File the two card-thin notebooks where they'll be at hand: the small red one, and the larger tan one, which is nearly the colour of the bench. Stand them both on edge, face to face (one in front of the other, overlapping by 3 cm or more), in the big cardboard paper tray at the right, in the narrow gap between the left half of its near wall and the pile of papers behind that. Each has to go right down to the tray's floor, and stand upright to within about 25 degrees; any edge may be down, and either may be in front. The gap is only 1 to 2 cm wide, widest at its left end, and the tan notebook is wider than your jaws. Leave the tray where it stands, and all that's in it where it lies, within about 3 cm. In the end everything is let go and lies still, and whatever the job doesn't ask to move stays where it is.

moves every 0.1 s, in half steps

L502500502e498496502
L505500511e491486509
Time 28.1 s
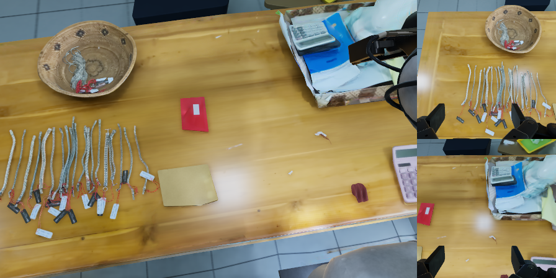C562 R569615352493588547599500515089e579566201 L388617319493589545599499517089e433566177

L510500523496500498500e482472522
L518498542494500495500e468452539
L528498565493500493500e452432559
L540496586489500493500e439414584
L549502608487500491500e433402610
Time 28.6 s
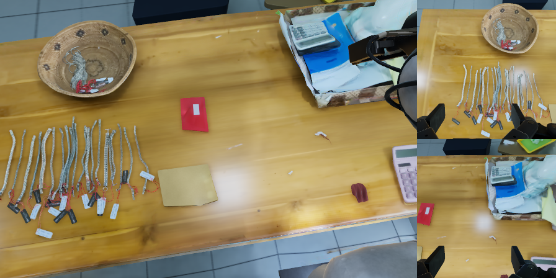C562 R569615352493588547599500515089e579566201 L391618325496591542599497516089e429559183

L560510625483500492500e430396636
L573524638481500492500e432396660
L587538650479502492500e439402683
L601554657479502494500e449414702
L616570662479502494500e462430719
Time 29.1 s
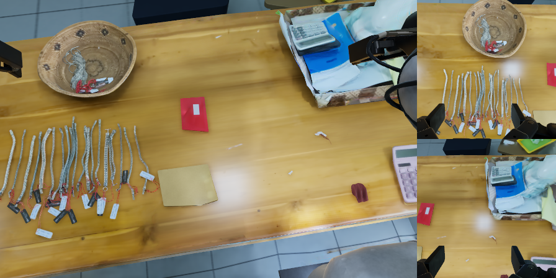C562 R569615352493588547599500515089e579566201 L405625346501595532599494515089e419544208

L632588662478500496500e479448731
L649606656478500498500e496470737
L662624647478502498500e516492739
L671640634478502500500e535514735
L677654618480502502500e552536726
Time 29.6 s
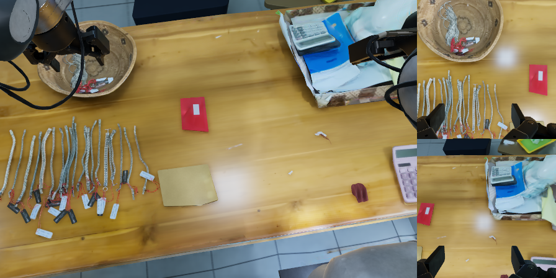C562 R569615352493588547599500515089e579566201 L434647369504598518599494513089e419540245

L681664601482500502500e563556711
L681670581482500502500e575572693
L673672562483502504500e583584671
L658668546487502505500e588592648
L643660533489500505500e586596623
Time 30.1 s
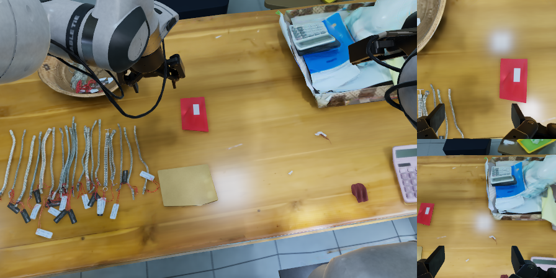C562 R569615352493588547599500515089e579566201 L465676376504600506599495512089e430549275

L627648521491500505500e582594601
L609630513493500505500e574588580
L590606509495498506500e562576563
L569580509e550562545
L547550513500498504500e533544527
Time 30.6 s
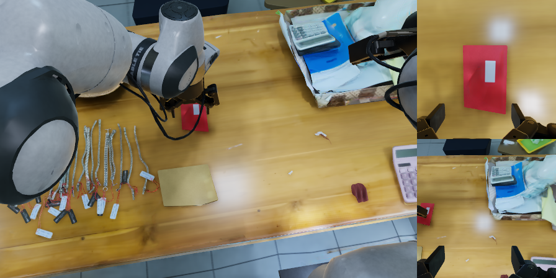C562 R569615352493588547599500515089e579566201 L486703373501600498599499511089e443564290

L526522517e520526516
L512502521
L506492519
L502490516
L503492512
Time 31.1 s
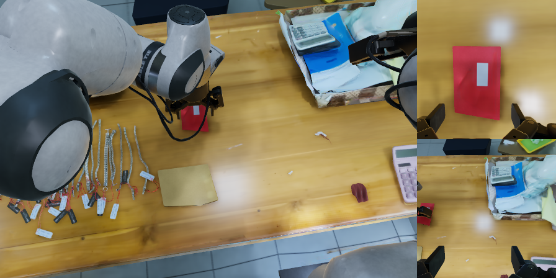C562 R569615352493588547599500515089e579566201 L488706374501600499599499511089e445567292

L501492510
L501494508
L502496504
hold
hold
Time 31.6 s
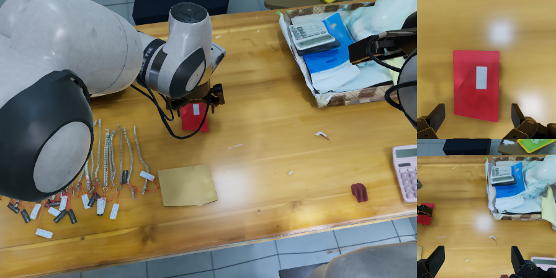C562 R569615352493588547599500515089e579566201 L488705376501600500599499512089e445567292

hold
hold
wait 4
L500506502
L498512504
L498514504
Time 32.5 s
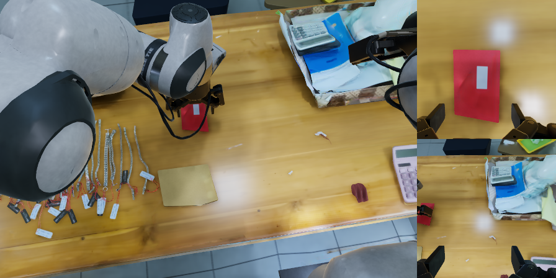C562 R569615352493588547599500515089e579566201 L488705376500600499599500512089e445568292

L497518506
L499520506
L499518508
L499518508
L501520510502502498500
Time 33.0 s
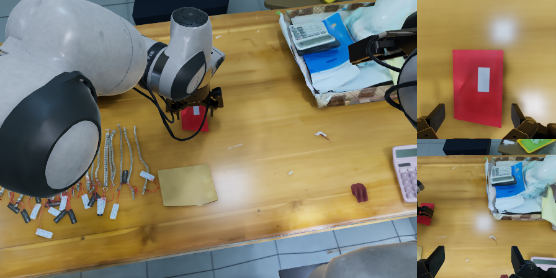C562 R569615352493588547599500515089e579566201 L487709376499600498599501512089e446570293

L501516510
L501518508
L503520508
L503516508504502496500
L503518510504502496500
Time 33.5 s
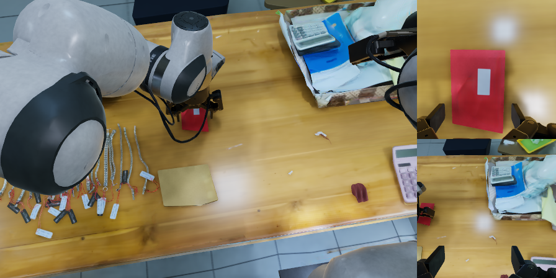C562 R569615352493588547599500515089e579566201 L487712375499600498599501512089e447571294

L503518510504502496500
L503516510504502496500
L503518508504502496500
L503520508504502496500
L501518508
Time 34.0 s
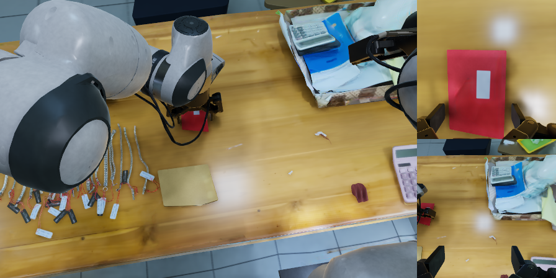C562 R569615352493588547599500515089e579566201 L487714376499600498599501512089e447573295

L503518508
L503518510
L503518508
L501524508
L501530506
L501532506
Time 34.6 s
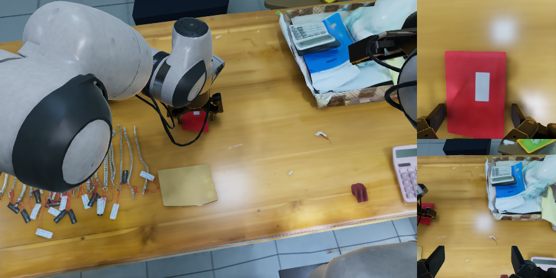C562 R569615352493588547599500515089e579566201 L487715376499600498599501512089e447574296

L500500500500500500500
hold
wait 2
L500498500500500500483
L500494500500500500483
L498494498500500500460
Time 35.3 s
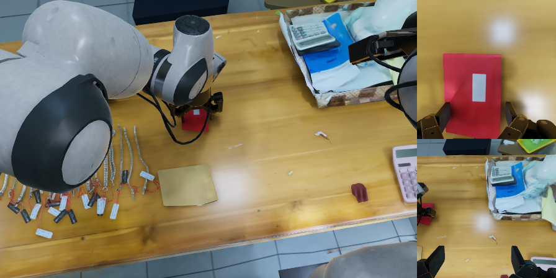C562 R569615352493588547599500515089e579566201 L488714377500600499599501512074e447573296

L493496491498500500460
L491498491498500500460
L489502489498500502460
L491502489498500500460
L491502489498500500460
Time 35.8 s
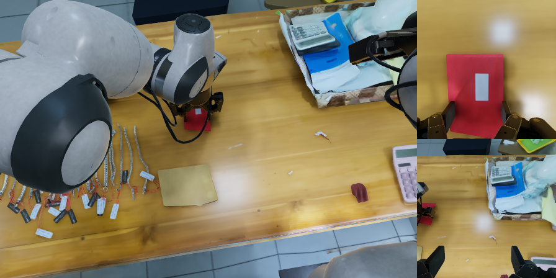C562 R569615352493588547599500515089e579566201 L489713377500600499599501511065e447573295

L491494489
L491486489
L491462489
L491438491
L493416491
L495402491
L495424489
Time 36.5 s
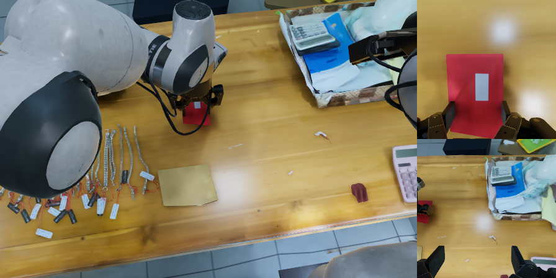C562 R569615352493588547599500515089e579566201 L488704378499600498599501512065e446569293

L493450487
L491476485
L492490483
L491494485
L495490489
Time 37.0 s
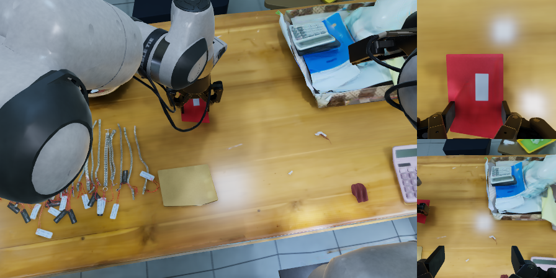C562 R569615352493588547599500515089e579566201 L488701376498600498599502512065e445566291

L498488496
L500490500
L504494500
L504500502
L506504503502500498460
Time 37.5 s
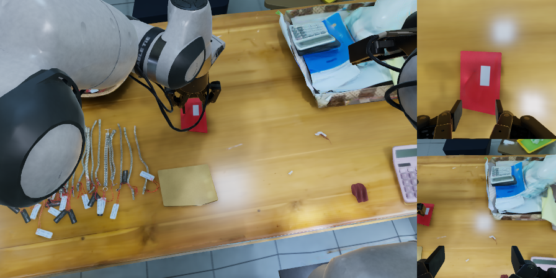C562 R569615352493588547599500515089e579566201 L487699376499600498599501512045e444565290

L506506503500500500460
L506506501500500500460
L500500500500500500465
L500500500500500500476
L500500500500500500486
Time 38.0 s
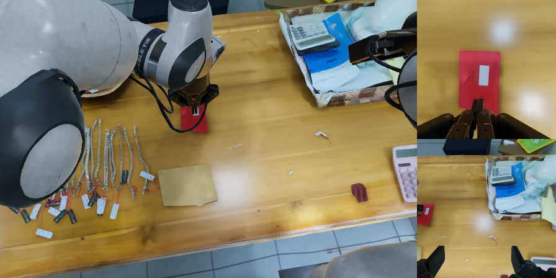C562 R569615352493588547599500515089e579566201 L487699375499600498599501512002e444565289

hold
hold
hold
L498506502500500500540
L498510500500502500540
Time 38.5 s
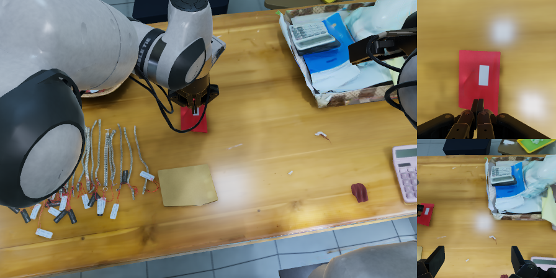C562 R569615352493588547599500515089e579566201 L487699375499600499599501512009e444565290

L496516500500502500540
L496520500502504500540
L498522502502504498540
L498524502502504498540
L498526504500504500540
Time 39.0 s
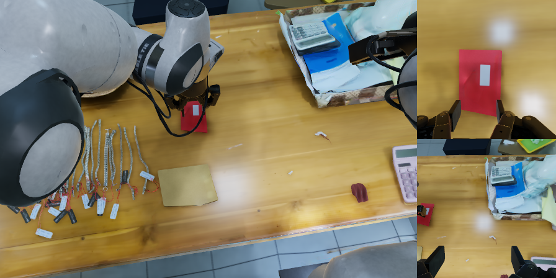C562 R569615352493588547599500515089e579566201 L486701375500600499599500510057e444565290

L498526504500504500537
L499526506500504500527
L499528506502504500518
L501522506500502500508
L501518506
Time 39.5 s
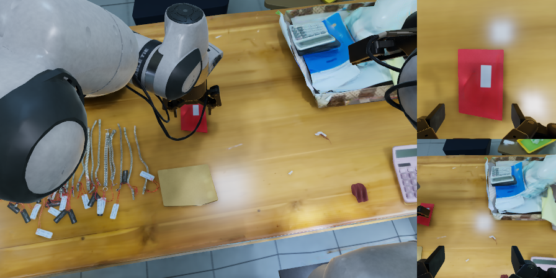C562 R569615352493588547599500515089e579566201 L486704374500600500600500509089e444566291

L501512506
L501510508
L501508508
L503508506
L503508506
L503508506
L503504508
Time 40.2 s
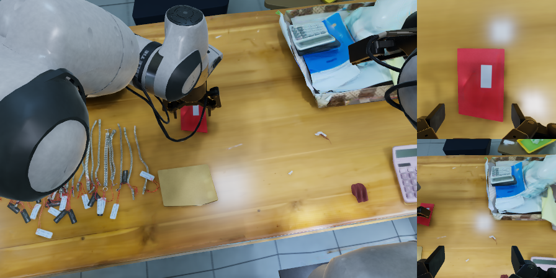C562 R569615352493588547599500515089e579566201 L486705374500600499600500509089e444567291

L503502508
L501500506
hold
hold
hold
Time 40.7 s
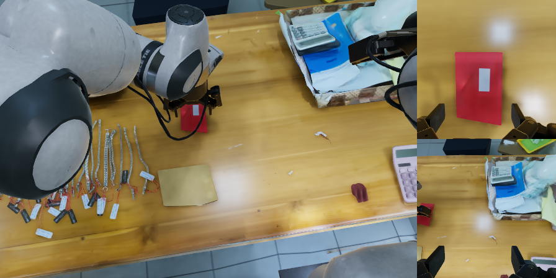C562 R569615352493588547599500515089e579566201 L486706376500600500600500509089e445567292

L498498498
L498498498
L498498496
L498498496
L498498496
L498498496
L498498496
L498498496
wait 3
L500504500
L500510502
L502512502
L502518502
L502524504
L503524506
L505526509
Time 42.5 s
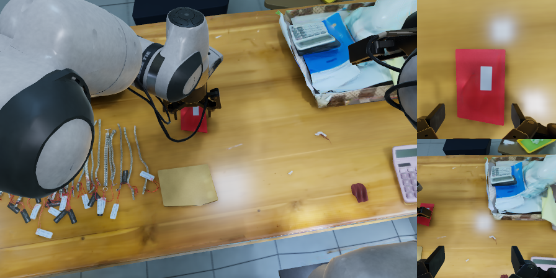C562 R569615352493588547599500515089e579566201 L486708375500600498600501508089e445568293

L507526511
L507524513
L507524513
L507526515
L509524515
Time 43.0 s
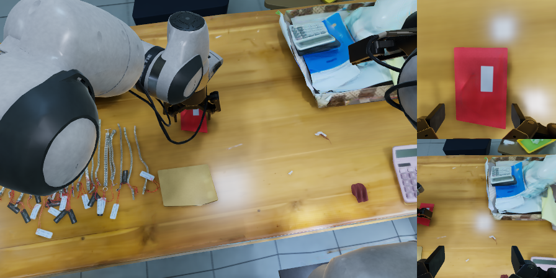C562 R569615352493588547599500515089e579566201 L486710374499600497600501508089e445570294

L509526515506500497500
L509526515506500497500
L507524513
L507526513
L507526513
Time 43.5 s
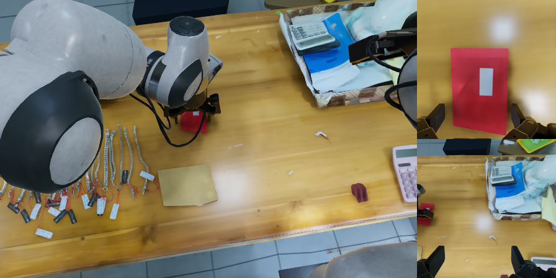C562 R569615352493588547599500515089e579566201 L486713374500600498600501508089e446571295

L507524513
L507524513
L507526515
L507524515
L507526515
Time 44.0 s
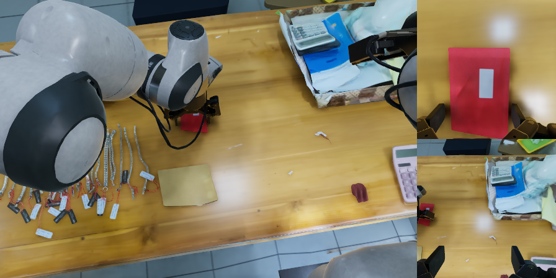C562 R569615352493588547599500515089e579566201 L486715374500600498600500508090e446572295

L500500500500500500500
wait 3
L500498500500500500483
L500496500500500500483
L498496500500500500460
L492502497500500502460
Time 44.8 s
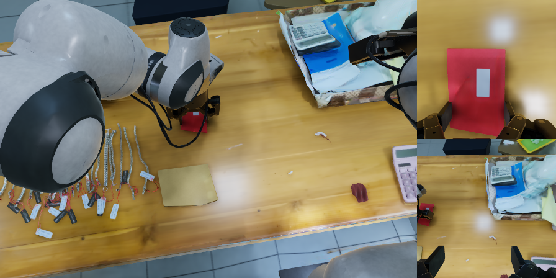C562 R569615352493588547599500515089e579566201 L487713375500600499600500508069e446572295

L492504497500500502460
L492508497500500502460
L492508497500498502460
L492508497500498502460
L492508497
L492508497
L492508497
L492508497
L492508497
L492508497
L492504497
L492500497
L492490497
L492480497
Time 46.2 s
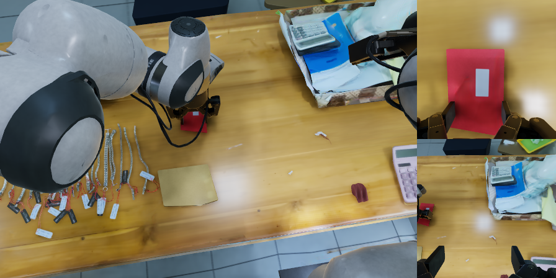C562 R569615352493588547599500515089e579566201 L487713375500600499600500508065e446571295

L492462497
L494444497
L498430500
L500420500
L498436498
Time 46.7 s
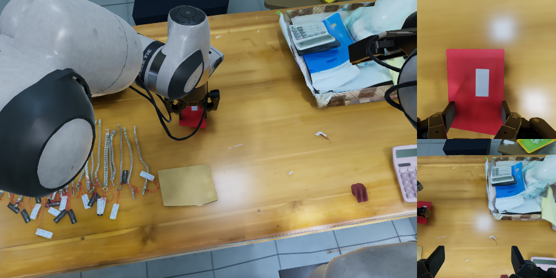C562 R569615352493588547599500515089e579566201 L486707375499600498600501508065e445568293

L498456496
L497476494
L497488494
L497490494
L498488496
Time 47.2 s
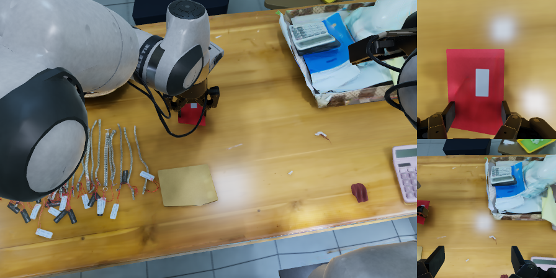C562 R569615352493588547599500515089e579566201 L486703374499600498600501508065e444566291

L500488498
L502488500
L502492500
hold
hold
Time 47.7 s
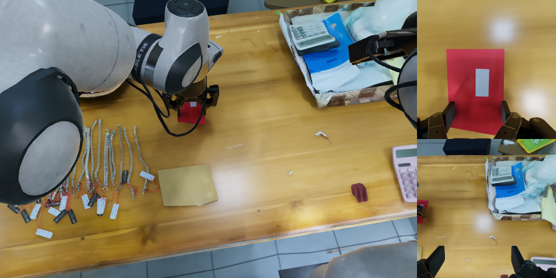C562 R569615352493588547599500515089e579566201 L486701374499600498600501509065e443565290

L502504500
L502504502
L502502502
L502502504
L502502504
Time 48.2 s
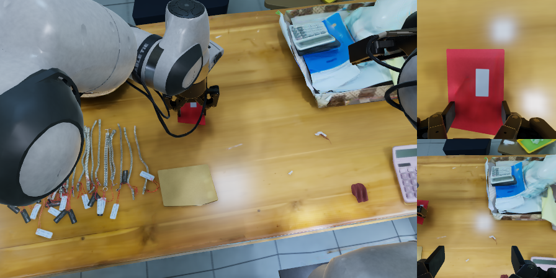C562 R569615352493588547599500515089e579566201 L486701374499600498600501509065e444565290

L502502502
hold
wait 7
R480514516493496505460 L510492505501498488490
R459530532487492511460 L517480508504494478490
R443540545482490514460 L521472506505492470490
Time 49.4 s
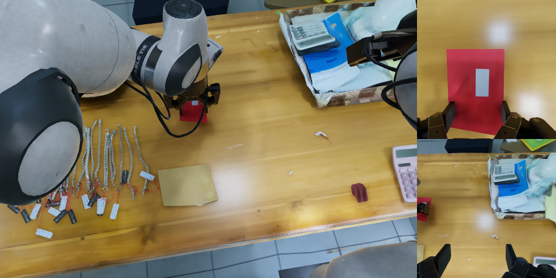C562 R566617352490589545599502517071e580564204 L487701376504600501599496511065e443564290

R434544560478488518464 L524462500506492464490
R433546570476488518474 L524454498506492462490
R437544570478488518484 L523450494506494464490
R436544574478486518493 L523448494506494464490
R436546574478486518500 L525446494506494462490
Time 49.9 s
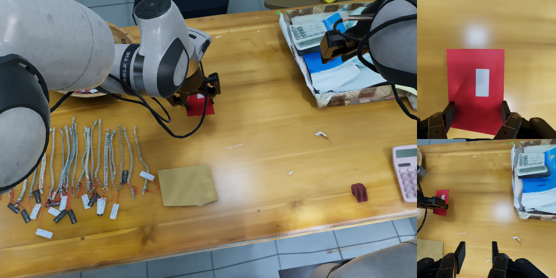C562 R554626361477592532596516523040e585551222 L492696378524597507595475517065e436561289

R439542570478488516500 L525448494508494465490
R438542572478488516500 L522450496508494465490
R436544574478486516500 L524450498508494465490
R438542572480488516500 L524450498508494465490
R438546572478488516500 L524450500510494465490
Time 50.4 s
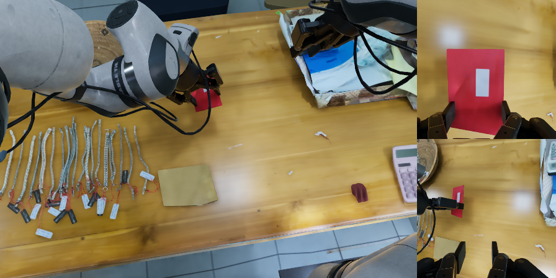C562 R542634371465592517592529527040e584542245 L497689379544589513586454522065e429559289

R436546572478486516500 L524448502510494465490
R439544566478486516500 L524450502509494467490
R437544566476486516500 L524450504510494465490
R437544566476486516500 L527450507512492463490
R439542564478486514500 L527454511512492465490
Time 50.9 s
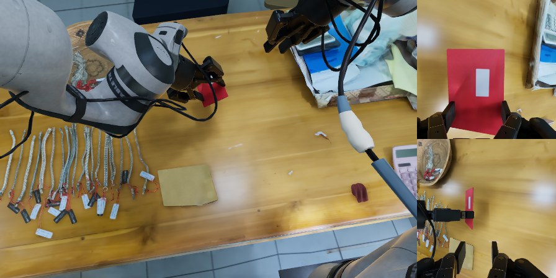C562 R530643381454589503585543529040e574539268 L501681379560577521573436524065e420559290

R437544566478486514500 L529456513512492465490
R435546568476484516500 L531454515510492463490
R437544566478484516500 L532454517510492463490
R439546570478484514500 L524462519509494473490
R436548572478486516500 L518470520508496481490
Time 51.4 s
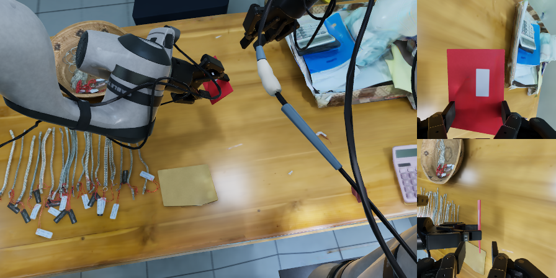C562 R518651390446583487578555530040e560544289 L505677379571565527561424525065e409562292

R441546568478486516500 L514476522505498486490
R449548549485490511500 L514476522505500490490
R457550530491494507500 L512474523505500490490
R459544510495496506500 L512472523505500492490
R464532500497498506500 L510476519505498492490
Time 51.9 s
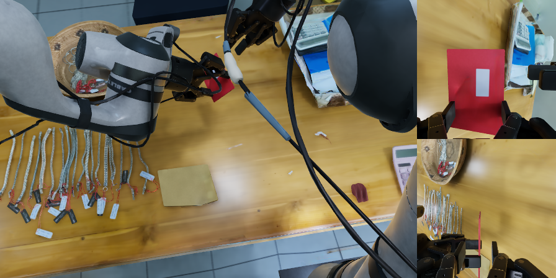C562 R509662395444580477574560529040e550552303 L506675380573563528558422524065e407563294

R470522499 L507484513503500494490
R481512504 L504494504
R483510506
R485512507
R483514506
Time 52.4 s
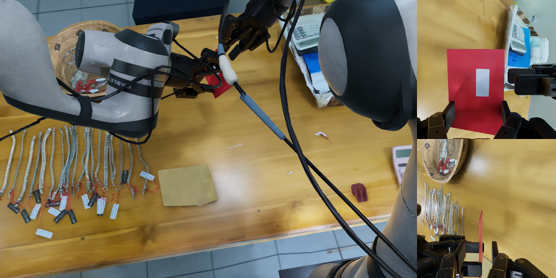C562 R506665394443579476574561529040e549554305 L506674382574561529557421523065e406564294

R483516504
R484518502
R484518502
R488514501
R492510503
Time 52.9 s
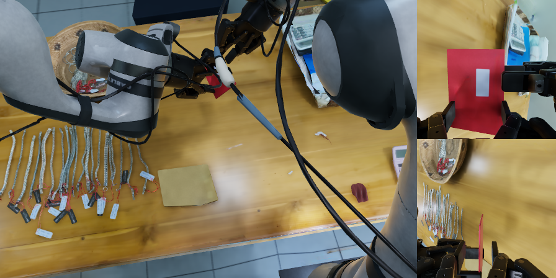C562 R504667394443579476573562529040e548554306 L507674381574561528556421523065e406564294

R494504503
R494502503
R494500503
R494500503
R496500502
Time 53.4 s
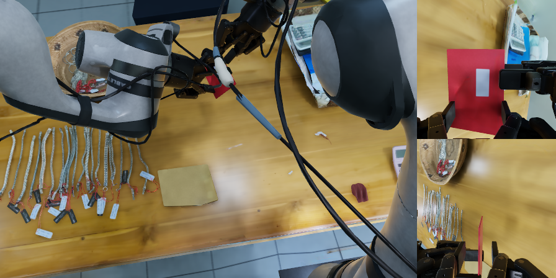C562 R504668394443579477573562529040e548555306 L506674381574561528556421523065e406564294

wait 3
R500496498
R500496498
R500496498
R500496498
R500496498
hold
hold
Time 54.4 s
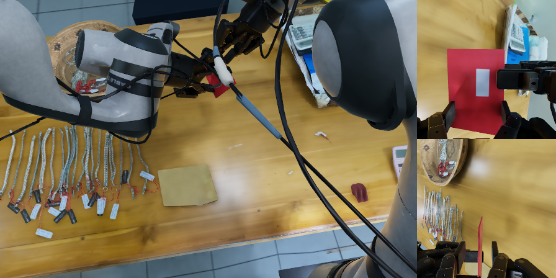C562 R503668394442579478573562529040e548554306 L506673382574561528556421523065e406564294

hold
hold
hold
hold
R500500500500500498460
R500500500500500498460
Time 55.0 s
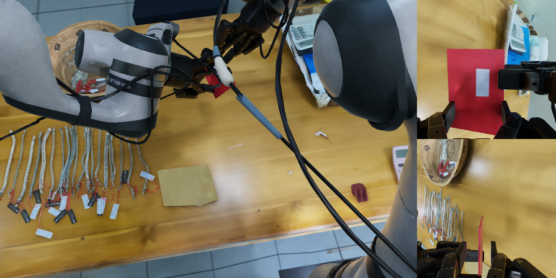C562 R503668394442579478573562529032e548554305 L506674381574561528556421523065e406564294

R500500500500500498463
R502500500498500500473
R502500500498500500483
R500500498498498500493
R500498498498498500495
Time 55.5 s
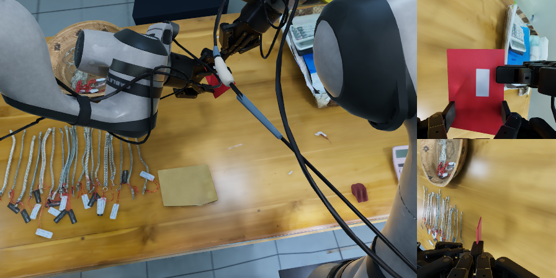C562 R504668394442579478573561529004e548554305 L506674381574561528557421523065e406564294

R500498498498498500495
R500498498498498500495
R500498498
R500498498
R500498498
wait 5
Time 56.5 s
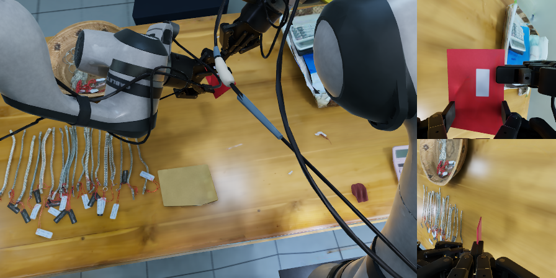C562 R504668394443579478573561529004e548554305 L506673381574561528556421523065e407563294

L500502502500498500525
L500502502500498500525
L500502502500500500525
R502504504 L500502502500498500517
R503508506 L500502504500498500507
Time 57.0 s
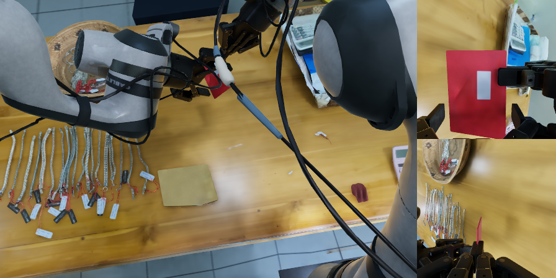C562 R503667393442578476572562529004e548554305 L506674381574561528556421523090e407563294

R505508507
R505508507
R504508504
R504508504
R502508504
R500506504
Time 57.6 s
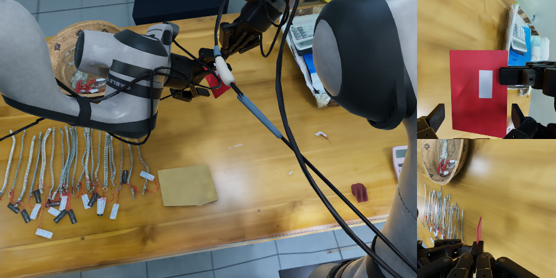C562 R504668394443579477573562529005e548554306 L506674381574561528557421523090e407564294

L504498502
L504496502
L504496502
R496498498 L481476494
R496498498 L457458486
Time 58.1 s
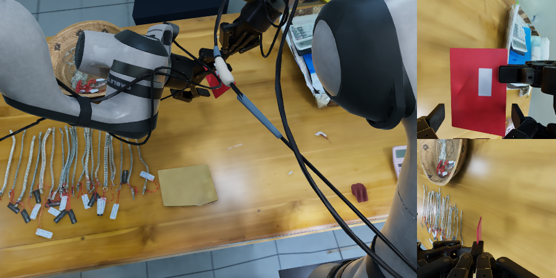C562 R504668394443579477573562529005e548555306 L506674381574561529556421524090e406563293

L436442477
L439448470
R518498500502490496495 L428450459
R538498502505482494495 L423454450497504506500
R556498504505474490495 L415452445495506506500
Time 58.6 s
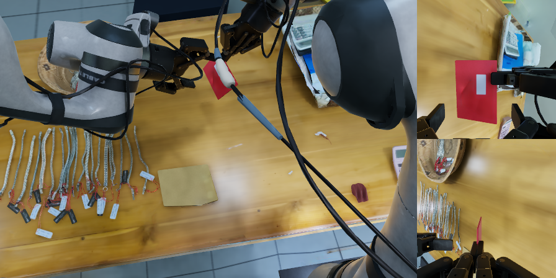C562 R505669394445580477574560531005e548555306 L497666382575559530555419523090e404557286

R550496505505476494495 L429464449495504508500
R554494505503474494495 L421472448495504510500
R560494504501470494495 L415480447495506512500
R568496505501466492495 L405480446493506513500
R554498505501472494495 L420488452493506511500
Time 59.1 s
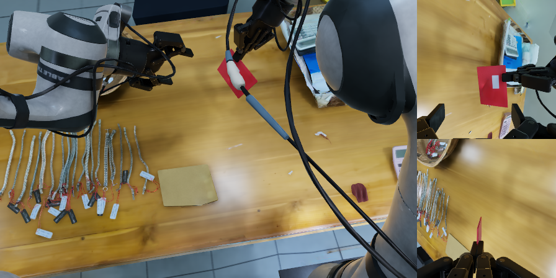C562 R515668395454584473571554545005e549555307 L482658378574560530556420522090e407547272

R556498506501470494495 L416490451493506513500
R558500504501468492495 L413492449493506513500
R566498505501464490495 L401490448490506515500
R554498505499472494495 L416494453491506513500
R556496506499472494495 L412494453490506515500
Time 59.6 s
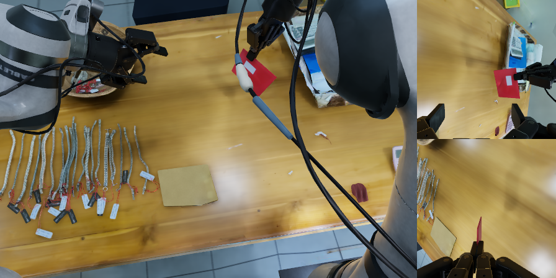C562 R523668396463588469566548558005e550556309 L469654375572563528559422521090e413543262

R562498506499470492495 L410494451490506515500
R570498505501466490495 L399492450490506515500
R556496504499472494495 L416496453491504513500
R556496504499472494495 L414496453489504513500
R562496502499470492495 L412494451489504513500
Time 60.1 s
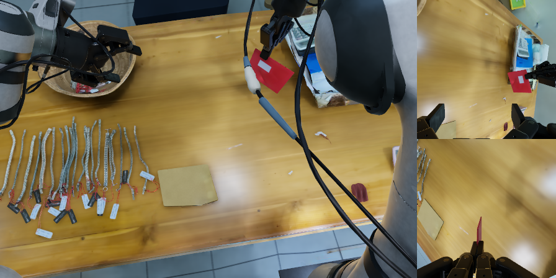C562 R531669397471590467560544568005e550557310 L456651373570567527563425521090e417541257

R570496503499466490495 L403492448489504513500
R556494502497474494495 L420496452489504511500
R558494504497472494495 L418494452489504511500
R564494504499470492495 L417494449489504511500
R572496503499466490495 L405490450489504511500
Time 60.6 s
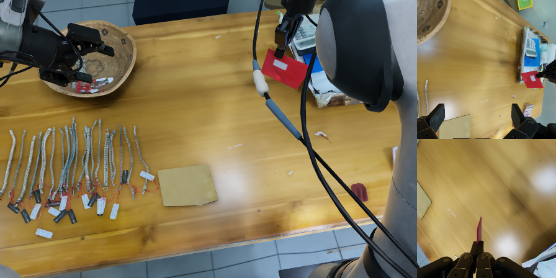C562 R542669398483593466549538579005e551558311 L440648370566571525568429521090e420540253

R556496502499474492495 L422492454489504509500
R558496502499474492495 L420490456489504509500
R562496504499472492495 L418486458489506509500
R572496507501468490495 L408482457489506509500
R559496508501474492495 L426486460489504507500
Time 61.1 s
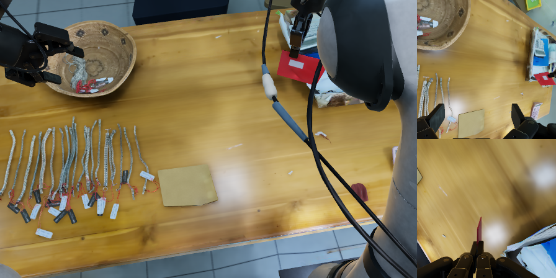C562 R550669398493594465539534585005e551558311 L427645367563574523571433521090e420540251

R559496510501474492495 L424486460489504507500
R563498510503472492495 L420486458489506507500
R571500511503468490495 L410482455489506509500
R559500508503474492495 L428486459489506507500
R572506505503470490495 L453492463492504503500
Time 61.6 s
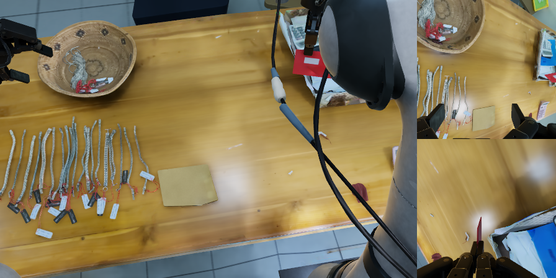C562 R560668400505595468526530592005e552558311 L412642364560577521574437522090e418540251

R586512505505462488495 L479500468492504501500
R572510501503468492495 L491504469492506501500
R577514498503468492495 L493506469492506501500
R575516497503468492495 L493506469492506501500
R577516498503468492495 L493506471492506501500
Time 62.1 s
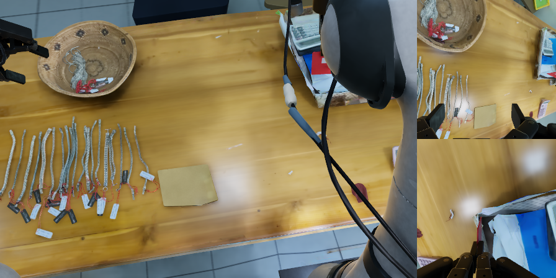C562 R572672403518595474509525596005e552558311 L411641363560578520574437522090e418540251

R569516493503472492495 L492504475494504501500
R559512492503476494495 L494502483
R549510491500480496495 L495500491
R541504490500482498495 L498498496
R537502490500484498495
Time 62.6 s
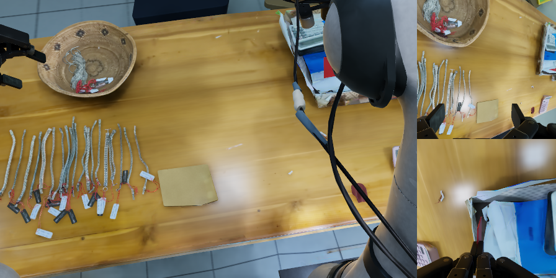C562 R580676403524594478499523597005e553558312 L410642361560578517575438522090e418540251

R535500489500486498495
R533498489500488498495
R531498489500490500495
R531498489500490500495
R527494489498492500495
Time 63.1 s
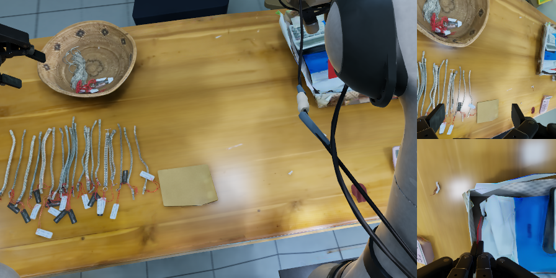C562 R583678404528594481493522597005e553557312 L410641361560578517575438522090e418540250

R523492488498494500495
R517490488
R517490488
R515490487
R515490487
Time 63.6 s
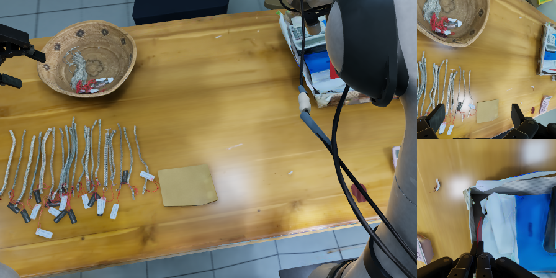C562 R584678404528594481492522597005e553557311 L410641361560578517575438522090e418540250

R513490489
R509494491
R505496494
hold
hold
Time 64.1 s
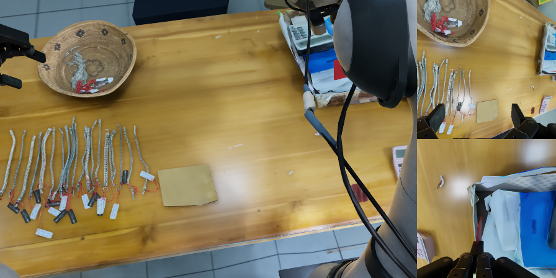C562 R586676402528594481490523597005e555556310 L410642360560578517575438522090e418540250

hold
hold
R498502504
R498502504
R500502504
R500502504
R500502504
R500502504
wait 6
R500508502
R500514500
R500516498
R500518498
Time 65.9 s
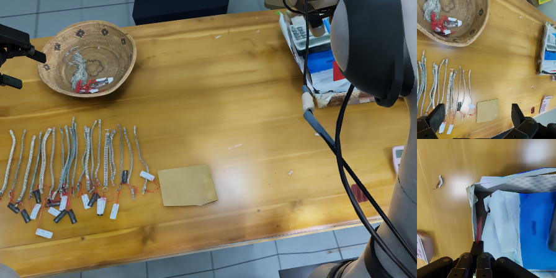C562 R586678402528594481490523597005e554557311 L410642360560578517575438522090e418540250

R500518496
R500518496
R499518494
R499520494
R499518492
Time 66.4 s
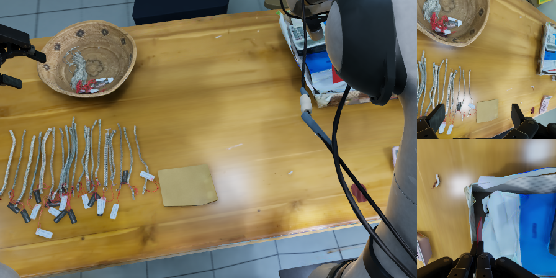C562 R586681403529594481490523597005e553558312 L410642360560578517575438522090e418540250

R499520492
R499522490
R497520490
R497522488
R497522488
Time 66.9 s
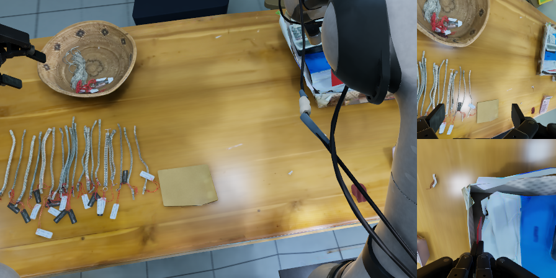C562 R587684402530593481489523597005e553559313 L410642360560578517575438522090e418540250

R497520490
R497520488
R497520486
R496520483
R496518481
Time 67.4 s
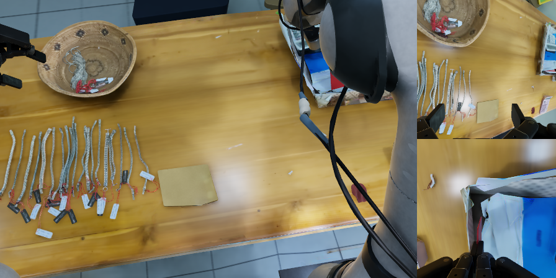C562 R587687401530593481489524597005e553560314 L410642360560578517575438522090e418540250

R496516478
R496514478
R496512476
R497510474
R496508476
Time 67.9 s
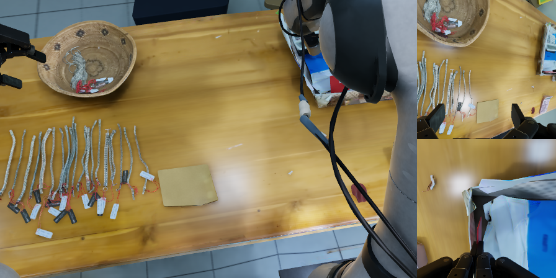C562 R587690399530593480489524597005e553560314 L410642360560578517575438522090e418540250

R496508476501504506495
R498508476501504510495
R500510478501506512495
R500510480500506516495
R498510482500506518495
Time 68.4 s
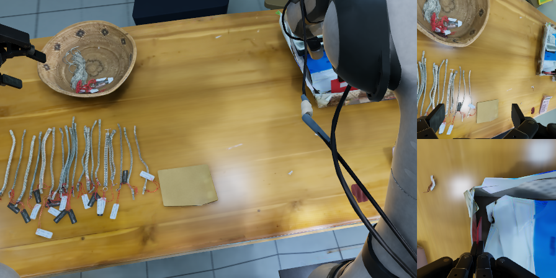C562 R589692398527594480490524597005e554560315 L410642360560578517575438522090e418540250

R498510484500504518495
R498512484500504520495
R496512483500504520495
R498514484500506520495
R497516486500506520495
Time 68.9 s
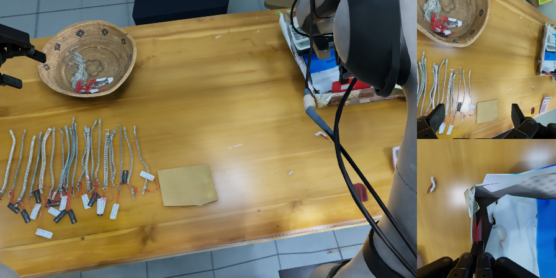C562 R590694397520596479490523597005e557560315 L410642361560578517575438522090e418540250

R497516486500506522495
R497518486500506522495
R499518488500504522495
R499516492498504520496
R499516492498504520496
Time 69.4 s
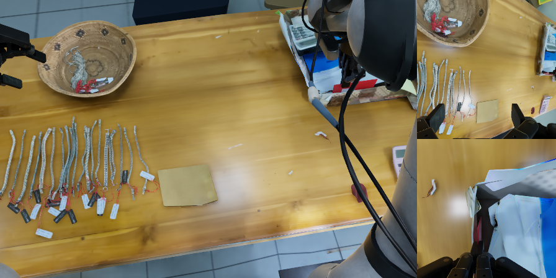C562 R591696396509597478490523597004e561560317 L410642361560578517575438522090e418540250

R497518492498504520496
R497520494498504516496
R495522493497504514496
R493520493497504510495
R491520493497502508495
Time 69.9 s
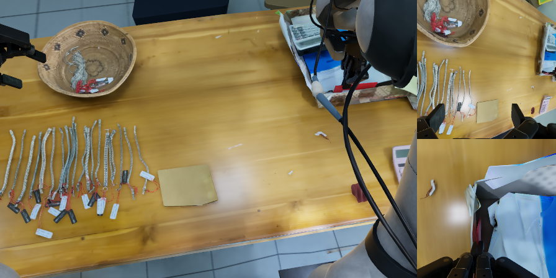C562 R592698396504598479490522597004e563561317 L410642361560578517575438522090e418540250

R491518493497502508495
R491518493497502506496
R491518493497502506496
R491518493497502506496
R491518493497502506496
R491518493497502506496
R491518493497502506495
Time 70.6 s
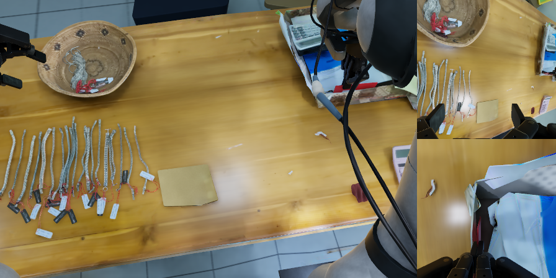C562 R592698396503598479489521597004e564561317 L410642361560578517575438522090e418540250

R491518493495502506495
R489518493495502506495
R489518493495502506495
R489518491496502504495
R489518491496502504496
R489518491
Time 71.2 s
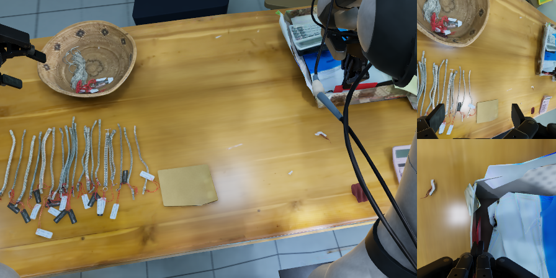C562 R593698396502598479489521597004e564561318 L410642361560578517575438522090e418540250

R494508495498502502514
R500498500500500498513
R500496500500500498513
R500492502
R499480506
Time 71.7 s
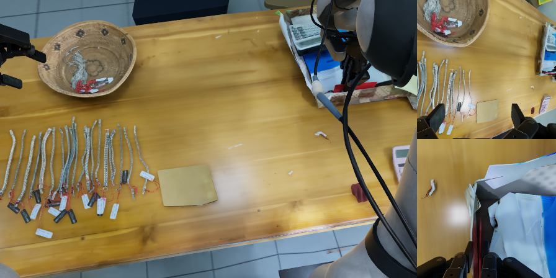C562 R593698396503598478489522597018e564561318 L410642361560578517575438522090e418540250

R499470508
R499442512500500498532
R497414512500500500532
R495374514498502500530
R495342514498502500520
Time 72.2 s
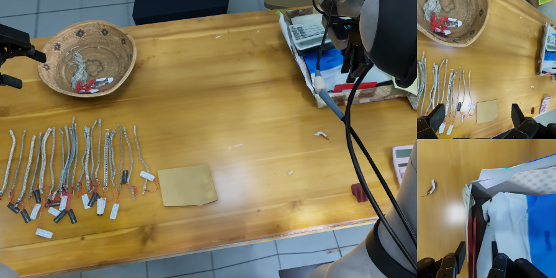C562 R592689400503598480488520597044e564560316 L410642361560578517575438522090e418540250

R497370506498504500511
R499410494
R500454484
R502482478494502497500
R502490478494502495500
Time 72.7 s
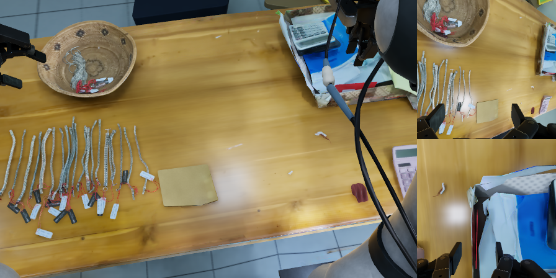C562 R592677403502598481488519597050e565556312 L410642361560578517575438522090e418540250

R502490480494502495500
R502488484
R499488488
R499490492
R498490496
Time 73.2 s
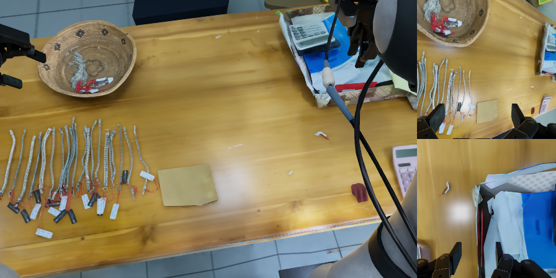C562 R592676401504598478489522597050e565556311 L410642361560578517575438522090e418540250

R498494496
R498496496
hold
hold
hold
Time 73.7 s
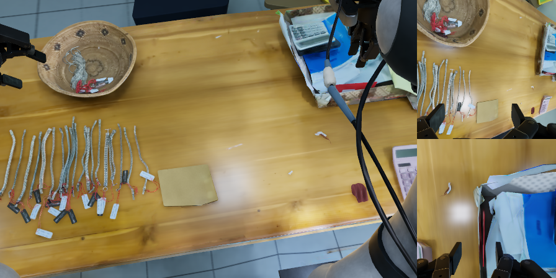C562 R592675400503598478489522597050e565555310 L410642361560578517575438522090e418540250

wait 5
R502502504
R502502504
R502502504
hold
R502502504
R492504503e498500500
R461510504502500500500e488500499
R417520506504498500500e472498495
R363532500506496503500e453496489
R314544491510496503500e436494481
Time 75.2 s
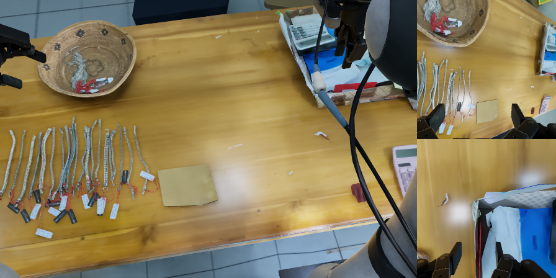C562 R580678401504598479487521597050e560555310 L410642361560578517575438522090e418540250

R278554474510498505500e424492472
R256558451512498505500e417490462
R248558424511498507500e416488451
R249556398511500507500e418486439
R260552373509502507500e423484428
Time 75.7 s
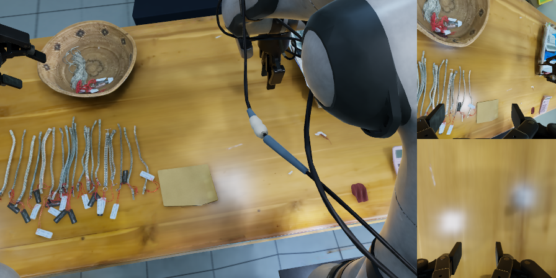C562 R531689390504599485483515597050e544554303 L410642361560578517575438522090e418540250

R277548355509502507500e430482421
R303546341510504505500e440482416
R330542334510504505500e450482415
R360536335510504505500e460482416
R389530342509506507500e472482419
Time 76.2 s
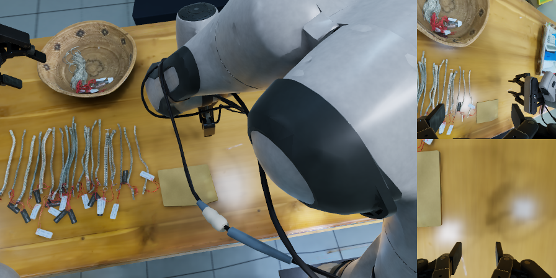C562 R493700359504599491481510598050e530553289 L410642361560578517575438522090e418540250

R418524359509506507500e483484428
R442516382507506507500e492484439
R463508410506506505500e499486454
R482502444504506504500e505488468
R493496473501506506500e510490483
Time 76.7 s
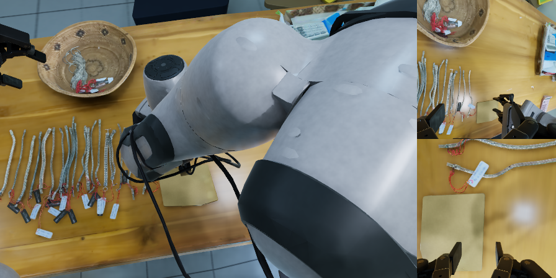C562 R482704339503600494481506598050e526552279 L410642361560578517575438522090e418540250

R501492494501506506500
R504490504501506506500
R502490504502504504500
R498492502500504504500
R496494500
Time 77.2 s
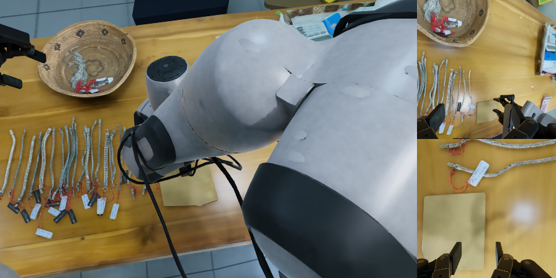C562 R482703338502600495483506598050e527551278 L410642361560578517575438522090e418540250

R496496498
hold
hold
hold
hold
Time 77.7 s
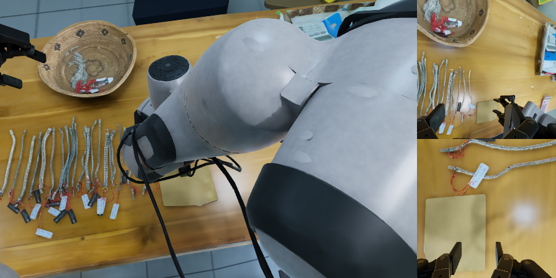C562 R482703338501600494485506599050e527551278 L410642361560578517575438522090e418540250

hold
R500506502
R500512502
R500516502
R500522502
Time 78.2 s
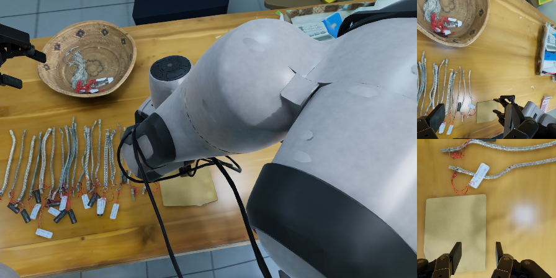C562 R482703338500600494484506599050e527551278 L410642361560578517575438522090e418540250

R500526502
R500528504
R499532506
R499536508
R499534508
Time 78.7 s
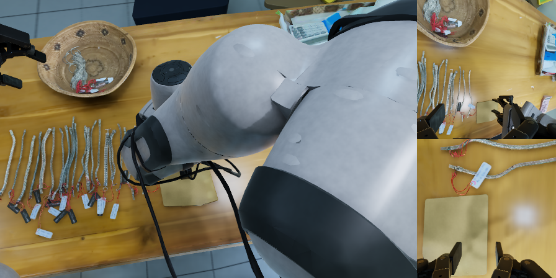C562 R482705337500600494484506599050e526552278 L410642361560578517575438522090e418540250

R499536508
R497536510
R497534510
R495534512
R495536512
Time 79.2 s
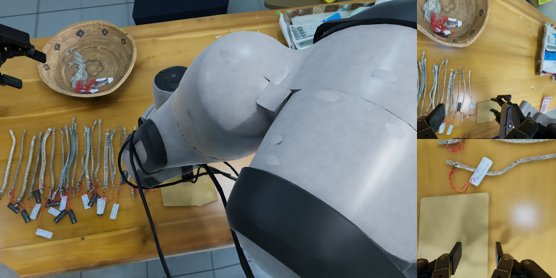C562 R483709337500600494484506599050e524553279 L410642361560578517575438522090e418540250

R493534511
R493536511
R493536511
R491536511
R491536513
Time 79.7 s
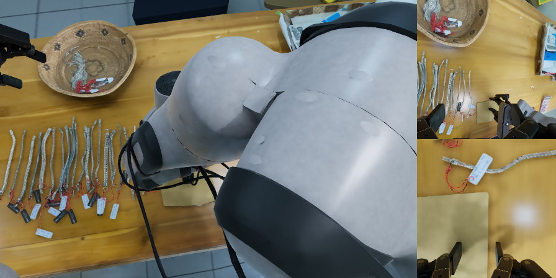C562 R483712337500600495484505599050e522555280 L410642361560578517575438522090e418540250

R491538513
R491538511
R500500500500500500500
hold
hold
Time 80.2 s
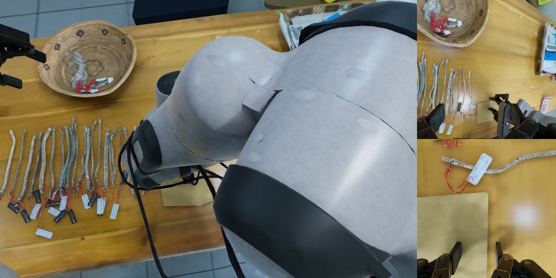C562 R483712337500600494484506599050e522555280 L410642361560578517575438522090e418540250

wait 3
R498502498
R494504495500500496500
R495508491
R495510485
R498514476
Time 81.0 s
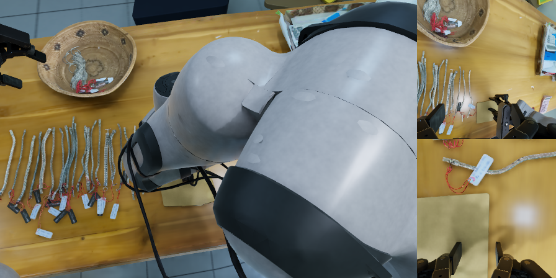C562 R483712336500600495484505599050e522555280 L410642361560578517575438522090e418540250

R503514466
R507512450
R513512435498498498500
R516516423
R522520418
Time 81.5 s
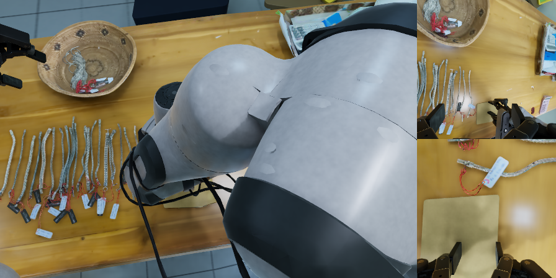C562 R483712331500600497482503598050e523554278 L410642361560578517575438522090e418540250

R525522414
R529522410494500495500
R532518407492502495500
R537518397492502495500e513488473
R542520382492502495500
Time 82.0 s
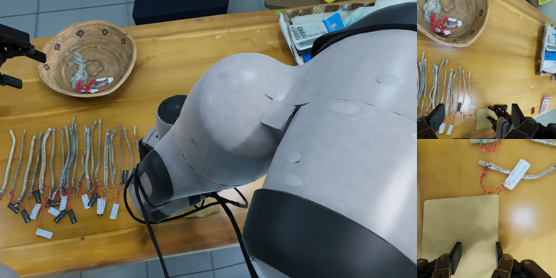C562 R484711326499600498480502598050e525552276 L410642361560578517575438522090e418540250

R545520374493502493500e513486467
R548516362493502493500
R547516374491502493500
R539512409491502493500
R537508427493504493500
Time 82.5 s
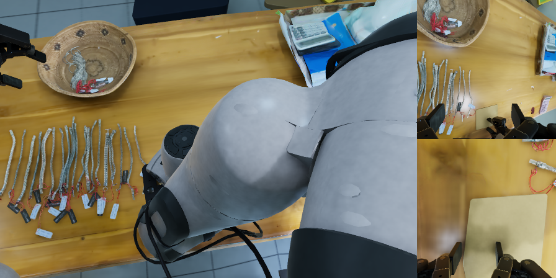C562 R487711311499600498479502598050e529549271 L410642361560578517575438522090e418540250

R534508437493504493500e512492483
R533506433492504495500
R528510446494504495500
R523512456494504495500
R518516464494504495500
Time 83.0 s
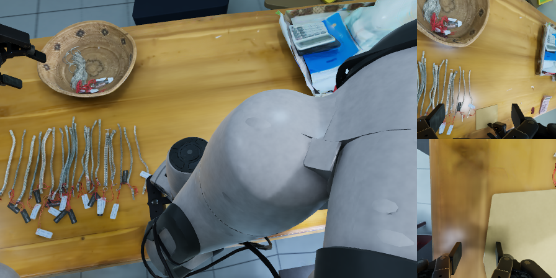C562 R490711304499600497480503598050e531547269 L410642361560578517575438522090e418540250

R518514464496504496500
R518512464496504496500
R518512462494502495500
R518510460494504495500
R518508466494504495500
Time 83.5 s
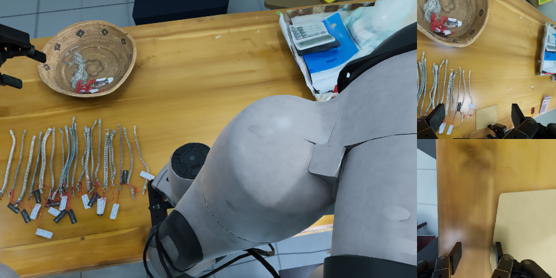C562 R491711301499600497480503598050e532547269 L410642361560578517575438522090e418540250

R515508469494504495500
R513508473494504495500
R512512477494504495500
R510510479494504495500
R510510481494504495500
R500500500500500500500
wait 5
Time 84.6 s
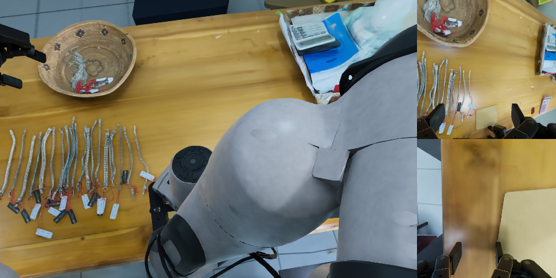C562 R491711300499600497480503598050e532547268 L410642361560578517575438522090e418540250

hold
hold
hold
hold
R497480514
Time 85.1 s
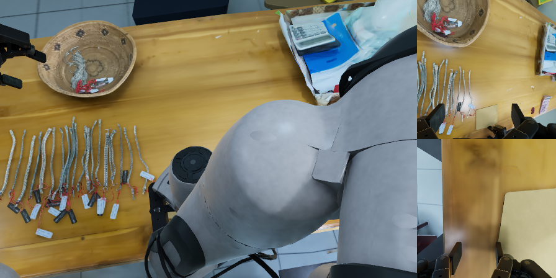C562 R491711300499600497480503598050e533546268 L410642361560578517575438522090e418540250

R493462525
R485464551
R475472566494502499500
R473482568494502499500
R469492583494498497500
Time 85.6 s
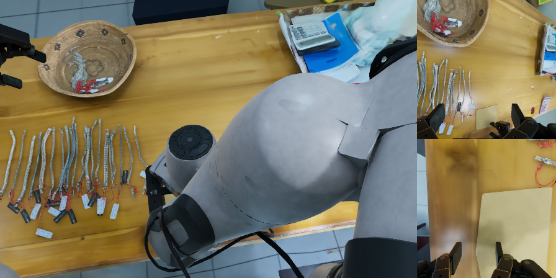C562 R489706308498600496482503598050e535545269 L410642361560578517575438522090e418540250

R473500590496496496500
R477508590497496494500
R485512571499496494500
R486514563499496494500
R486514555499496494500
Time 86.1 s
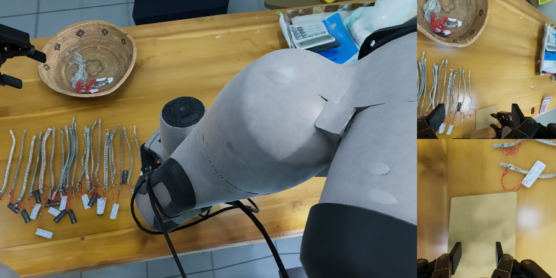C562 R486706320498600495481505598050e532547272 L410642361560578517575438522090e418540250

R487514551497496494500
R487512549497498494500
R490512543496498496500
R490510539
R490510537
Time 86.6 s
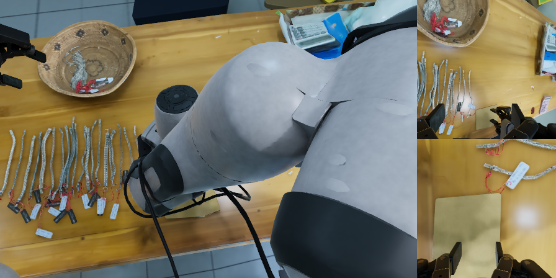C562 R484706325499600494481505598050e529549274 L410642361560578517575438522090e418540250

R490510535
R491510533
R491510527
R494510521
R494510518
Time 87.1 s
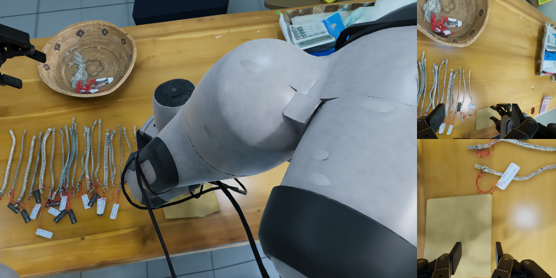C562 R483706328500600495481505598050e528550275 L410642361560578517575438522090e418540250

R497510514
R497510514
R497508512
R497506510
R498504504
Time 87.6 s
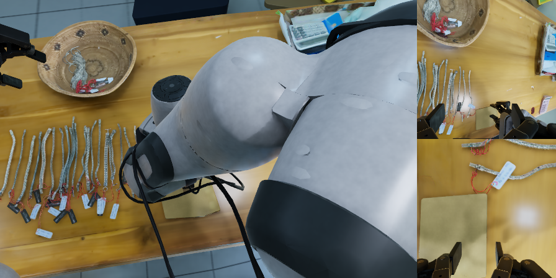C562 R483707330501600493480507598050e526551276 L410642361560578517575438522090e418540250

hold
hold
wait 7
R500504498
R500510498
R500510498
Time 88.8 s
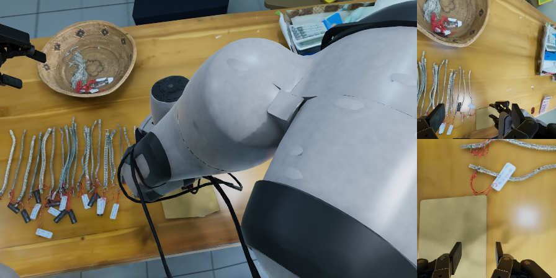C562 R482708330501600493481507598050e526552276 L410642361560578517575438522090e418540250

R502516500
R504520502
R504520504
R503524506
R501526508
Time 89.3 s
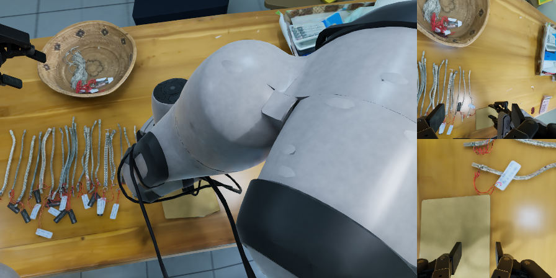C562 R483710328501600491481509598050e525552277 L410642361560578517575438522090e418540250

R499522512
R497524514
R496526516
R496524516506500499500
R496526516506500499500
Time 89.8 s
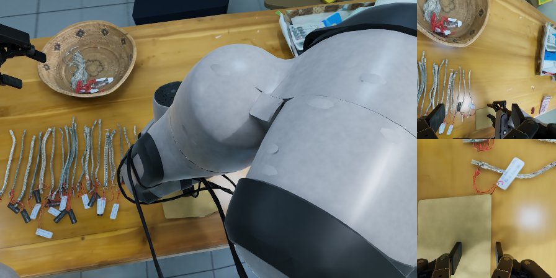C562 R483712328501600491481509598050e523554278 L410642361560578517575438522090e418540250

R496526516506500499500
R500500500500500500500
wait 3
R502500498504498498500
R502504496506498499500
R503504488506498499500
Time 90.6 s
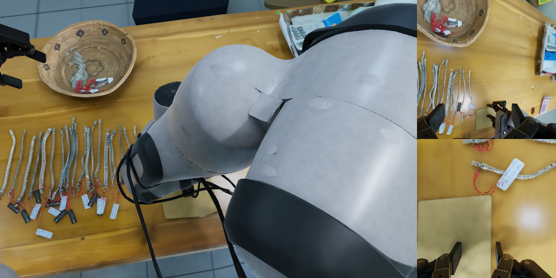C562 R483712328500600491481509598050e523554278 L410642361560578517575438522090e418540250

R506508482506498499500
R509508473506500499500
R512508461
R515506449
R520506442
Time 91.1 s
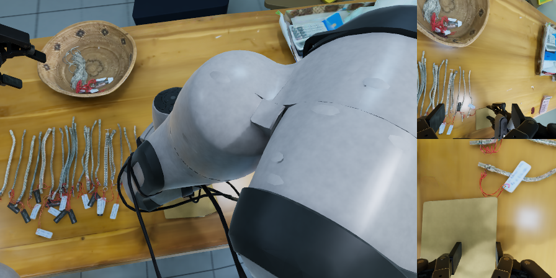C562 R483712325500600493479507598050e523553276 L410642361560578517575438522090e418540250

R520504438
R522508438
R522512440
R524512440502506498500
R524512438500506496500
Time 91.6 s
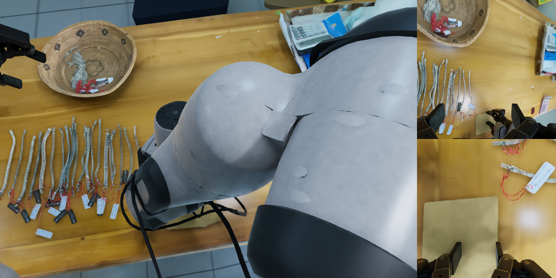C562 R484712319500600493480507598050e525551274 L410642361560578517575438522090e418540250

R527512434500506496500
R527512434
R529510433
R529514433
R529512433
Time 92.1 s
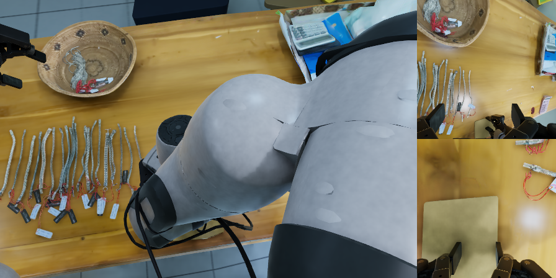C562 R485712312500600493481507598050e527550272 L410642361560578517575438522090e418540250

R531512433
R533506433500504496500e514490477
R531508433500504496500
R533504435500504496500e516488478
R533504431500504496500
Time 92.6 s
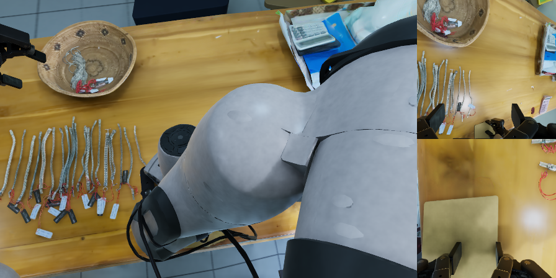C562 R487712307500600493481507598050e528549270 L410642361560578517575438522090e418540250

R530500439
R525502456
R522502466
R519504470
R517506472
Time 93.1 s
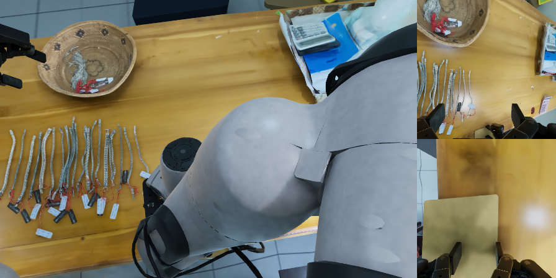C562 R489712301501600492481508598050e530548268 L410642361560578517575438522090e418540250

R515506473
R515506475
R514506477
R514508479
R514508481
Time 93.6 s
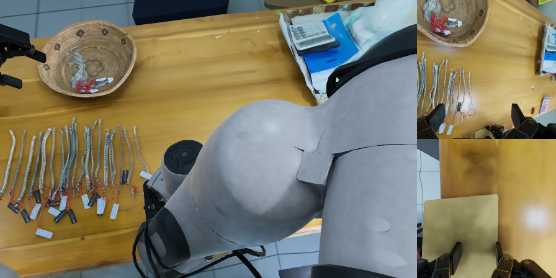C562 R489712300500600493482507598050e530548268 L410642361560578517575438522090e418540250

R514508481
R500500500500500500500
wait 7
R500458502504500500500
R500418502508500501500
R501412488521502506500
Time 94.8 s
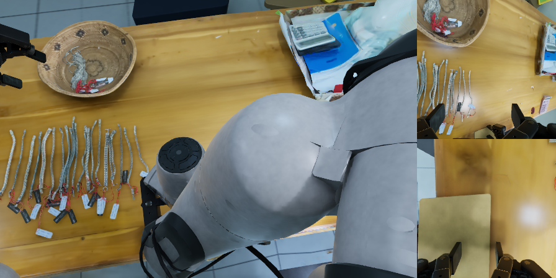C562 R488710303502600496480504598050e532547267 L410642361560578517575438522090e418540250

R506420462531504511500e654452532
R512444441539504516500e625464533
R513464433548504519500e592476523
R511480433558504522508e559486510
R509490433566502525508e535492495
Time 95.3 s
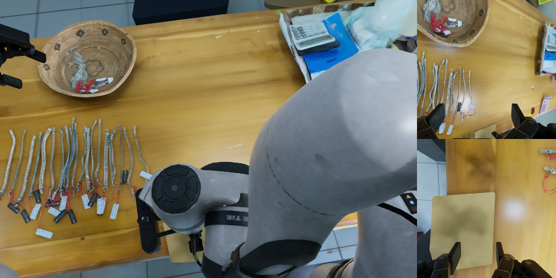C562 R489701299502599513479487597055e548541270 L410642361560578517575438522090e418540250

R511496435572502527506
R512500437578502528500
R510500445583502531500e481500448
R503496450587500533500e465506432
R493494451587498535500e448512414
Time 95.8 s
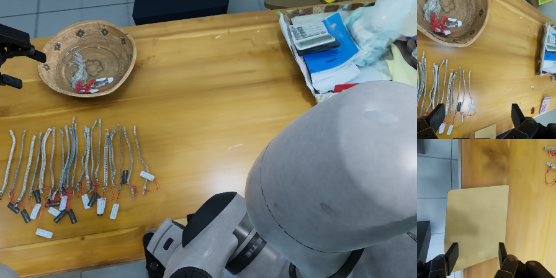C562 R494702291499591542481459589058e547541265 L410642361560578517575438522090e418540250

R487494450585494535500e430522396
R483500450577492532500e413534383
R487508450568492525500
R490516461558496518500
R495520467555500514500
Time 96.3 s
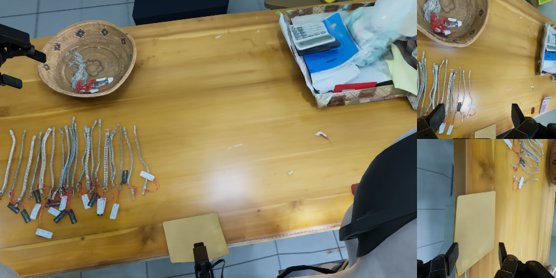C562 R493700282485562577488421561058e537546248 L410642361560578517575438522090e418540250

R494522477537502510500
R496524478535502508500
R498520482533502507500
R500514482533502507500
R500514482523500506500
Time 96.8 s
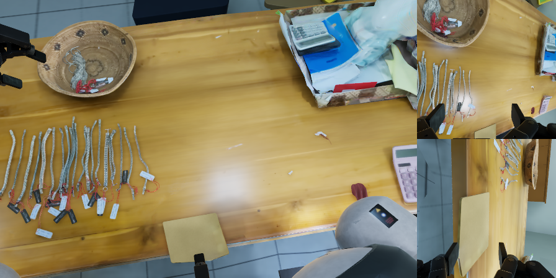C562 R493701278483544588491410543058e527555233 L410642361560578517575438522090e418540250

R502514482523500506500
R502512484523500506500
R502510482525500507500
R502512478527500507500
R502512482521500506500
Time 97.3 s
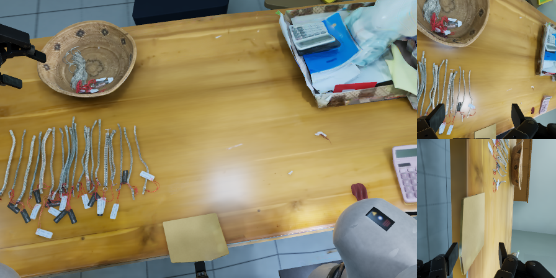C562 R493702275482531593493405530058e523562225 L410642361560578517575438522090e418540250

R501512488514500505500
R501510494508500505500
R502506498506500505500
hold
R502502498
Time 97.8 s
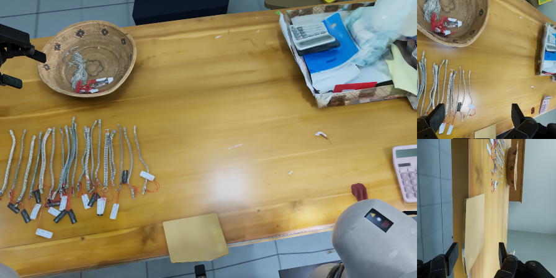C562 R493703274481527595494404526058e521566221 L410642361560578517575438522090e418540250

R502502496
R502502496
hold
hold
hold
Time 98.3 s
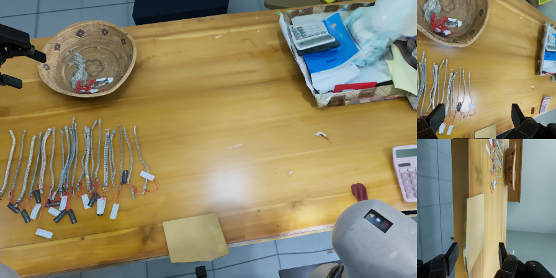C562 R494703274481526595495403525058e521567220 L410642361560578517575438522090e418540250

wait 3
R499514512
R496528520
R493538531
R488544539
R484542543
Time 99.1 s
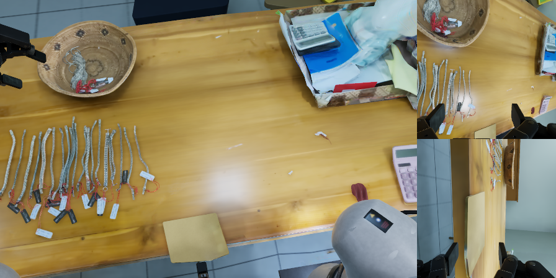C562 R494706277481523595496403523058e519570218 L410642361560578517575438522090e418540250

R484536543494498497500
R484528543494498497500
R484522539492498497500
R486518539492498497500
R488516539492498499500
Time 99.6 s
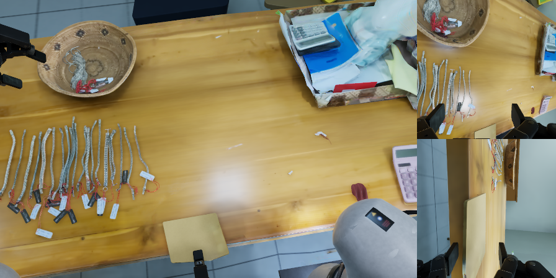C562 R492708284482522596496403522058e515573219 L410642361560578517575438522090e418540250

R493516529492498499500
R498516520492498497500
R501508510492498497482
R502502504492498497482
R502494502492498497462
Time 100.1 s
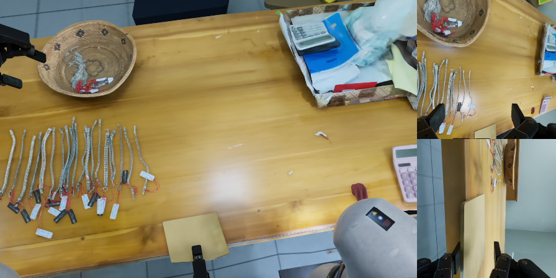C562 R491708286482522596496403522041e515573220 L410642361560578517575438522090e418540250

R502488500492498497472
R502488500492498497462
R502488500492498497472
R502490500492496497482
R502492500492496497492
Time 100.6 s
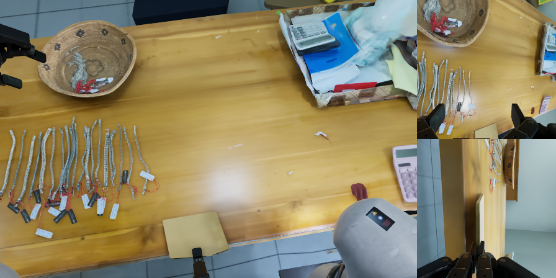C562 R491707286482523596497403522006e515572221 L410642361560578517575438522090e418540250

R502494500492496497494
R500496500492496497494
R500496500492498497494
R500498502494498497494
hold
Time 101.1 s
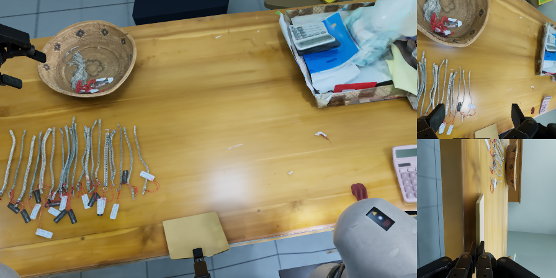C562 R491706285480526595496403525006e517570222 L410642361560578517575438522090e418540250

hold
hold
R498504502
hold
R497488506
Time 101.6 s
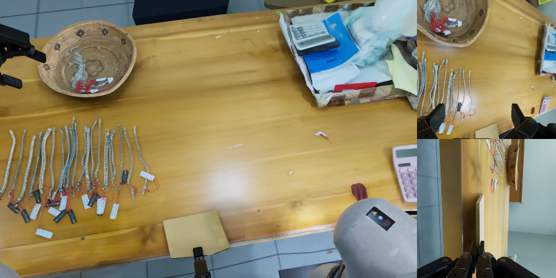C562 R492706286481526594495404526006e517569222 L410642361560578517575438522090e418540250

R495472510
R494444516
R496416520
R496396518
R499382514
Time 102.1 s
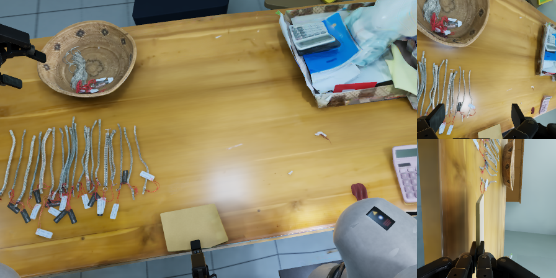C562 R490698289481527595494404526006e521562228 L410642361560578517575438522090e418540250

R501406508
R504436504
R504462502
R502478504
R500484504506500501494
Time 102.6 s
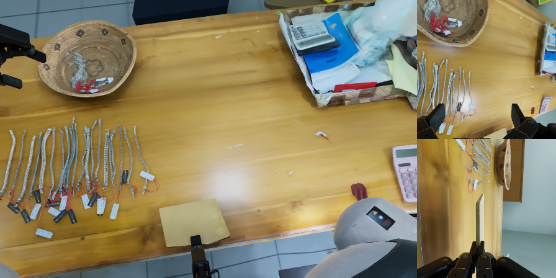C562 R491690289481529594494404528006e529553235 L410642361560578517575438522090e418540250

R498486504508500501494
R498488502506500501494
R498492500
R498496498
R498498496
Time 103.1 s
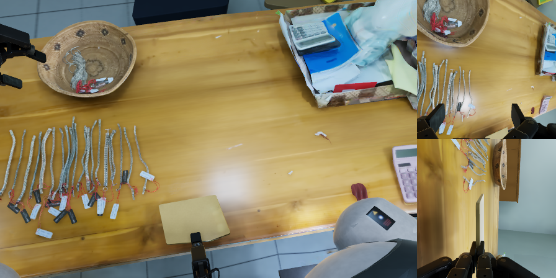C562 R491688290481526595495403526006e529553235 L410642361560578517575438522090e418540250

R498500496
R498500496
R498502496
hold
hold
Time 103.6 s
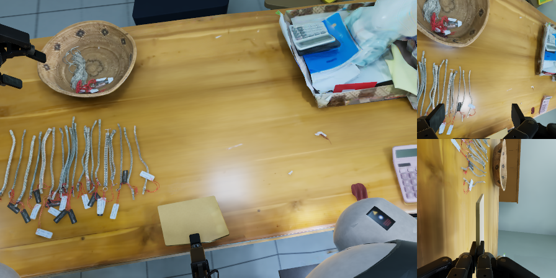C562 R490688289481526595495403526006e529553235 L410642361560578517575438522090e418540250

hold
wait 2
R500496518484500496494
R499490534468502495494
R495484550451502491494
R498476560439502490494
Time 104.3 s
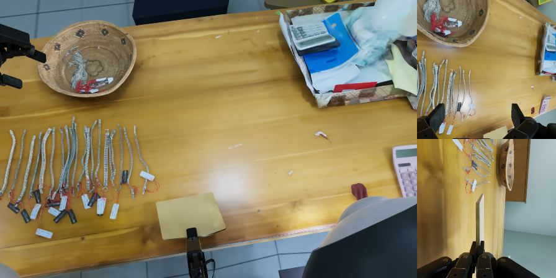C562 R488687294483536592492407535006e534549243 L410642361560578517575438522090e418540250

R502470561433502491494
R509470555430500493494
R511470549430496493494
R512470545432496495494
R513468548434494495494
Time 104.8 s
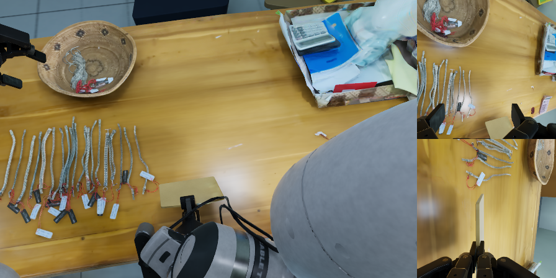C562 R488682309491568573487427567006e560539268 L410642361560578517575438522090e418540250

R511464551436494498494
R512462556440494500494
R514462556444496500494
R507464547452496501494
R505464551457494504494
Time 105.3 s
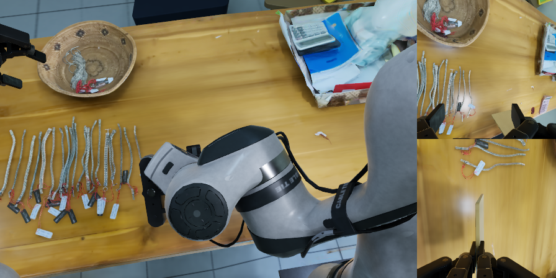C562 R492675323496588547484453587006e584542279 L410642361560578517575438522090e418540250

R505462555459494504494
R506462565462496502494
R501468550472496503494
R504466557474498501494
R508466559472498499494
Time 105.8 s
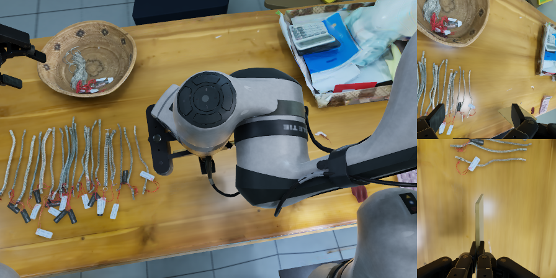C562 R494669334497596527483473595006e593546283 L410642361560578517575438522090e418540250

R509464565468498499494
R504468557474498499494
R503470551476500500494e503512530
R500474542480500500494e493508527
R500478540482500498494
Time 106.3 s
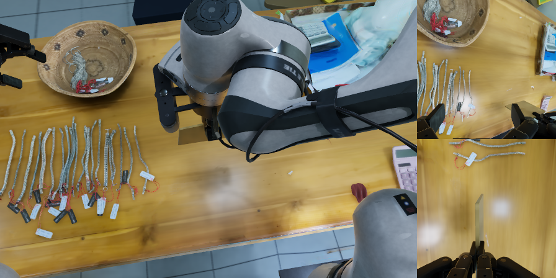C562 R497663344498599511482489598006e596548288 L410642361560578517575438522090e418540250

R498482538486500499494
R499486534488500499494
R497488530490500497494
R497490528492500497494
R497490528492500497494
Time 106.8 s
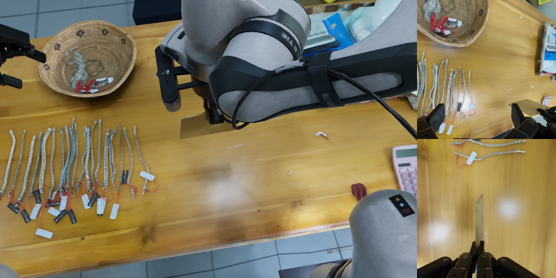C562 R498660349499600503481497598006e595549291 L410642361560578517575438522090e418540250

R497492528494502497494
R499492528494502497494
R498494524
R498496520
R496498516
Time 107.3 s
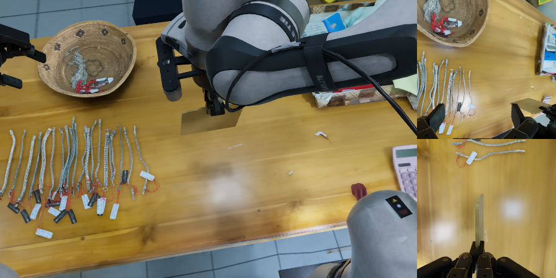C562 R498659351499600500481500598006e594549293 L410642361560578517575438522090e418540250

R497500514
R497502514
R497502514
R497500512
R497500508
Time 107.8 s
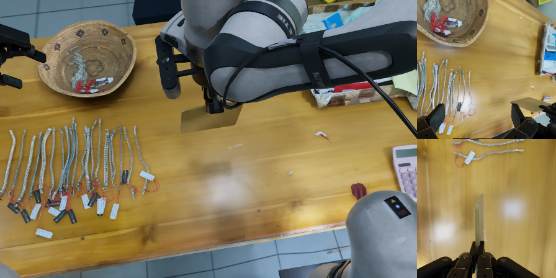C562 R498659352500600500481500598006e593549293 L410642361560578517575438522090e418540250

R498500504
hold
hold
R503498506e502500498
R514488522502502500494e501496490
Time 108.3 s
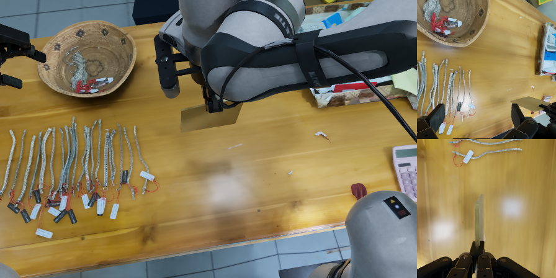C562 R498659353501600500481500598006e592549293 L410642361560578517575438522090e418540250

R528474543506504499494e496490478
R549460569510506497494e490480461
R571444590515508491494e479472446
R592432606517508488494e464466434
R607424613518508482494e447462430
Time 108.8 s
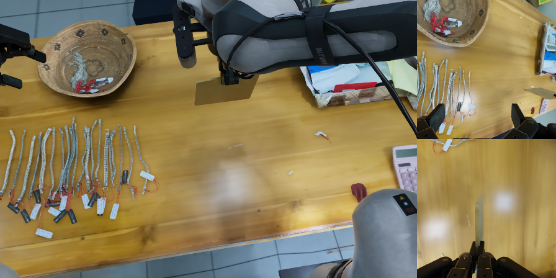C562 R508650368502600507486493599006e590546286 L410642361560578517575438522090e418540250

R621424617518508478494e428462432
R631428616515508473494e410464441
R639436613511506469494e394470453
R646450607507506467494e382478474
R649466601501504466494e376488496
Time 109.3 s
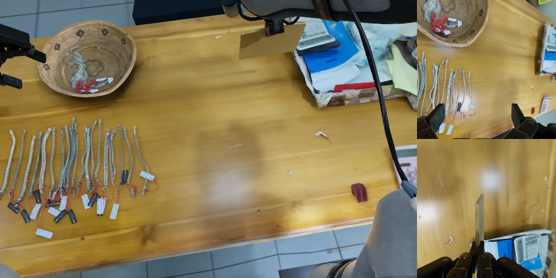C562 R532637389516598515490486599006e577541278 L410642361560578517575438522090e418540250

R649488593493504467494e375498522
R648510585487504469494e383510548
R647532577481502472494e394522574
R646552569476502477494e412532592
R643568561472502483494e433540604
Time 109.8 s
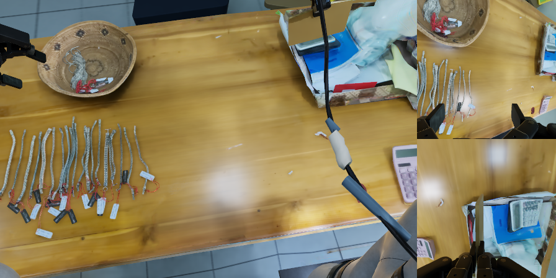C562 R559639403531595507490496599006e561542285 L410642361560578517575438522090e418540250

R637582552469502489494e457548612
R633590542468500495494e478552614
R621594532470500501494e497554608
R608590523471502505494e512552598
R593582515475502508494e522548585
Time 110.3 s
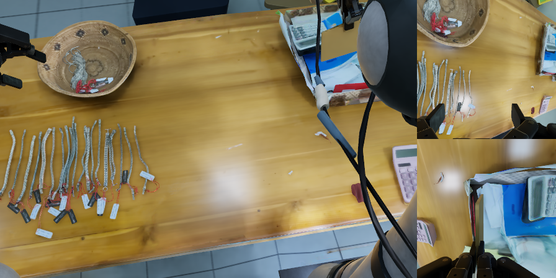C562 R583656409533594489490515598006e556551302 L410642361560578517575438522090e418540250

R577570510479502510494e527542569
R560554506485502509494e527534553
R540534504489502507494e523522534
R522514502493500505494e516512518
R508502501
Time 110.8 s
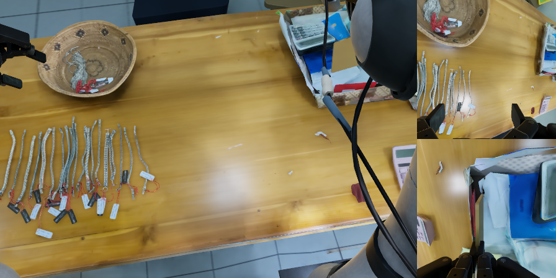C562 R592665410529594482490522597006e559556312 L410642361560578517575438522090e418540250

R504496498
R504494496
R507496495
R509498495
R506498497
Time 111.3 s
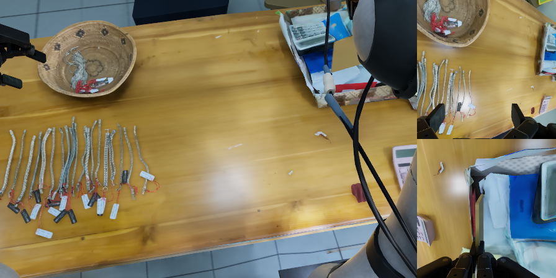C562 R592665410529594481489523597006e560557312 L410642361560578517575438522090e418540250

R502498496
hold
R496498498
R496496498
R498496498
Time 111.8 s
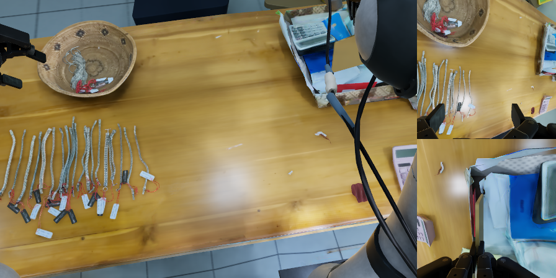C562 R592665410528594481489523597006e560557312 L410642361560578517575438522090e418540250

R500496498
R500496498
hold
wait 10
R500508498
R500512498
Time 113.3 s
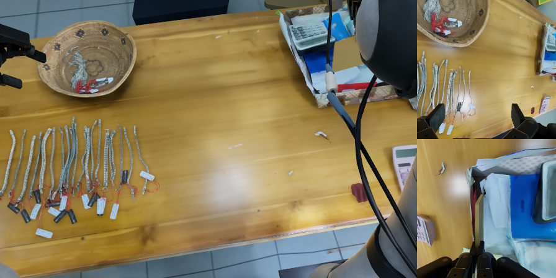C562 R592665409528594480489523597006e560556312 L410642361560578517575438522090e418540250

R500516498
R500518502
R500522504
R499522508
R499524510
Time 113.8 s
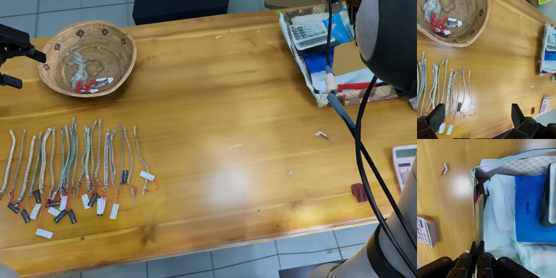C562 R592667407528594479490525596006e560556312 L410642361560578517575438522090e418540250

R499528514
R498528516506500499494
R498530516506500499494
R498532516
R498532518
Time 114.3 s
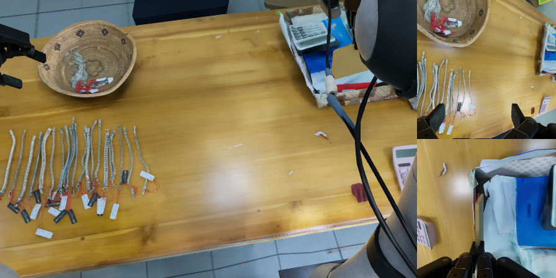C562 R592670406528594479489525596006e560556312 L410642361560578517575438522090e418540250

R498532518
R498534518
R498532518
R499532514
R499530510
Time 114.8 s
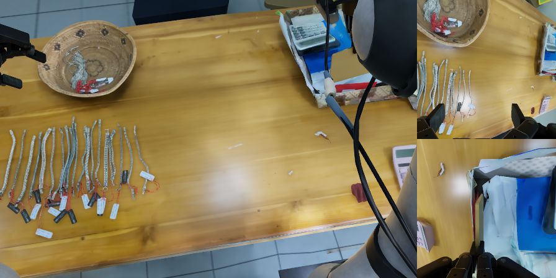C562 R592673406528594479489525596006e560557313 L410642361560578517575438522090e418540250

R497528510
R497524506
R500522504
R500520502
R500518500
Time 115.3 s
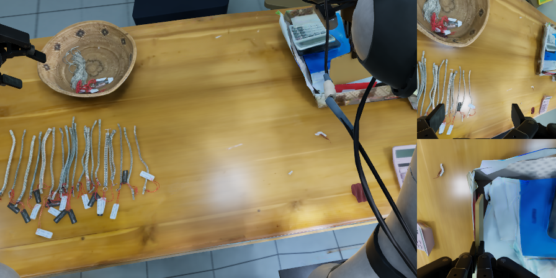C562 R592676404528594479489525596006e560557313 L410642361560578517575438522090e418540250

R500516498506502499494
R500512498506502499494
R501510494506500499494
R503508492506500499494
R503506494506500499494
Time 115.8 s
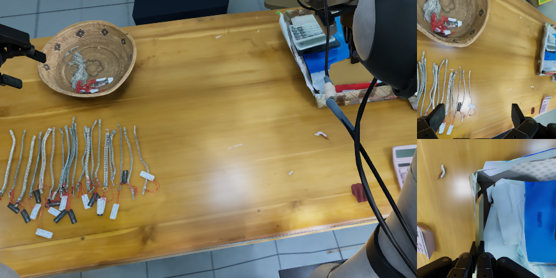C562 R592678402527594478490525596006e560557312 L410642361560578517575438522090e418540250

R505506492506500499494
R505506490506500499494
R507508491
R509512489504500500494
R511514491504502502494
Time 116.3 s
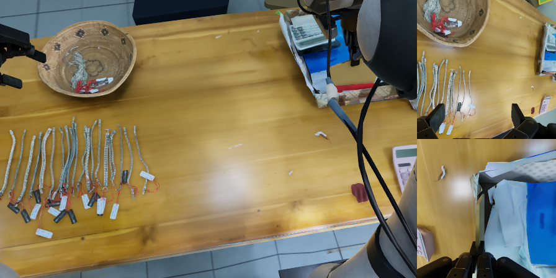C562 R592679401526594479490524596006e561556311 L410642361560578517575438522090e418540250

R511514493
R513516495503502506494
R513518495501502508493
R512516497501502508493
R512520497501500510493
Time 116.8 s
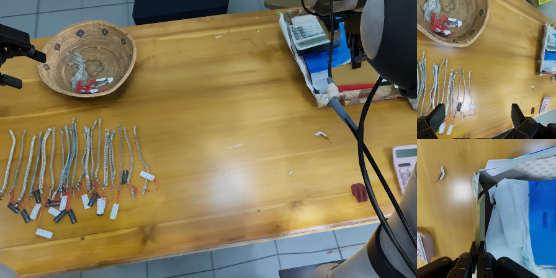C562 R594680400523595479491523597006e561556311 L410642361560578517575438522090e418540250

R512524497501500510493
R510522497501500508493
R510526497499500510493
R510528497499500510493
R508528497499498508493
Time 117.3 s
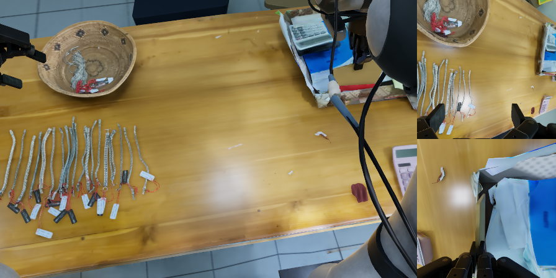C562 R595681399519596480491522597006e563556311 L410642361560578517575438522090e418540250

R510530497499500510493
R512534497497500512493
R512534497497500510493
R514536497497500512493
R514540497497500512493
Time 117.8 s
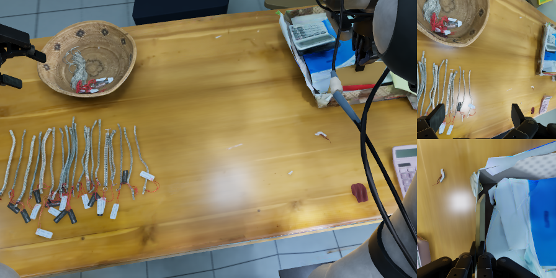C562 R596682399513597480491521597006e565556312 L410642361560578517575438522090e418540250

R514540497497500512493
R514544497495500514493
R514548497495500514493
R514544497495500512493
R514540497495500512493
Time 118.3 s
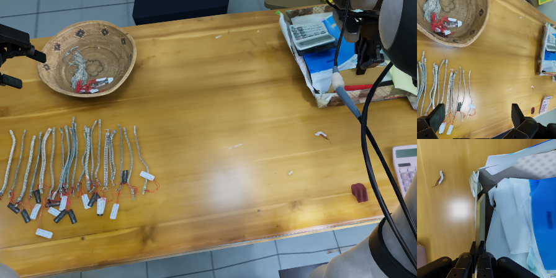C562 R598685399506598479491521597006e567557313 L410642361560578517575438522090e418540250

R514538497495500512493
R512534499495498510493
R514534499495498510493
R512536499495498510493
R510532499495498508493
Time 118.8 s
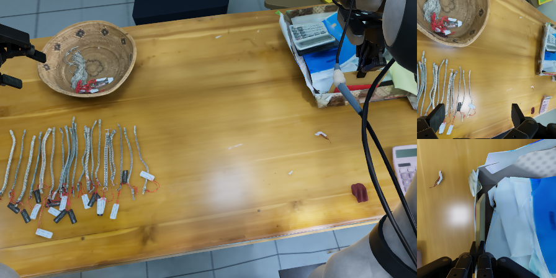C562 R599688398500598479491521597006e569559315 L410642361560578517575438522090e418540250

R512534499495500508493
R512534499495500510493
R510532499495500508493
R510528501495498506493
R508528499496498504493
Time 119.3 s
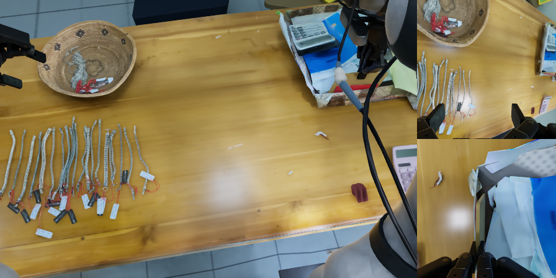C562 R600689398497598479491521597006e570559316 L410642361560578517575438522090e418540250

R508528501
R508528501
R508528501
R508528499
R508528499
R508528499
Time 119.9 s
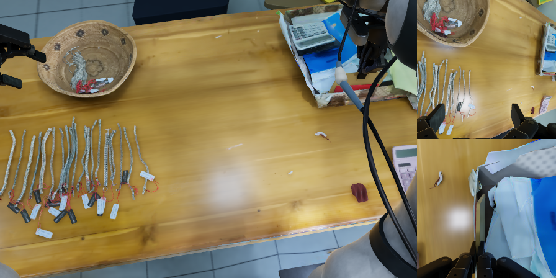C562 R600689398497598478490521597006e570560316 L410642361560578517575438522090e418540250

R504514500498500500514
R500502500500500500511
R500500500500500500511
R500496504
R499484506
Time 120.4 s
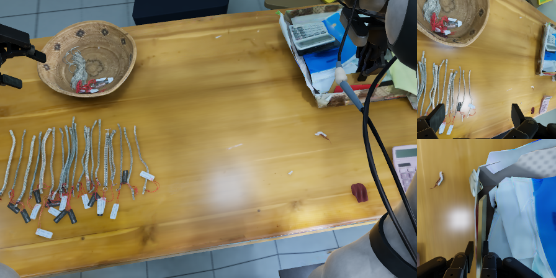C562 R600690398497597478490522597017e570560316 L410642361560578517575438522090e418540250

R501474508
R501454514
R502434518
R504410522502500498532
R508394525502500498532
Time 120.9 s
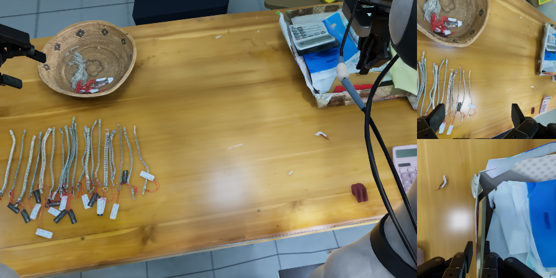C562 R599684399495597478490522597020e571558315 L410642361560578517575438522090e418540250

R512382525502500496530
R514376525500500496520
R512410519500500496511
R511446513
R511478507499502494500
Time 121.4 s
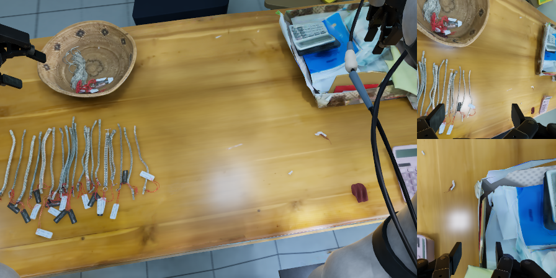C562 R599666403494598479489520597050e571555310 L410642361560578517575438522090e418540250

R512494503499502494500
R514496503499502494500
R512496505499502494500
R508496505
R503498506
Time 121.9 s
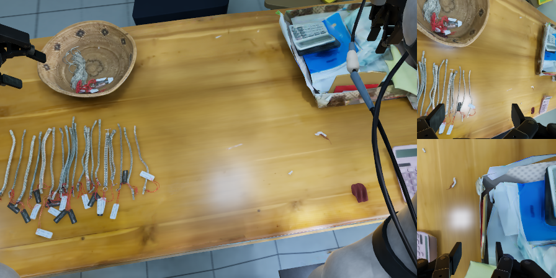C562 R600665403496598479490521597050e571555310 L410642361560578517575438522090e418540250

R502500504
R500502504
hold
hold
hold
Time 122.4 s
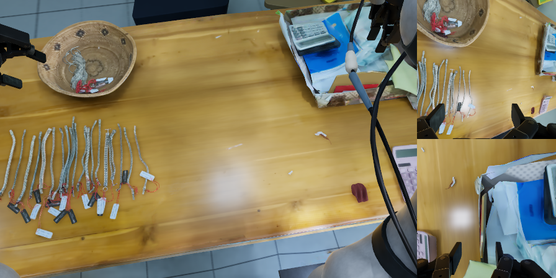C562 R600665404497598478491521597050e571555311 L410642361560578517575438522090e418540250

hold
hold
hold
hold
hold
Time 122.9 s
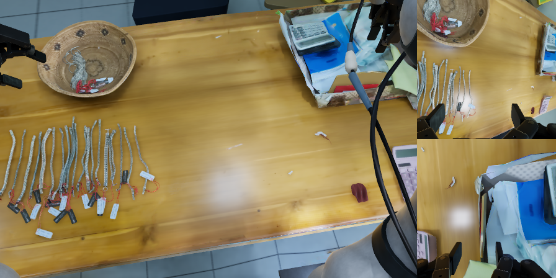C562 R601665404497598478491521597050e571555311 L410642361560578517575438522090e418540250

hold
hold
hold
hold
hold
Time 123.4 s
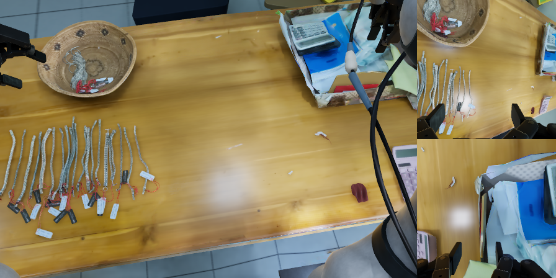C562 R601665404497598478491521597050e571555311 L410642361560578517575438522090e418540250

hold
hold
hold
hold
hold
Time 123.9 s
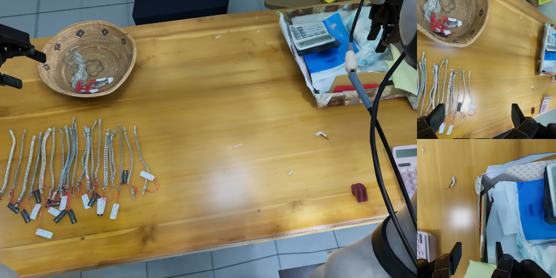C562 R601665404497598478491521597050e571555311 L410642361560578517575438522090e418540250

done
